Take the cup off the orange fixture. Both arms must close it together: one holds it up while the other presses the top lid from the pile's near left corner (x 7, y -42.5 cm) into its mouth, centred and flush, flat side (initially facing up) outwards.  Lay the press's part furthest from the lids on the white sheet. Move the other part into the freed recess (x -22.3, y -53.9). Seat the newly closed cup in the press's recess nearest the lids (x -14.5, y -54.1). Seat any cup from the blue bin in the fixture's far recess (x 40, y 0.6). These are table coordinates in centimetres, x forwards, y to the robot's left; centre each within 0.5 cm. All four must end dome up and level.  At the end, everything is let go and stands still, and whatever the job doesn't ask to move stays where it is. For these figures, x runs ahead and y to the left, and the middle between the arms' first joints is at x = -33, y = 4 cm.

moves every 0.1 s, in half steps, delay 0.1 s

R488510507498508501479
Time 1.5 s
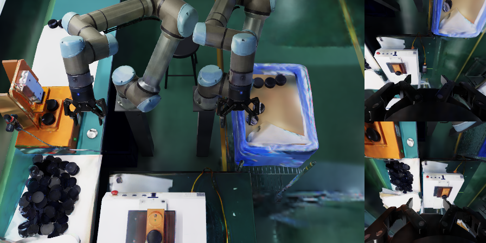C563 R407754375499587451600501501088 L543752374501586449600499501087

R474520512498516501479
R450540524497530502479
R435552530495538504493
R416568541492552503500
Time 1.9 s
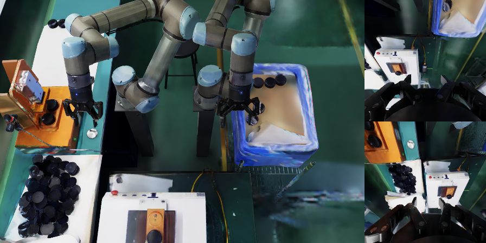C563 R402758377493586450599502488067 L543752374501586449600499501087

R405576547492558503500
R398582550492564503500
R398582550492562506500
R398582550492562506500
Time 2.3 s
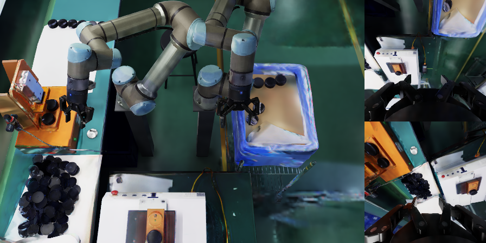C563 R384772386473584453588502453066 L543752374501586449600499501087

R399582551491562504500
R402582556492562503500
R403584561494562505500
R410584573493562508500
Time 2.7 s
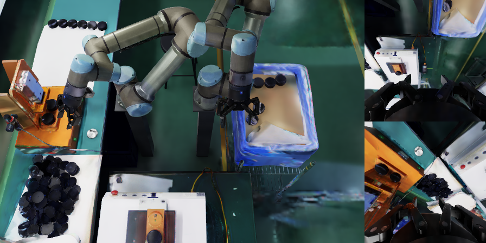C563 R366787395453580463563501423066 L543752374501586449600499501087

R413584581494562509500
R423580595494560512500
R430578601495556511500
R439572606495550511500
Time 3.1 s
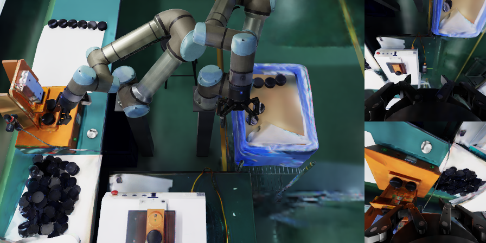C563 R351802410437576481529501404066 L543752374501586449600499501087

R442570604497546510500
R452558594499534508500
R461548585499526506500
R467536576500514503500
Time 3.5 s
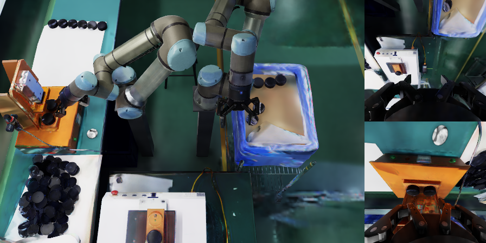C563 R341814429430571498503500400066 L543752374501586449600499501087

R470534574500510500500
R477524556
R485514541500504500500
R493506518
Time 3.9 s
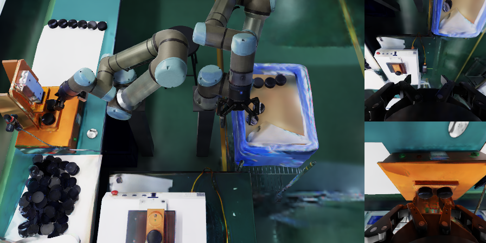C563 R336819441430571502497500400066 L543752374501586449600499501087

R498502507
hold
hold
hold
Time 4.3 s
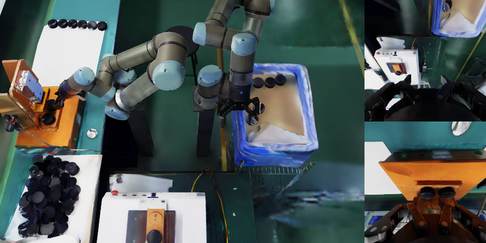C563 R335820442430571503496500400066 L543752374501586449600499501087

hold
R490510500
R480520500
R470536500
R466542500
R468540501
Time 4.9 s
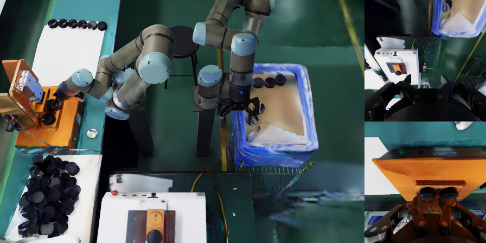C563 R331823442429571503496500400066 L543752374501586449600499501087

R476532500
R484522499
R487518499
R493510500
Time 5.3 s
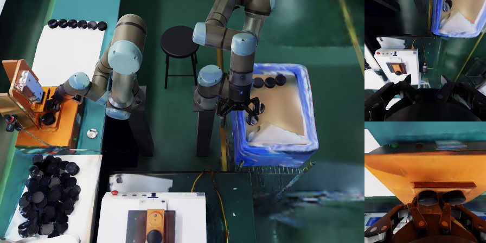C563 R327829442430571503496500400066 L543752374501586449600499501087

R496504501
R498498501500500500479
R500498500500500500479
R500498500500500500479
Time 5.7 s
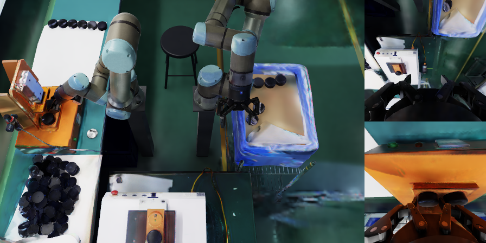C563 R326830442430571503496500400064 L543752374501586449600499501087

R499498498501500502484
R504488505500500500484
R509478509500502500484
R522476534498506494490
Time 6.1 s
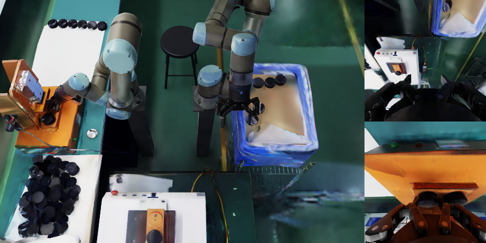C563 R326829443430571503496500400062 L543752374501586449600499501087

R530486552500512490490
R533494575498516487490 L483506500501498502478
R532502581498516487490 L466514498503496500478
R519504595497516490490 L432528495507490502479
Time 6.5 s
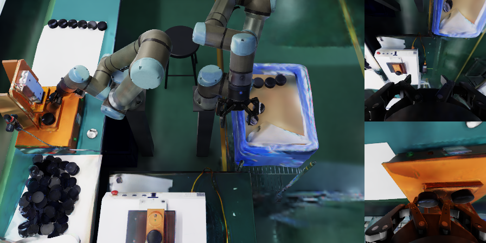C563 R331826453435575507489500401062 L541752374501586449600500502079

R510504602500516493490 L412538495510486503494
R488504610499514496490 L384548493511484505500
R475504612500512497490 L371552493511482505500
R455508612501508502490 L363556491512482506500
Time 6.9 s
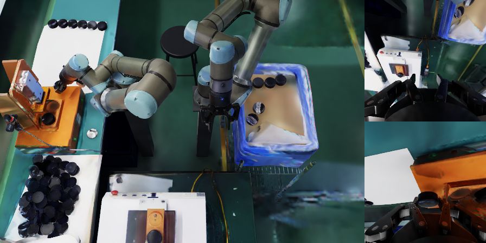C563 R332827472439578513479500402062 L524759373503589454599502510065

R447512610501506504490 L363556491512480506500
R436532606500504507490 L363558491514480505500
R430546605501504509490 L363556491512480503500
R432576589503504510490 L363554491514480505500
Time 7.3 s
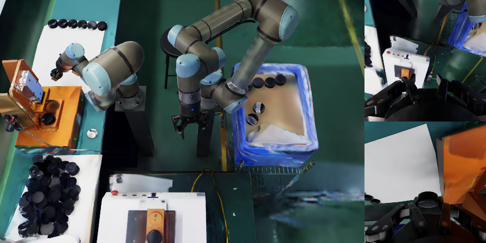C563 R322830492437576516475500403062 L499769371505592462597504523065

R437588580503502510490 L363554491512480506500
R451598558501502509490 L361554492512480506500
R459592549500500507490 L361554492512482506500
R476576528 L361554492512482506500
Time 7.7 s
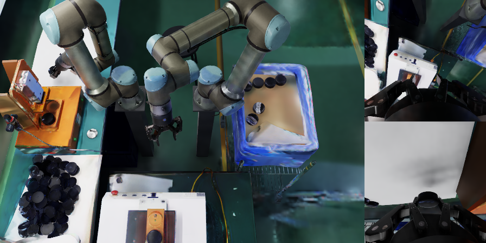C563 R311846506433572519474500404062 L474779370506595470593505536065

R486564518 L361554492512480506500
R494542505 L361554492512480506500
R497532502 L361554492512480506500
R500512500 L361554492512482506500
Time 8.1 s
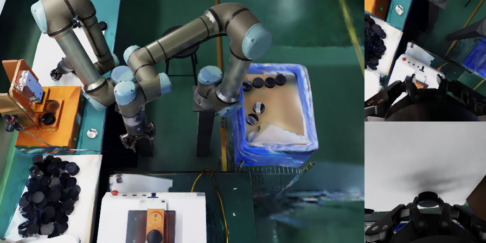C563 R308857509432571518474500403062 L449789368506597478588505547065

R500506500 L361554492512480506500
R500498500501500502514 L361554492514480505500
R500498500501500502511 L361556492514480505500
R502500499500500500511 L361556492512482506500
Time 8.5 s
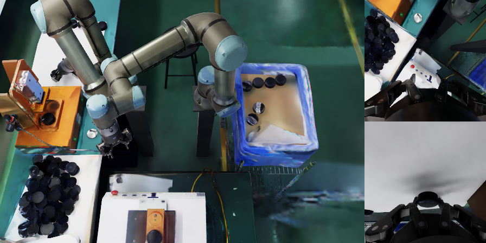C563 R308858509432571519474500403065 L424799367505599487581504558065

R500502497499500498505 L361556492512480506500
L361554492512480506500
L361556492514480505500
L364562497511482505500
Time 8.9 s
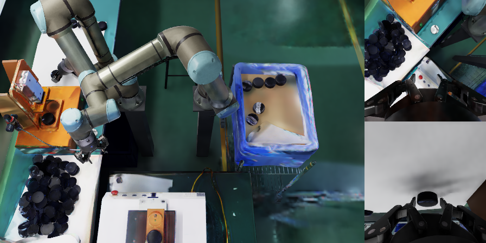C563 R308858509432571518474500403073 L399809365502600495573502568065

L365568502510482503500
L372576511504482502500
L376582516503482500500
L394590520501484502500
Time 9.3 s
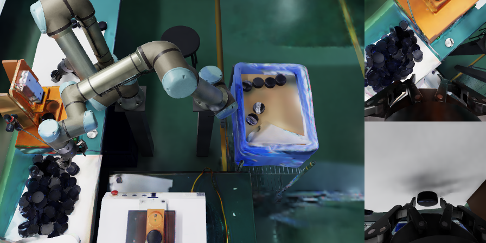C563 R308858509432571518474500403073 L375821366500600500564500577065

L404594518500486500500
L432594515500490500500
L449590512
L475568506
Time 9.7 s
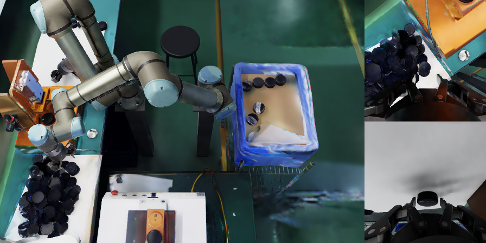C563 R308858509432571518474500404073 L359838368500600500558500582065

L485550506
L495524504
L498512504
L500504503
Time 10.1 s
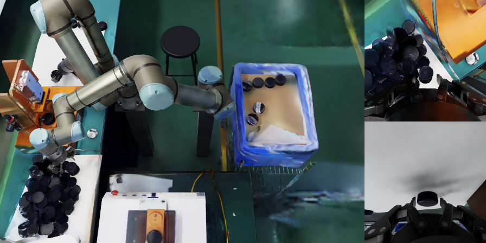C563 R308858509432571518474500404073 L357845369500600500558500582065

hold
hold
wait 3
L498514501
L497530502
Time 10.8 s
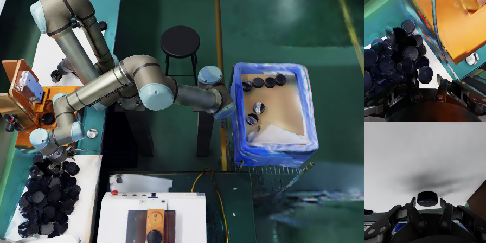C563 R308858509432571518474500404073 L356846369500600500558500582065

L497540502
L497540502
L498532501
L498528501
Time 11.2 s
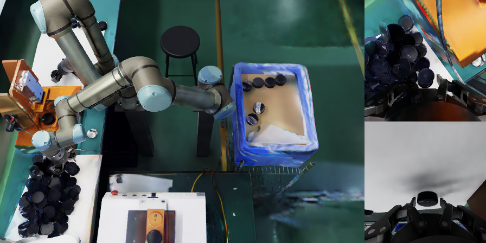C563 R308858509432571518474500404073 L356853370500600500558500582065

L500514500
L500506500
hold
hold
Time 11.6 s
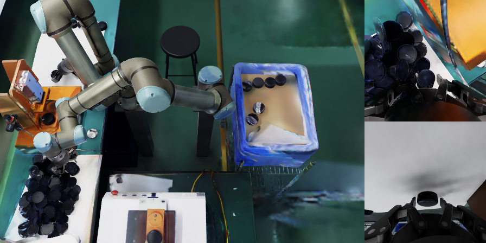C563 R308858509432571518474500404073 L356855370500600500558500582065

L500502500
hold
L500504500
L500506500
L500508500
L500508500
L500508500
L500506500
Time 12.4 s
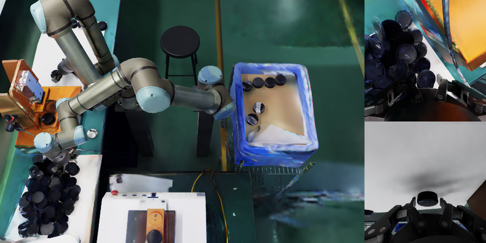C563 R308858509432571518474500404073 L356856370500600500558500582065

L500506500
L500506500
L501508502
L500500500
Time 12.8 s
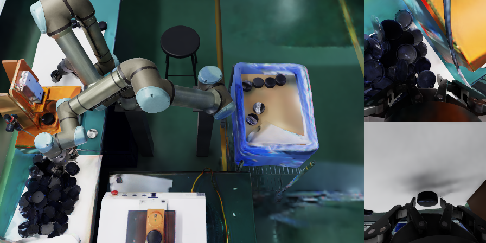C563 R308858509432571518474500404073 L356857370500600500558500582065

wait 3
L499498498
L500500500
hold
hold
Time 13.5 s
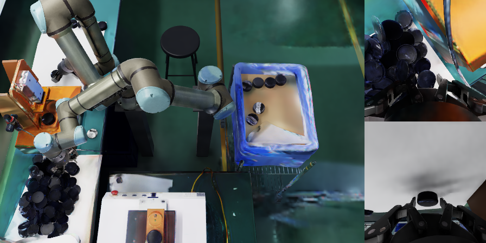C563 R308858509432571518474500404073 L356857370500600500558500582066

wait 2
L502498499
L503494500
L503494500500500500479
L500494500500500500479
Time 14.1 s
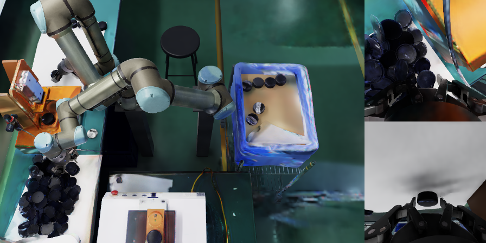C563 R308858509432571518474500404073 L356857370500600500558500582065

L500496500500500500480
L499496498500500500491
L500498500500500500491
L500498500500500500491
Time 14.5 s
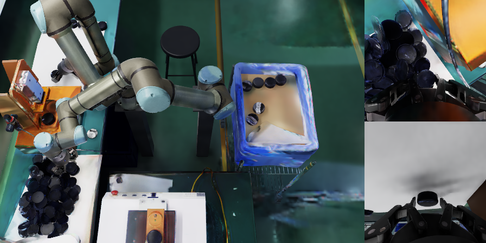C563 R308858509432571518474500404073 L356856370500600500558500582054

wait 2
L500482500
L502464499
L508438494498498501490
L516428488
L543416471500492500490
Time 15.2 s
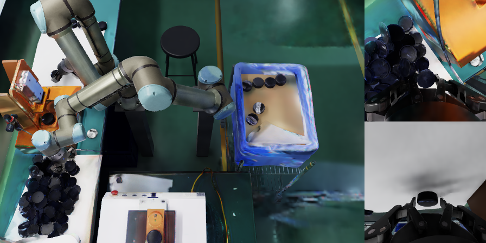C563 R308858509432571518474500404073 L357849370500600500557500582054

L565414460500488500490
L584404449501484502490
L590404447500484500490
L595400443500482500490
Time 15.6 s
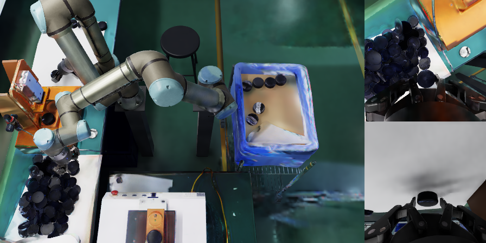C563 R308858509432571518474500404073 L368833363500600500551500586054

L593402445500482500490
L596404445500482500490
L597406447500482500490
L603406452500480500490
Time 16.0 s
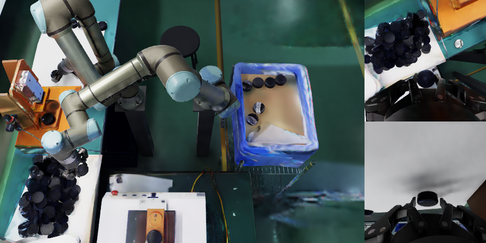C563 R308858509432571518474500404073 L386815353500600500542500591054

L607410454500480500490
L614418459500478500490
L617422464500476500490
R504482499 L624428469500474500490
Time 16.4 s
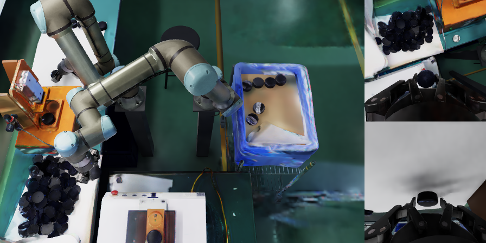C563 R308858509432571518474500404073 L405799345500600500529500596054

R509464499 L628432471500474500490
R519436491500502500494 L630438475500472500490
R525424484499504498494 L631438476500472500490
R542404467498508494494 L631440479500472500490
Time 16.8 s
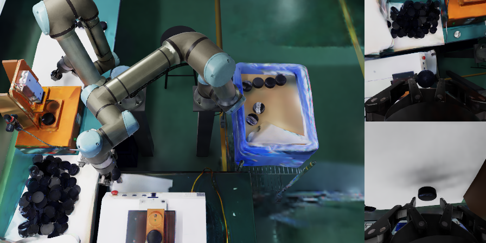C563 R310851508432571518473500404070 L429787340500600500513500599054

R554396456497510490500 L632440478500472500490
R568404433497510490500 L632440478500472500490
R572422423497508490500 L631438476500472500490
R576448407499504491500 L630436477498472501490
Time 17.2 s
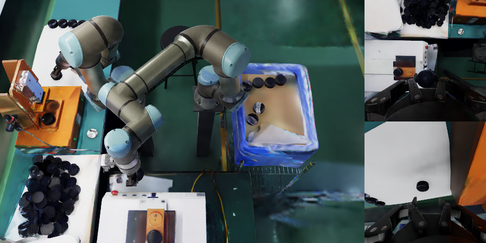C563 R320834499438576521468499405067 L453776336500600500495500600054

R574460401500502493500 L630438477498472501490
R565476396 L630438477500472500490
R555482396499498498500 L631438476500472500490
R541490393499494498500 L630438477500472500490
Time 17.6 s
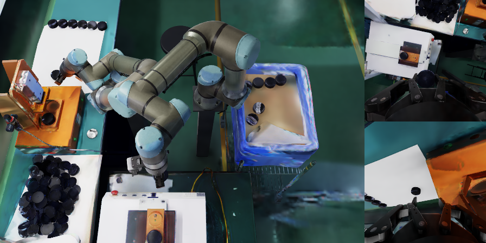C563 R333827480441578521467500406067 L476764332500600500478500598054

R534492391500492500500 L628438479500474500490
R521492386501488504500 L609446480500478500490
R512486387501486509500 L596456482500480500490
R502486387502484513500 L565472487500486500490
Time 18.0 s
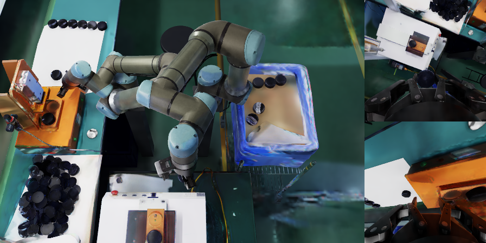C563 R339825460439577518472500404067 L498754328500600500463500593054

R496486386503484515500 L546480491500490500490
R492488390505484521500 L518492494
R488488392505484524500 L508498497
R490492401504486529500
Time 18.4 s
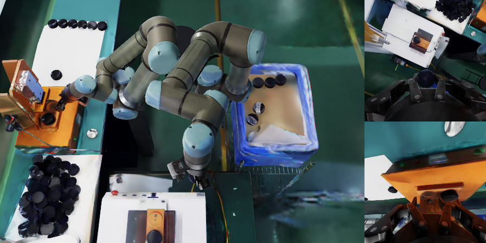C563 R338822440430570513482500402067 L506750327500600500458500591054

R488492405503486528500
R491496430504490522500
R492496451503492515500
R496498481500498507500
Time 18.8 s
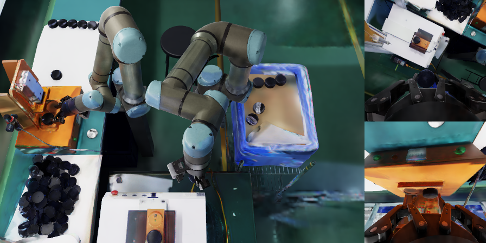C563 R336821424419558508490500400067 L506750327500600500458500591054

R499498491
hold
hold
hold
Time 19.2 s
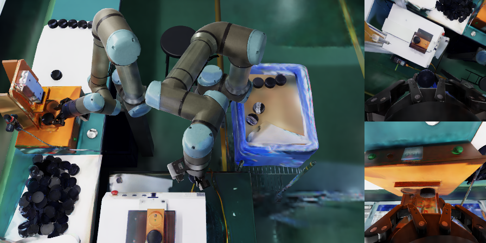C563 R336821423417556508491500400067 L505750327500600500458500591054

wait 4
R488508501
R477518502
R461530501
R457534502
R460532502
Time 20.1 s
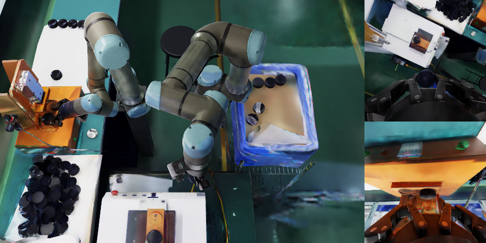C563 R331824423417556508491500400067 L505750327500600500458500591054

R470526502
R478518501
R483516500
R490510500
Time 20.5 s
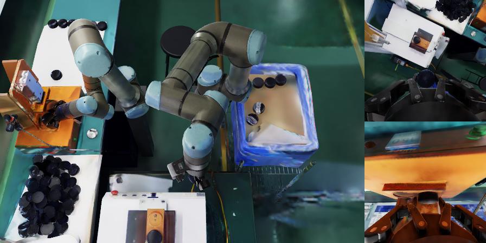C563 R326828423417556508491500400067 L505750327500600500458500591054

R496506501
R500500500500498500479
R500500500500500500479
R502502499502500499479
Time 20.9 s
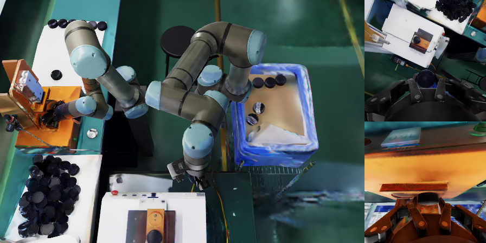C563 R325829423417556507491500400064 L505750327500600500458500591054

R502502499502500499484
R502490503502500499484
R504476505499500498484
R505476534497504492490
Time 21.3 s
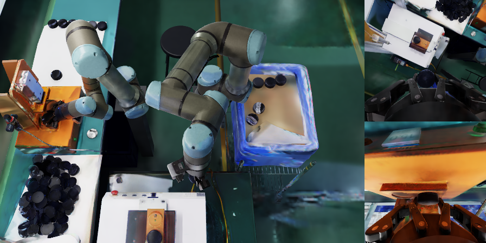C563 R325828423418556508491500400062 L505750327500600500458500591054

R505486558498506487490
R506496582499510481490
R507498584499510481490
R505502568497508485490
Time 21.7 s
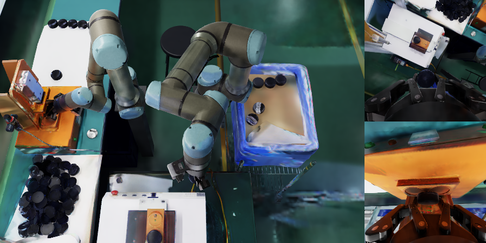C563 R326826434423563511486500401062 L505750327500600500458500591054

R504508549497506490490
R502514523498502494490
R501516512
R501512502
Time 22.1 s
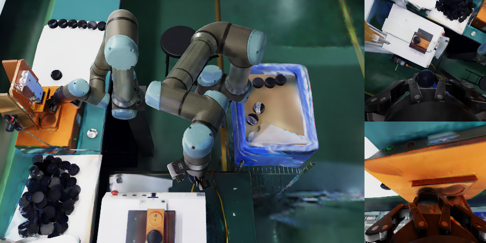C563 R326827442428568513482500402062 L505750327500600500458500591054

R501506502
hold
hold
hold
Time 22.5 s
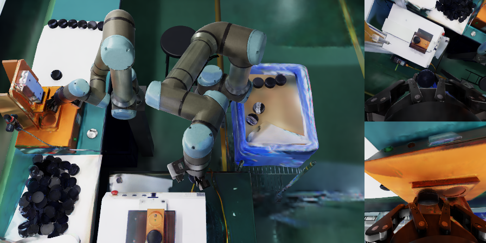C563 R326828443428568513483500402062 L505750327500600500458500591054

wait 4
R499502498
R499504498
R500508500
R501506502
R501508502
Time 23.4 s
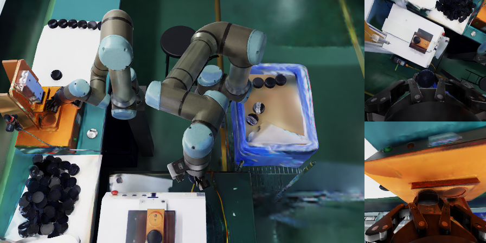C563 R326828443428568512483500401062 L505750327500600500458500591054

R500500500
hold
R500498500
hold
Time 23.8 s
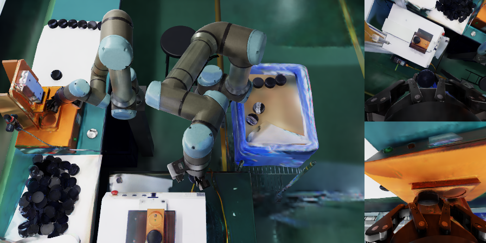C563 R326829443428568512483500402062 L505750327500600500458500591054

R497498500
R494498499
R493498500
R493500500
R494500502
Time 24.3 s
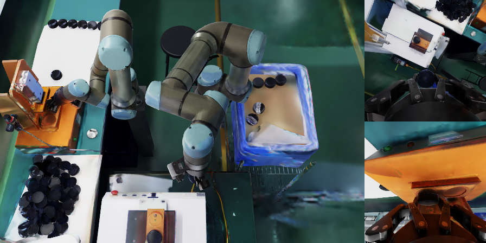C563 R325828443428568512483500402062 L505750327500600500458500591054

R494500502
R494498502
R493500500
R493500500
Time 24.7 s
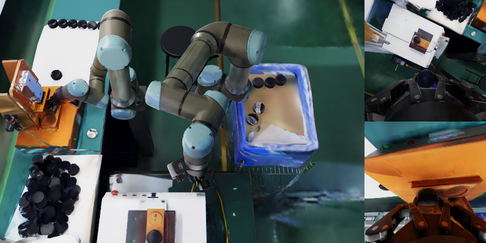C563 R325828443428568512483500401062 L505750327500600500458500591054

R500500500
R500500500
R496502501
hold
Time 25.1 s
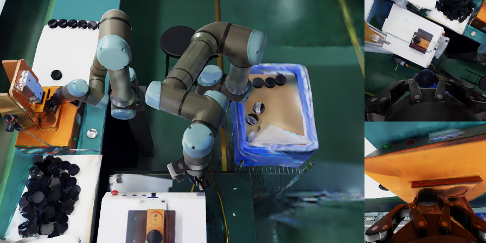C563 R325829443428568512483500401062 L505750327500600500458500591054

R500500500500500500514
R500500500500500500511
R500500500500500500511
R500500500500500500505
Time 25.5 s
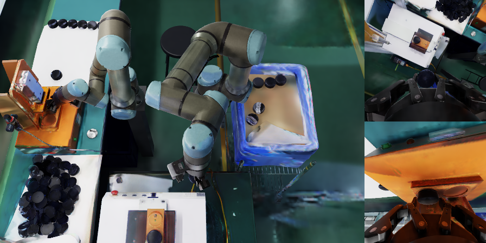C563 R324829443428568512483500401071 L505750327500600500458500591054

hold
hold
hold
R513488498
R526476496
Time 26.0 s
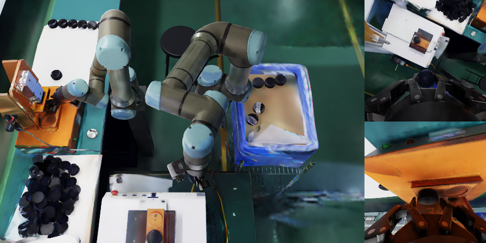C563 R325828443428568512483500401073 L505750327500600500458500591054

R546462481500498500500
R555460470500494500500
R572456443500488497500
R581454424500482497500
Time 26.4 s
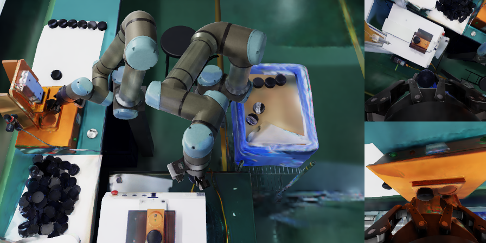C563 R333822439428568511485500401073 L505750327500600500458500591054

R583450397500474497500
R576452387500468497500
R568454376500462497500
R563458372500460500500
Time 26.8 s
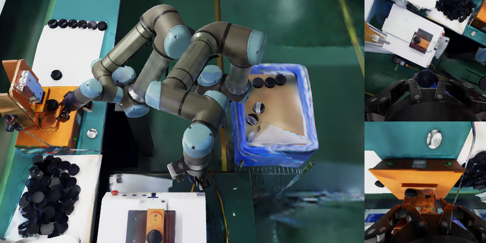C563 R347814421429570499502500400073 L505750327500600500458500591054

R561458369500458500500
R559462368500458500500
R563462370500456497500
R566468370499456498500
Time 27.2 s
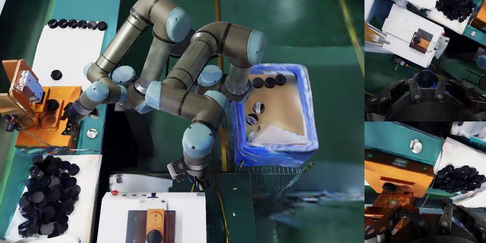C563 R358806397432570480528500404073 L505750327500600500458500591054

R576474373500456500500
R583480376500456500500
R593488383498456501500
R598494387498458501500
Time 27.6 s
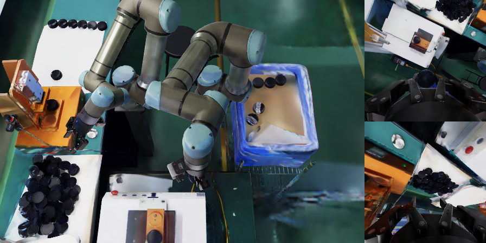C563 R372801374440570462554500416073 L505750327500600500458500591054

R607506395497458502500
R611508397497460502500
R614512405497460502500
R615512404497460502500
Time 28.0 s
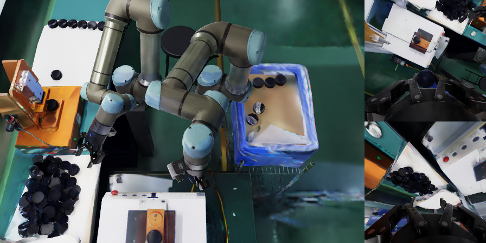C563 R392802354451569446574499433073 L505750327500600500458500591054

R615514404497460502500
R615516404497460502500
R615516404497460502500
R615518406497460502500
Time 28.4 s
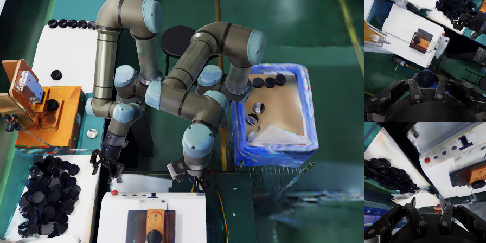C563 R412804337466567434589499453073 L505750327500600500458500591054

R615522406494460502500
R615526406494462502500
R615534409494462502500
R615538409494464502500
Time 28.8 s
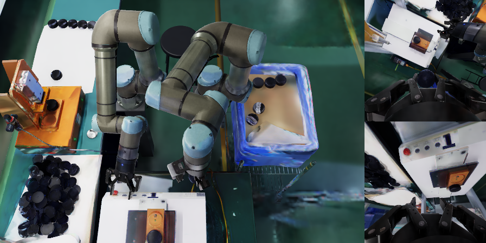C563 R433809320483564425597499477073 L505750327500600500458500591054

R610548413491466501500
R608550414488468501500
R593550427490472500500
R581544438491476501500
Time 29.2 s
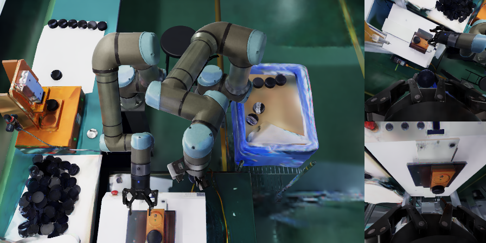C563 R453817304499559419600500498073 L505750327500600500458500591054

R554532458496484501500
R539524472496490501500
R516510488
R508506494
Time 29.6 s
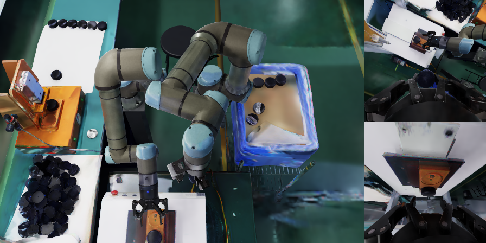C563 R463822296506556418600500508073 L505750327500600500458500591054

hold
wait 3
R502510489
R504520478
R505532462
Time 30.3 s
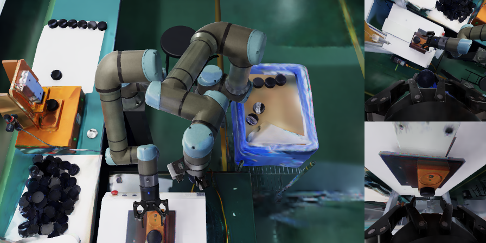C563 R463823295507556417600500508073 L505750327500600500458500591054

R506538454
R504534458
R504526468
R502518479
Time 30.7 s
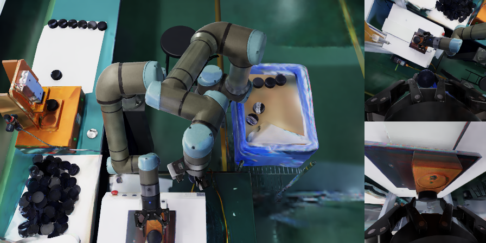C563 R464830287507556417600500508073 L505750327500600500458500591054

R501516482
R500508490
R499504496
R500500500500500500473
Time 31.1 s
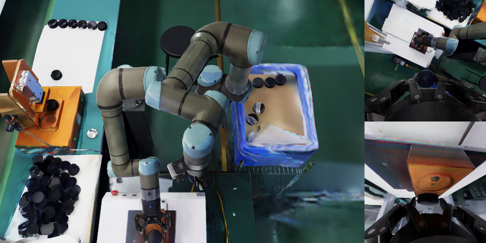C563 R465832284507556417600500508073 L505750327500600500458500591054

R500498500500500500473
R500498500500500500473
R500498500500500500484
R500482500500498500484
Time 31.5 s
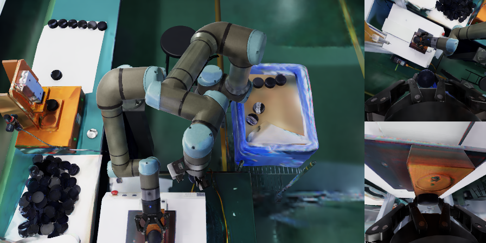C563 R465832284507556418600500508062 L505750327500600500458500591054

R500466500498498501484
R500450503494494509490
R500448507492490516490
R499448513484482529490
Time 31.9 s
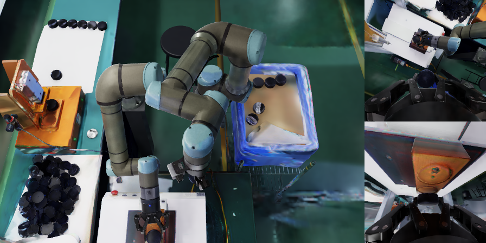C563 R464827285507555417599503511062 L505750327500600500458500591054

R499446516478476538490
R500446520474472546490
R498442521474470549490
R499440523472470550490
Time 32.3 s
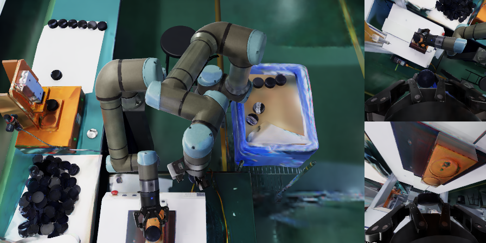C563 R465817287508546411593529523062 L505750327500600500458500591054

R498440521472470550490
R499442523472472550490
R498444521470474551490
R499444523469478552490
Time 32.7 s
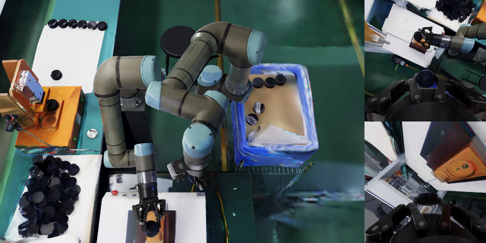C563 R464807291513533406573561531062 L505750327500600500458500591054

R498444521469478552490
R498446524469482552490
R496448522467482554490
R499450523466484552490
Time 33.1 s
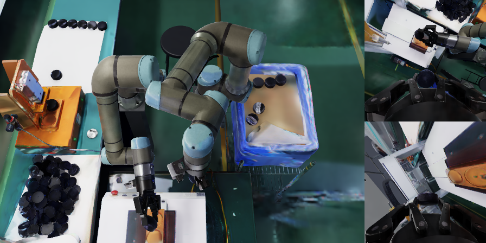C563 R464797295517519403544586524062 L505750327500600500458500591054

R499452523467486554490
R499456523467490554490
R499458523466492555490
R499458523464492553490
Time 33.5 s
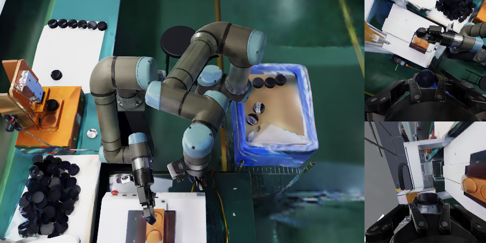C563 R464788299521504402510599506062 L505750327500600500458500591054

R499460523464494553490
R498462524463498551490
R498464524462500553490
R498464524460502551490
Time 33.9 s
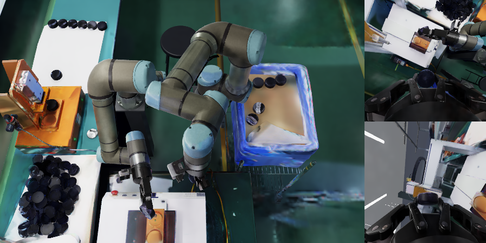C563 R464781303526489404477596483062 L505750327500600500458500591054

R498464521460504551490
R499468523460508551490
R499470523460510551490
R498472524459512549490 L484502499
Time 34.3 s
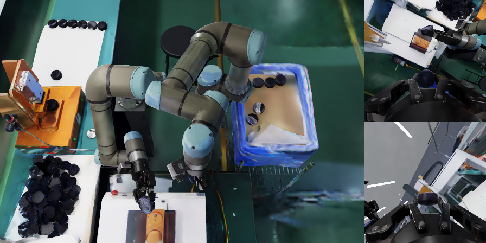C563 R464774307529474408447576462061 L505750327500600500458500591054

R498472524460512547490 L469504498
R498476524460516547490 L440506496
R499478523460518547490 L425506495
R499480523459520545490 L410508496
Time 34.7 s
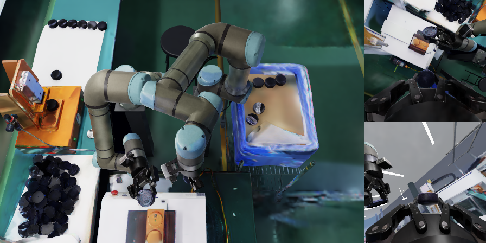C563 R464769312531460414425545452061 L499751326500600500458500591054

R499480523457520543490 L408508495
R498484521463518537490 L412508495
R497488517469514532490 L418506493
R498492511481510521490 L442506495
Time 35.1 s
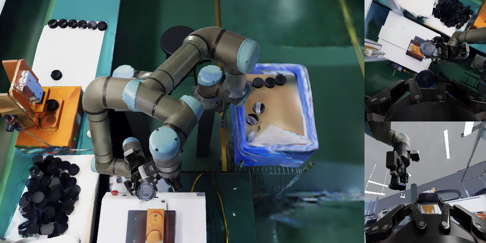C563 R464766316533448422412512455061 L483753326500600500458500591054

R499494508486506515490 L458504496
R501498504495504506490 L483502500
L492500499
hold
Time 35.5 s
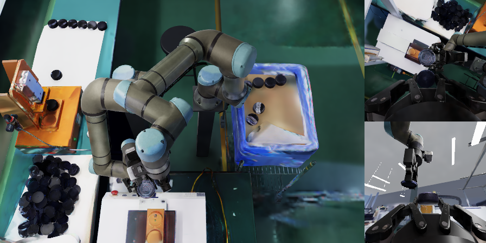C563 R463765317535445425409500458061 L476754325500600500458500591054

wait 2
L485504493
L471508487
L446516477
L434522471
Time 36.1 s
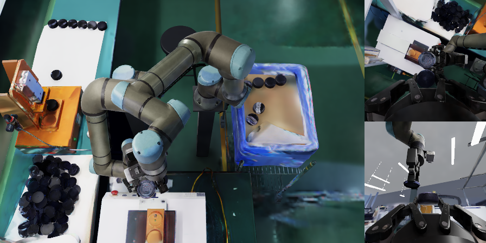C563 R463765317535445424409500458061 L473754324500600500458500591054

L438524473
L453522480
L475520489
L485518493
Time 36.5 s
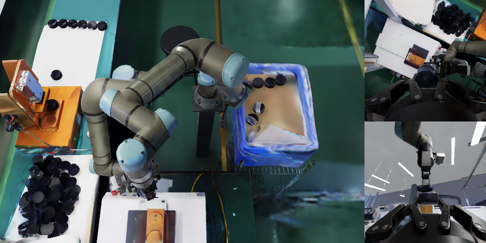C563 R463765317535445424409500458061 L463758320500600500458500591054

L495518496
L496520498
L497514500
L498506501
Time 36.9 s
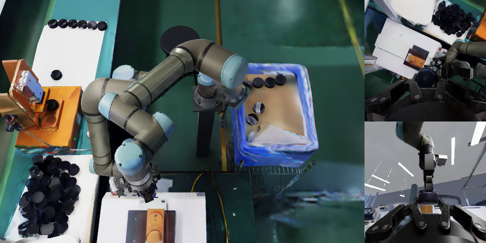C563 R463765317535445424409500458061 L462762319500600500458500591054

L501498502500500500514
L501498502500500500510
L501488502500500500510
L501478502
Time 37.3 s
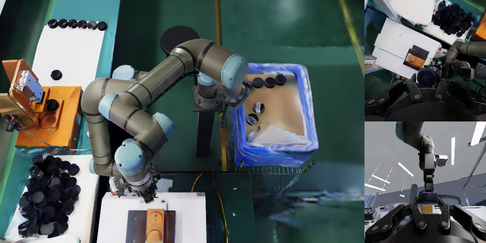C563 R464765317535445424409500458061 L462762319500600500458500591063

L500472500
L500478497
L500488497
L502496499
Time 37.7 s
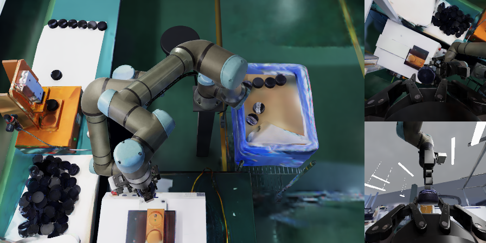C563 R464765317535445424409500458061 L462757319500600500458500591064

L500502500502500499460
L500500500500500500460
L500498500500500500460
L500500500500500500468
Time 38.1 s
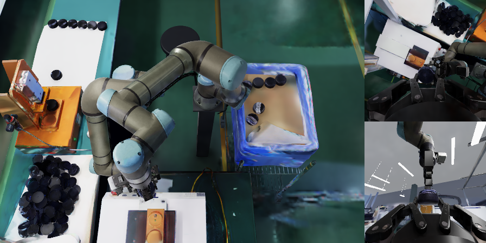C563 R464765317535445424409500458061 L462757319500600500458500591041

L500498500500500500482
L499500498500500500493
hold
hold
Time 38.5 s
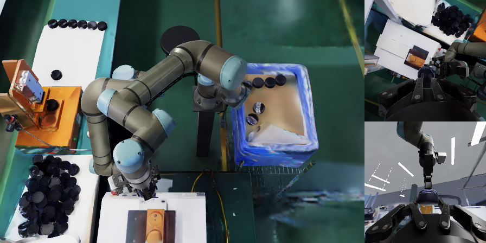C563 R464765317535445424409500458061 L462757319500600500458500591016

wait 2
L500510500
L502518499
L501522502
L501516502
L501514502
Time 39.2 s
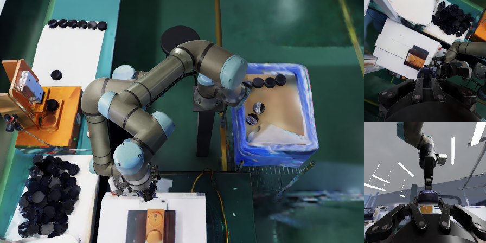C563 R464765317535445424409500458061 L462760319500600500458500591016

L500514500
L500508500
L501504502
hold
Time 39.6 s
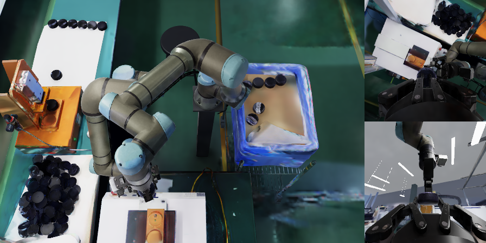C563 R464765317535445424409500458061 L462762319500600499458500591016

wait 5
L506486501
L508468501
L543462511500500500540
L574470523500500500540
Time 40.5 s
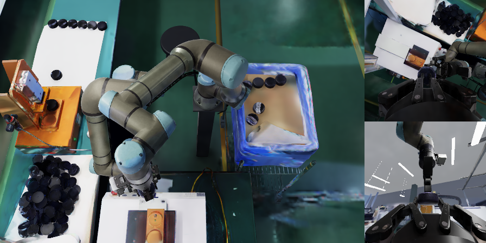C563 R464765317535445424409500458061 L463758319500600500458500591016

R489504495505498494490 L614490538500500500540
R478506494508498487490 L627502546500500500540
R456512490518498474490 L639514552500500500529
R443516490525498467490 L639514552500500500518
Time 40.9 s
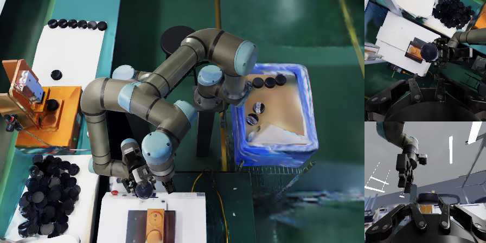C563 R461766317533445423410507457061 L483757326500600500458500591057

R426522487534496455490 L636518554500500500506
R421524486536494451490 L634522558
R416526487537496446490 L630526566
R416526490536498444490 L628530570
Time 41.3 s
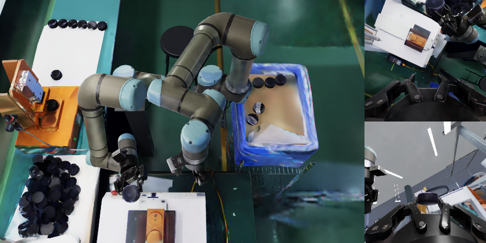C563 R448769314521455413417539460061 L507761336500600500458500591069

R415526495533502444490 L623534577
R414528498532504442490 L619538579
R417528501529506442490 L616542584
R418528503529508442490 L614544585
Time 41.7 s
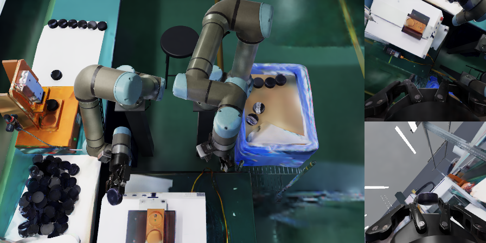C563 R433774313506470405438573473061 L530767350500600500458500591069

R419528507525512442490 L611544588
R419528512525516442490 L611544588
R420530516521518440490 L611544588
R421528520521518440490 L612544586
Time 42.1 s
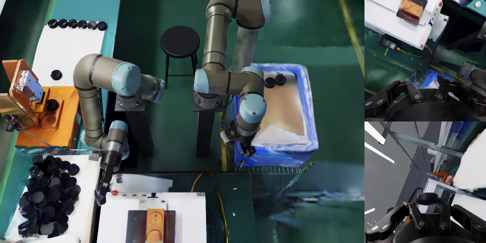C563 R418779315490486401468594490061 L550775366500600500458500591069

R422530525515522439490 L611544588
R422528529514524441490 L609546589
R425528533509528441490 L603548593
R424526535508528443490 L599548596498502501500
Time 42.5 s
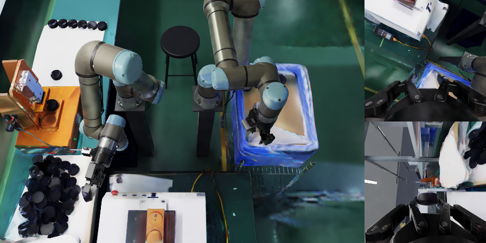C563 R403784319474503403505600502061 L570784382500600500458500591069

R428526540503532443490 L593550603498504501500
R427526543502534444490 L588550607500506500500
R431526548500536446490 L578552614500506500500
R431526548500536446490 L573552617500508500500
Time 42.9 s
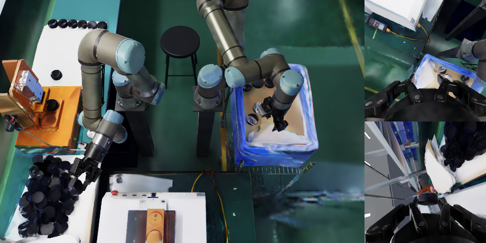C563 R390789326459517411540592499061 L587793400500600500460500592069

R434526553497536445490 L565556623500510500500
R436524554494538448490 L558556624500510500500
R438524560492540449490 L550556627500512500500
R440524564492542451490 L544556629500512500500
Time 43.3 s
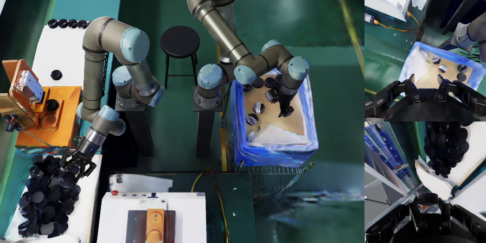C563 R378793336447532421567573484061 L599803423500600500466500594069

R443524568490544453490 L540556629500514500500
R446522569490546455490 L538558631500512500500
R449522572488548457490 L537558632500512500500
R450520574487550458490 L537558632500512500500
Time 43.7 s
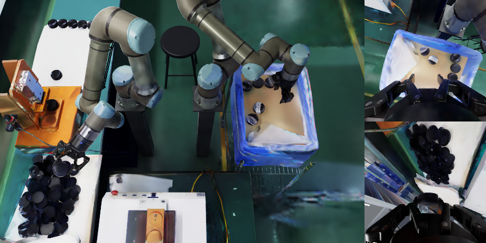C563 R368797348438544435577549460061 L607813446500600500474500597069

R452522577486550461490 L532562625500512500500
R453520579486550461490 L528568620498510501500
R455524587486552463490 L518572603498508501500
R453526596484554465490 L514572591
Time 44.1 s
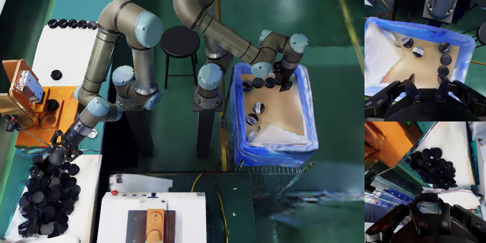C563 R359801362433556452569526433061 L613825469500600500481500598069

R454534613486556471490 L507570571
R453538623488558474490 L504570566
R456544633490558480490 L500554544
R458544637491558484490 L499540533
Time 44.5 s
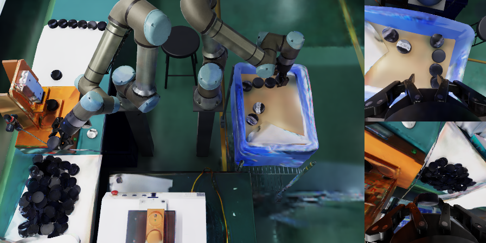C563 R350806382430565471544508411061 L614837482500600500482500598069

R459546631492550489490 L499518513
R459544621493546490490 L498508507
R456542599495534494490
R455538585498528497490
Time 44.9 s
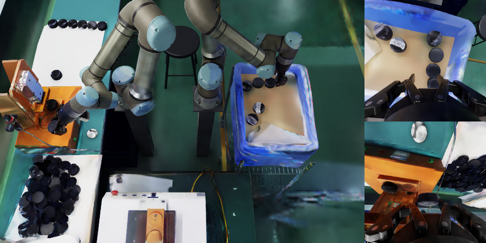C563 R342814406429570490514501401061 L614841485500600500482500598069

R450540571500520500490
R449542569500518503490
R450540554500512503490
R453534541500508500490
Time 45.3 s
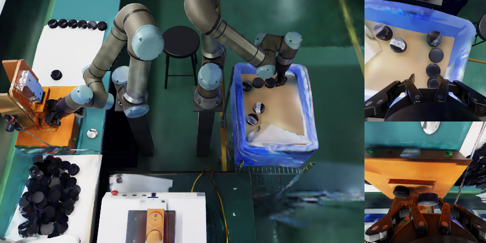C563 R333820419427569500501500400061 L614841485500600500482500598069

R460530519
R466526508
R479524498
R490522500
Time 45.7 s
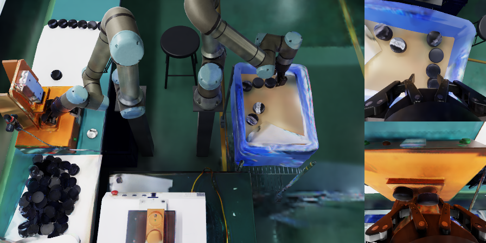C563 R326826423428569502498500400061 L614841485500600500482500598069

R497514500
R500508500
hold
hold
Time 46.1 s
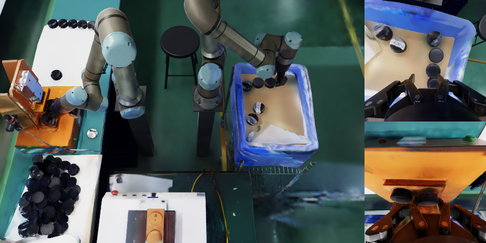C563 R325828423428569502498500400061 L614841485500600500482500598069

R502504499
R502506499
R502508499
R502508499
R503508500
R501506502
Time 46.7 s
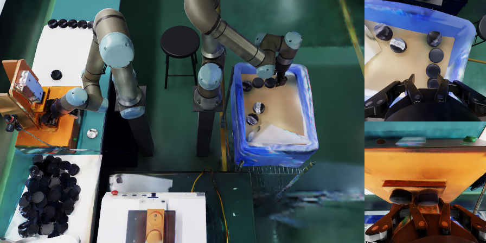C563 R325828423428569501498500400061 L614841485500600500482500598069

R501508502
R500510500
R500500500
R500500500500500500490
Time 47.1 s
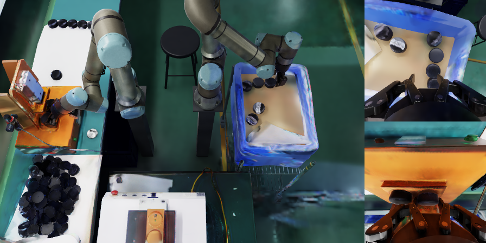C563 R325829423427569501498500400062 L614841485500600500482500598069

R500496500
hold
R498500501
R497500500
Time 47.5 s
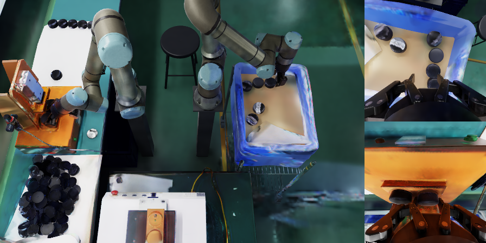C563 R325829423427569501498500400061 L614841485500600500482500598069

R494500499
R500500500
hold
R503500500
hold
R503498500500500500514
R500498500500500500507
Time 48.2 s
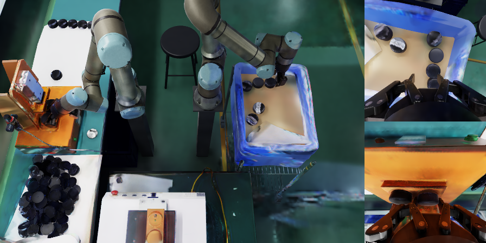C563 R325829423427569501498500400061 L614841485500600500482500598069

R500500500500500500507
hold
hold
hold
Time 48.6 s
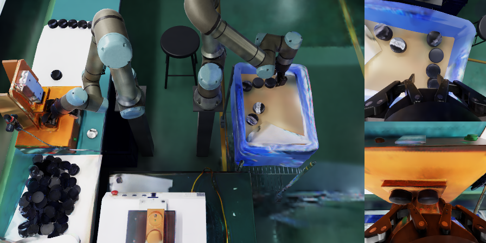C563 R325828423427568501498500400068 L614841485500600500482500598069

hold
R513490501 L500504503500494500500
R524480500 L498506507500488500500
R538468497 L496510515500476500500
R540464493 L494512519500468500500
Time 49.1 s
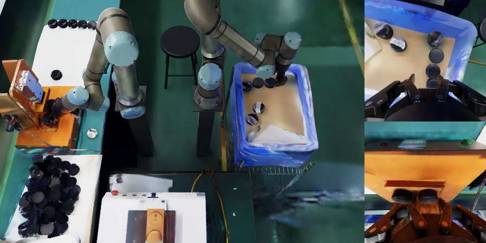C563 R328826423427569501498500400068 L614841486500600500477500597069

R552454480 L494516522500462500500
R559446469 L494516522500460500500
R566440447499512498500 L494516522500462500500
R567438436499524496500 L494516522500462500500
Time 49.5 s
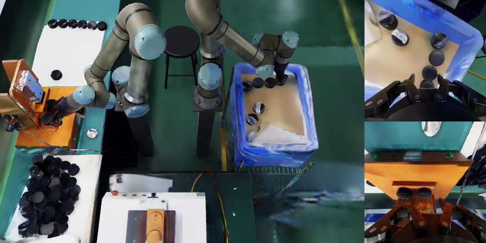C563 R337818419428569502497500400068 L613844490500600500455500590069

R557448429499532496500 L495522516500470500500
R544458438499532496500 L496528515500476500500
R525478457499526496500 L499534508502488499500
R518484470499518496500 L499538506503494500500
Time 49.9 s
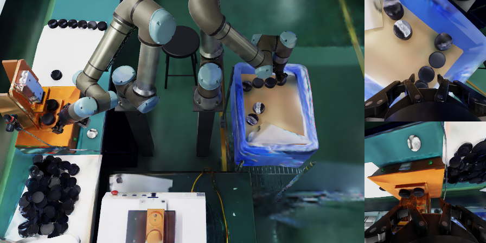C563 R347810407431571515479500402068 L612848492500600499440500580069

R508494487499508498500 L500540500
R502494493 L500540500
L500534500
L500530500
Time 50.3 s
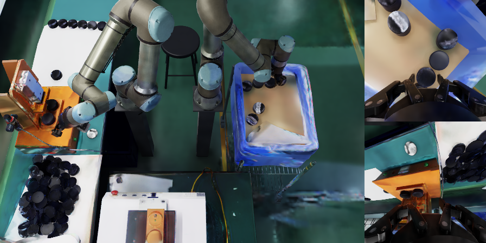C563 R349809404433572518474500404068 L612855493500600500439499579069

L500518500
L500508500
L501500502500500500475
L501500502500500500475
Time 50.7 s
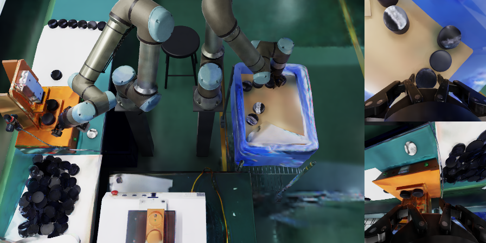C563 R349809404433572518474500404068 L612858493500600500439499579069

L501500502500500500476
L500500500500500500484
L502482499500500500484
L502462499500500500484
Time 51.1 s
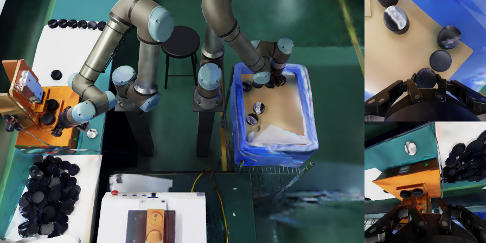C563 R349808405433572518474500404068 L612858493500600500439499579061

L503436490
L501424482
L501404454
L503390436
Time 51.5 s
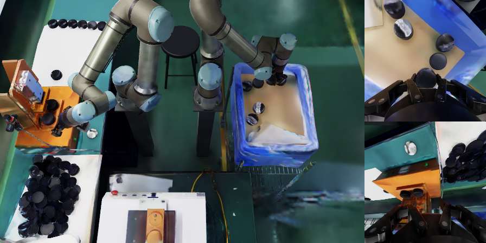C563 R349808405433572518474500404068 L611846490499600500439499579061

L499396404499508498490
L496410389499514498490
L488440368500524500490
L488454361500528500490
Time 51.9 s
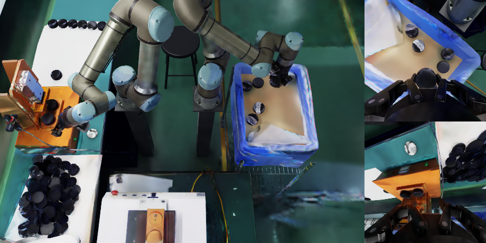C563 R349808405433572518474500404068 L611829473500600500443500582061

L483470354500534500490
L484470356499532498490
L481472355500532500490
L481472355500530500490
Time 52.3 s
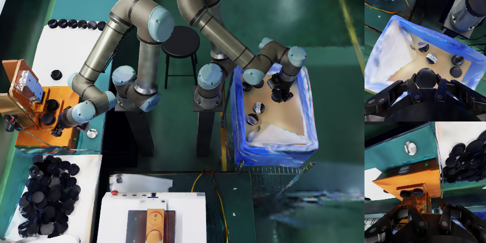C563 R349808405433572518474500404068 L608823447500600500461500592061

L473474354500530500490
L467476356499528498490
L456480359500524497490
L450482360500522497490
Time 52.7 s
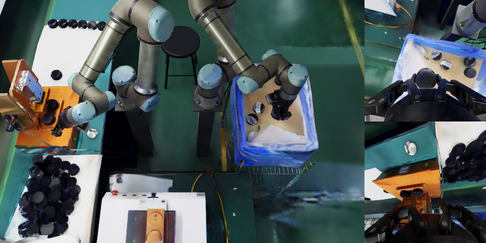C563 R349808405433572518474500404068 L602818421500600500478500598061

L441486365500518497490
L435488367500516497490
L426492371500512497490
L420492373499510496490
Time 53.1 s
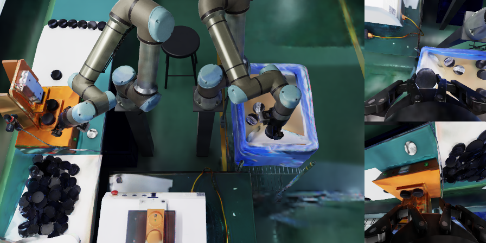C563 R349808405433572518474500404068 L591816396502600500490500599061

L413496380499508496490
L410498383501506494490
L406500385501504494490
L404500385501502494490
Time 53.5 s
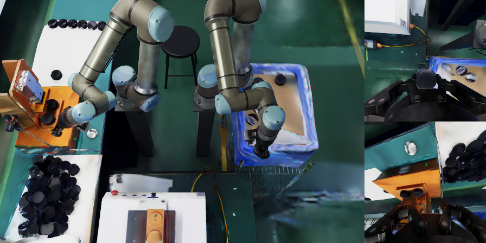C563 R349808405433572518474500404068 L575816375504600500494500600061

L402500386499502496490
L404500385499502496490
L405500386498504494490
L404502385500504493490
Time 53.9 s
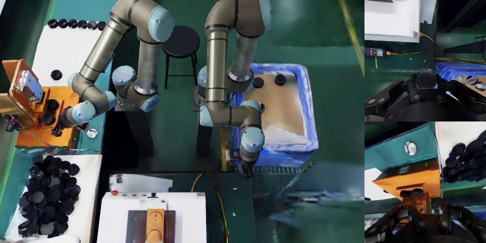C563 R349808405433572518474500404068 L558816354507600500496500600061

L402502386501504494490
L402502386501502494490
L403502387
L403502387499502496490
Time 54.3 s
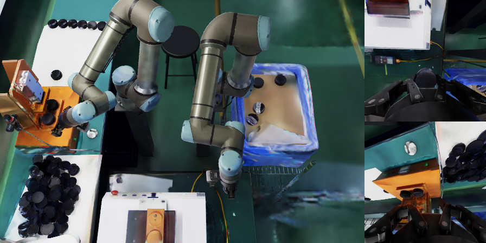C563 R349808405433572518474500404068 L540816333511599500498500600061

L398504391499504496490
L395506396501504494490
L389508402
L386510405
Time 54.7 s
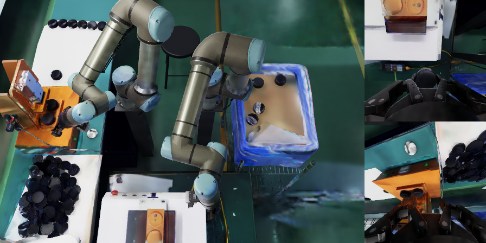C563 R349808405433572518474500404068 L521817314514599500499500600061

L378514413500502497490
L374516419
L372518430
L373518434
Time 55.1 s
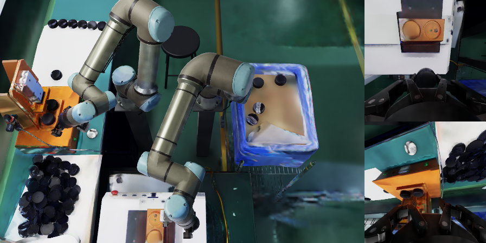C563 R349808405433572518474500404068 L499819298515599500500500600061

L385518448
L400516454
L432512471
L452510478
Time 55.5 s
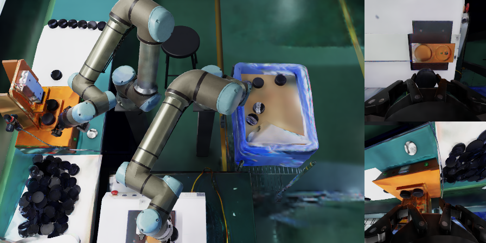C563 R349808405433572518474500404068 L479822289515599500500500600061

L479506491
L489504495
hold
hold
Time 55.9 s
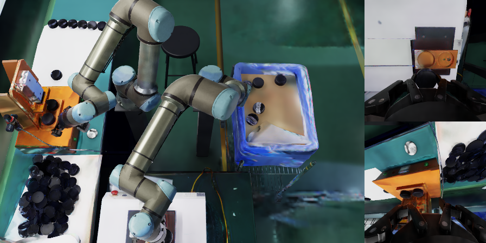C563 R349808405433572518474500404068 L475823287515599500500500600061

L484508499
L470516500
L450526499
L444532498
L456530497
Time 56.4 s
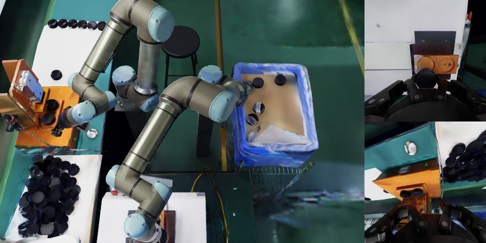C563 R349808405433572518474500404068 L469826287515599501500499600061

L474526499
L492520499
L494522499
L497514500
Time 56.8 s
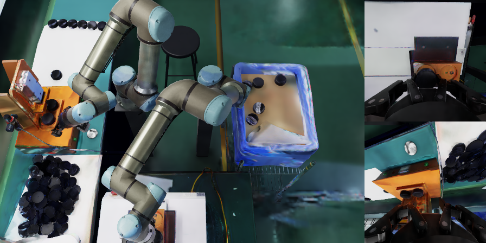C563 R349808405433572518474500404068 L465830287515599500500500600061

L498508501
hold
hold
hold
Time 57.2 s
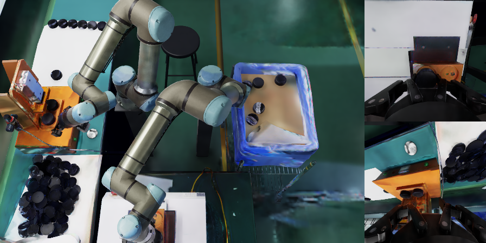C563 R349808405433572518474500404068 L464832287515599501500499600061

L500500500
L500502500
L500504500
L500506500
L500506500
L500508500
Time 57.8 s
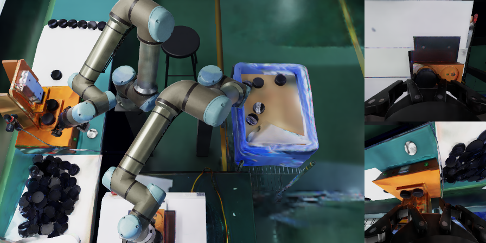C563 R349808405433572518474500404068 L464832287515599500500500600061

L500508500
L500510500
L500500500
hold
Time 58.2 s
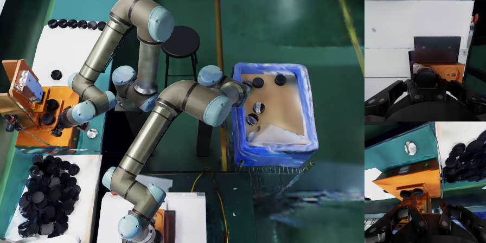C563 R349808405433572518474500404068 L464833286515599500500500600061

hold
hold
L497502500
L494502499
L494502499
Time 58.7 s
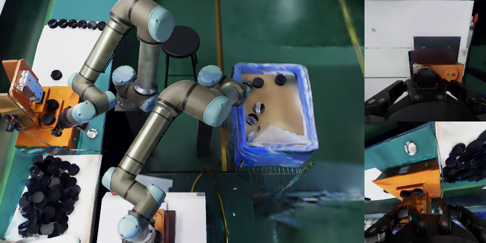C563 R349808405433572518474500404068 L464833287515599500500500600061

L494500499
L496500501
L494500502
L496500501
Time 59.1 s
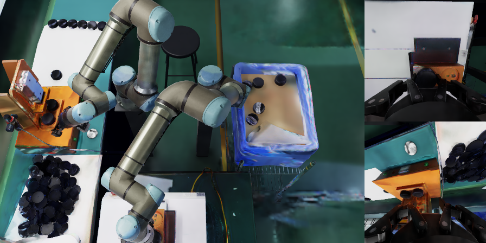C563 R349808405433572518474500404068 L463833286515599500500500600061

L493500500
L500500500
hold
L503500500
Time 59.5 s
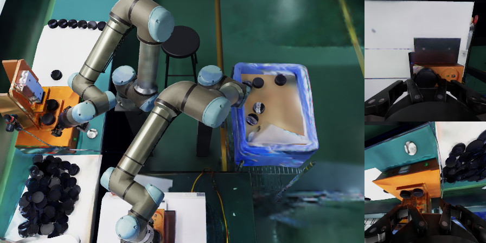C563 R349808405433572518474500404068 L463833286516599501500499600061

L503498500
L504496502
L504496502
L503496500500500500515
L504496499500500500515
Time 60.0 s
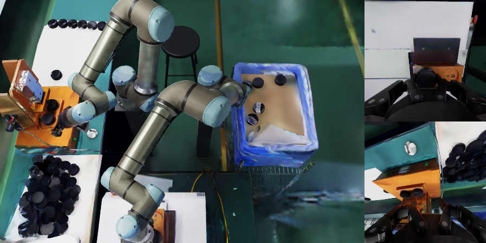C563 R349808405433572518474500404068 L463833287515599500500499600061

L504498499500500500515
L503498500500500500508
hold
hold
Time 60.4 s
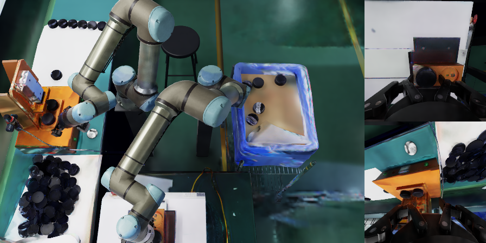C563 R349808405433572518474500404068 L464832287515599501500499600075

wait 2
L502488499
L504476499
L517458500
L529450499
L545454497
L552464497
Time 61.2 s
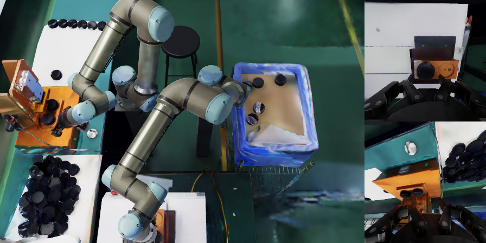C563 R349808405433572518474500404068 L467825287515599501500499600075

L544480500
L532488499
L514496499
L507496500
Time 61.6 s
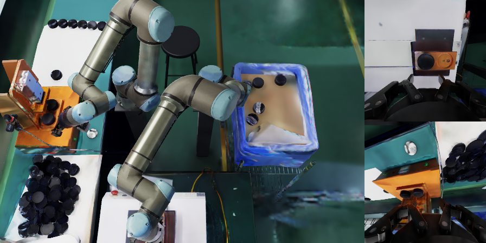C563 R349808405433572518474500404068 L474821287515599501500499600075

hold
hold
hold
hold
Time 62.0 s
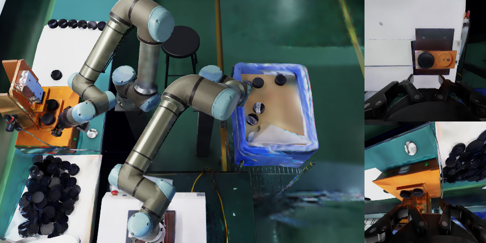C563 R349808405433572518474500404068 L474821287515599500500499600075

hold
hold
hold
hold
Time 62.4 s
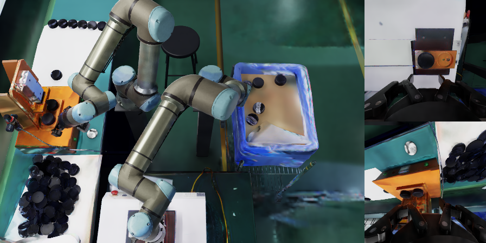C563 R349808405433572518474500404068 L475821287515599500500499600075

hold
hold
hold
hold
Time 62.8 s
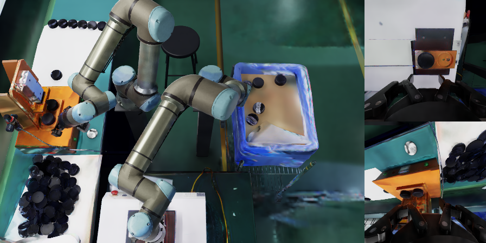C563 R349808405433572518474500404068 L475821287515599501500499600075

hold
hold
hold
hold
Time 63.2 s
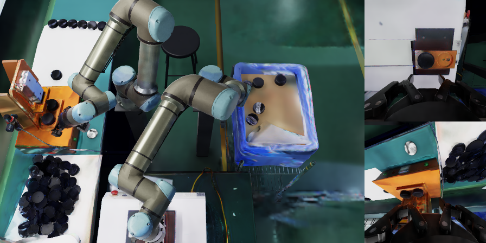C563 R349808405433572518474500404068 L475821287515599501500499600075

done
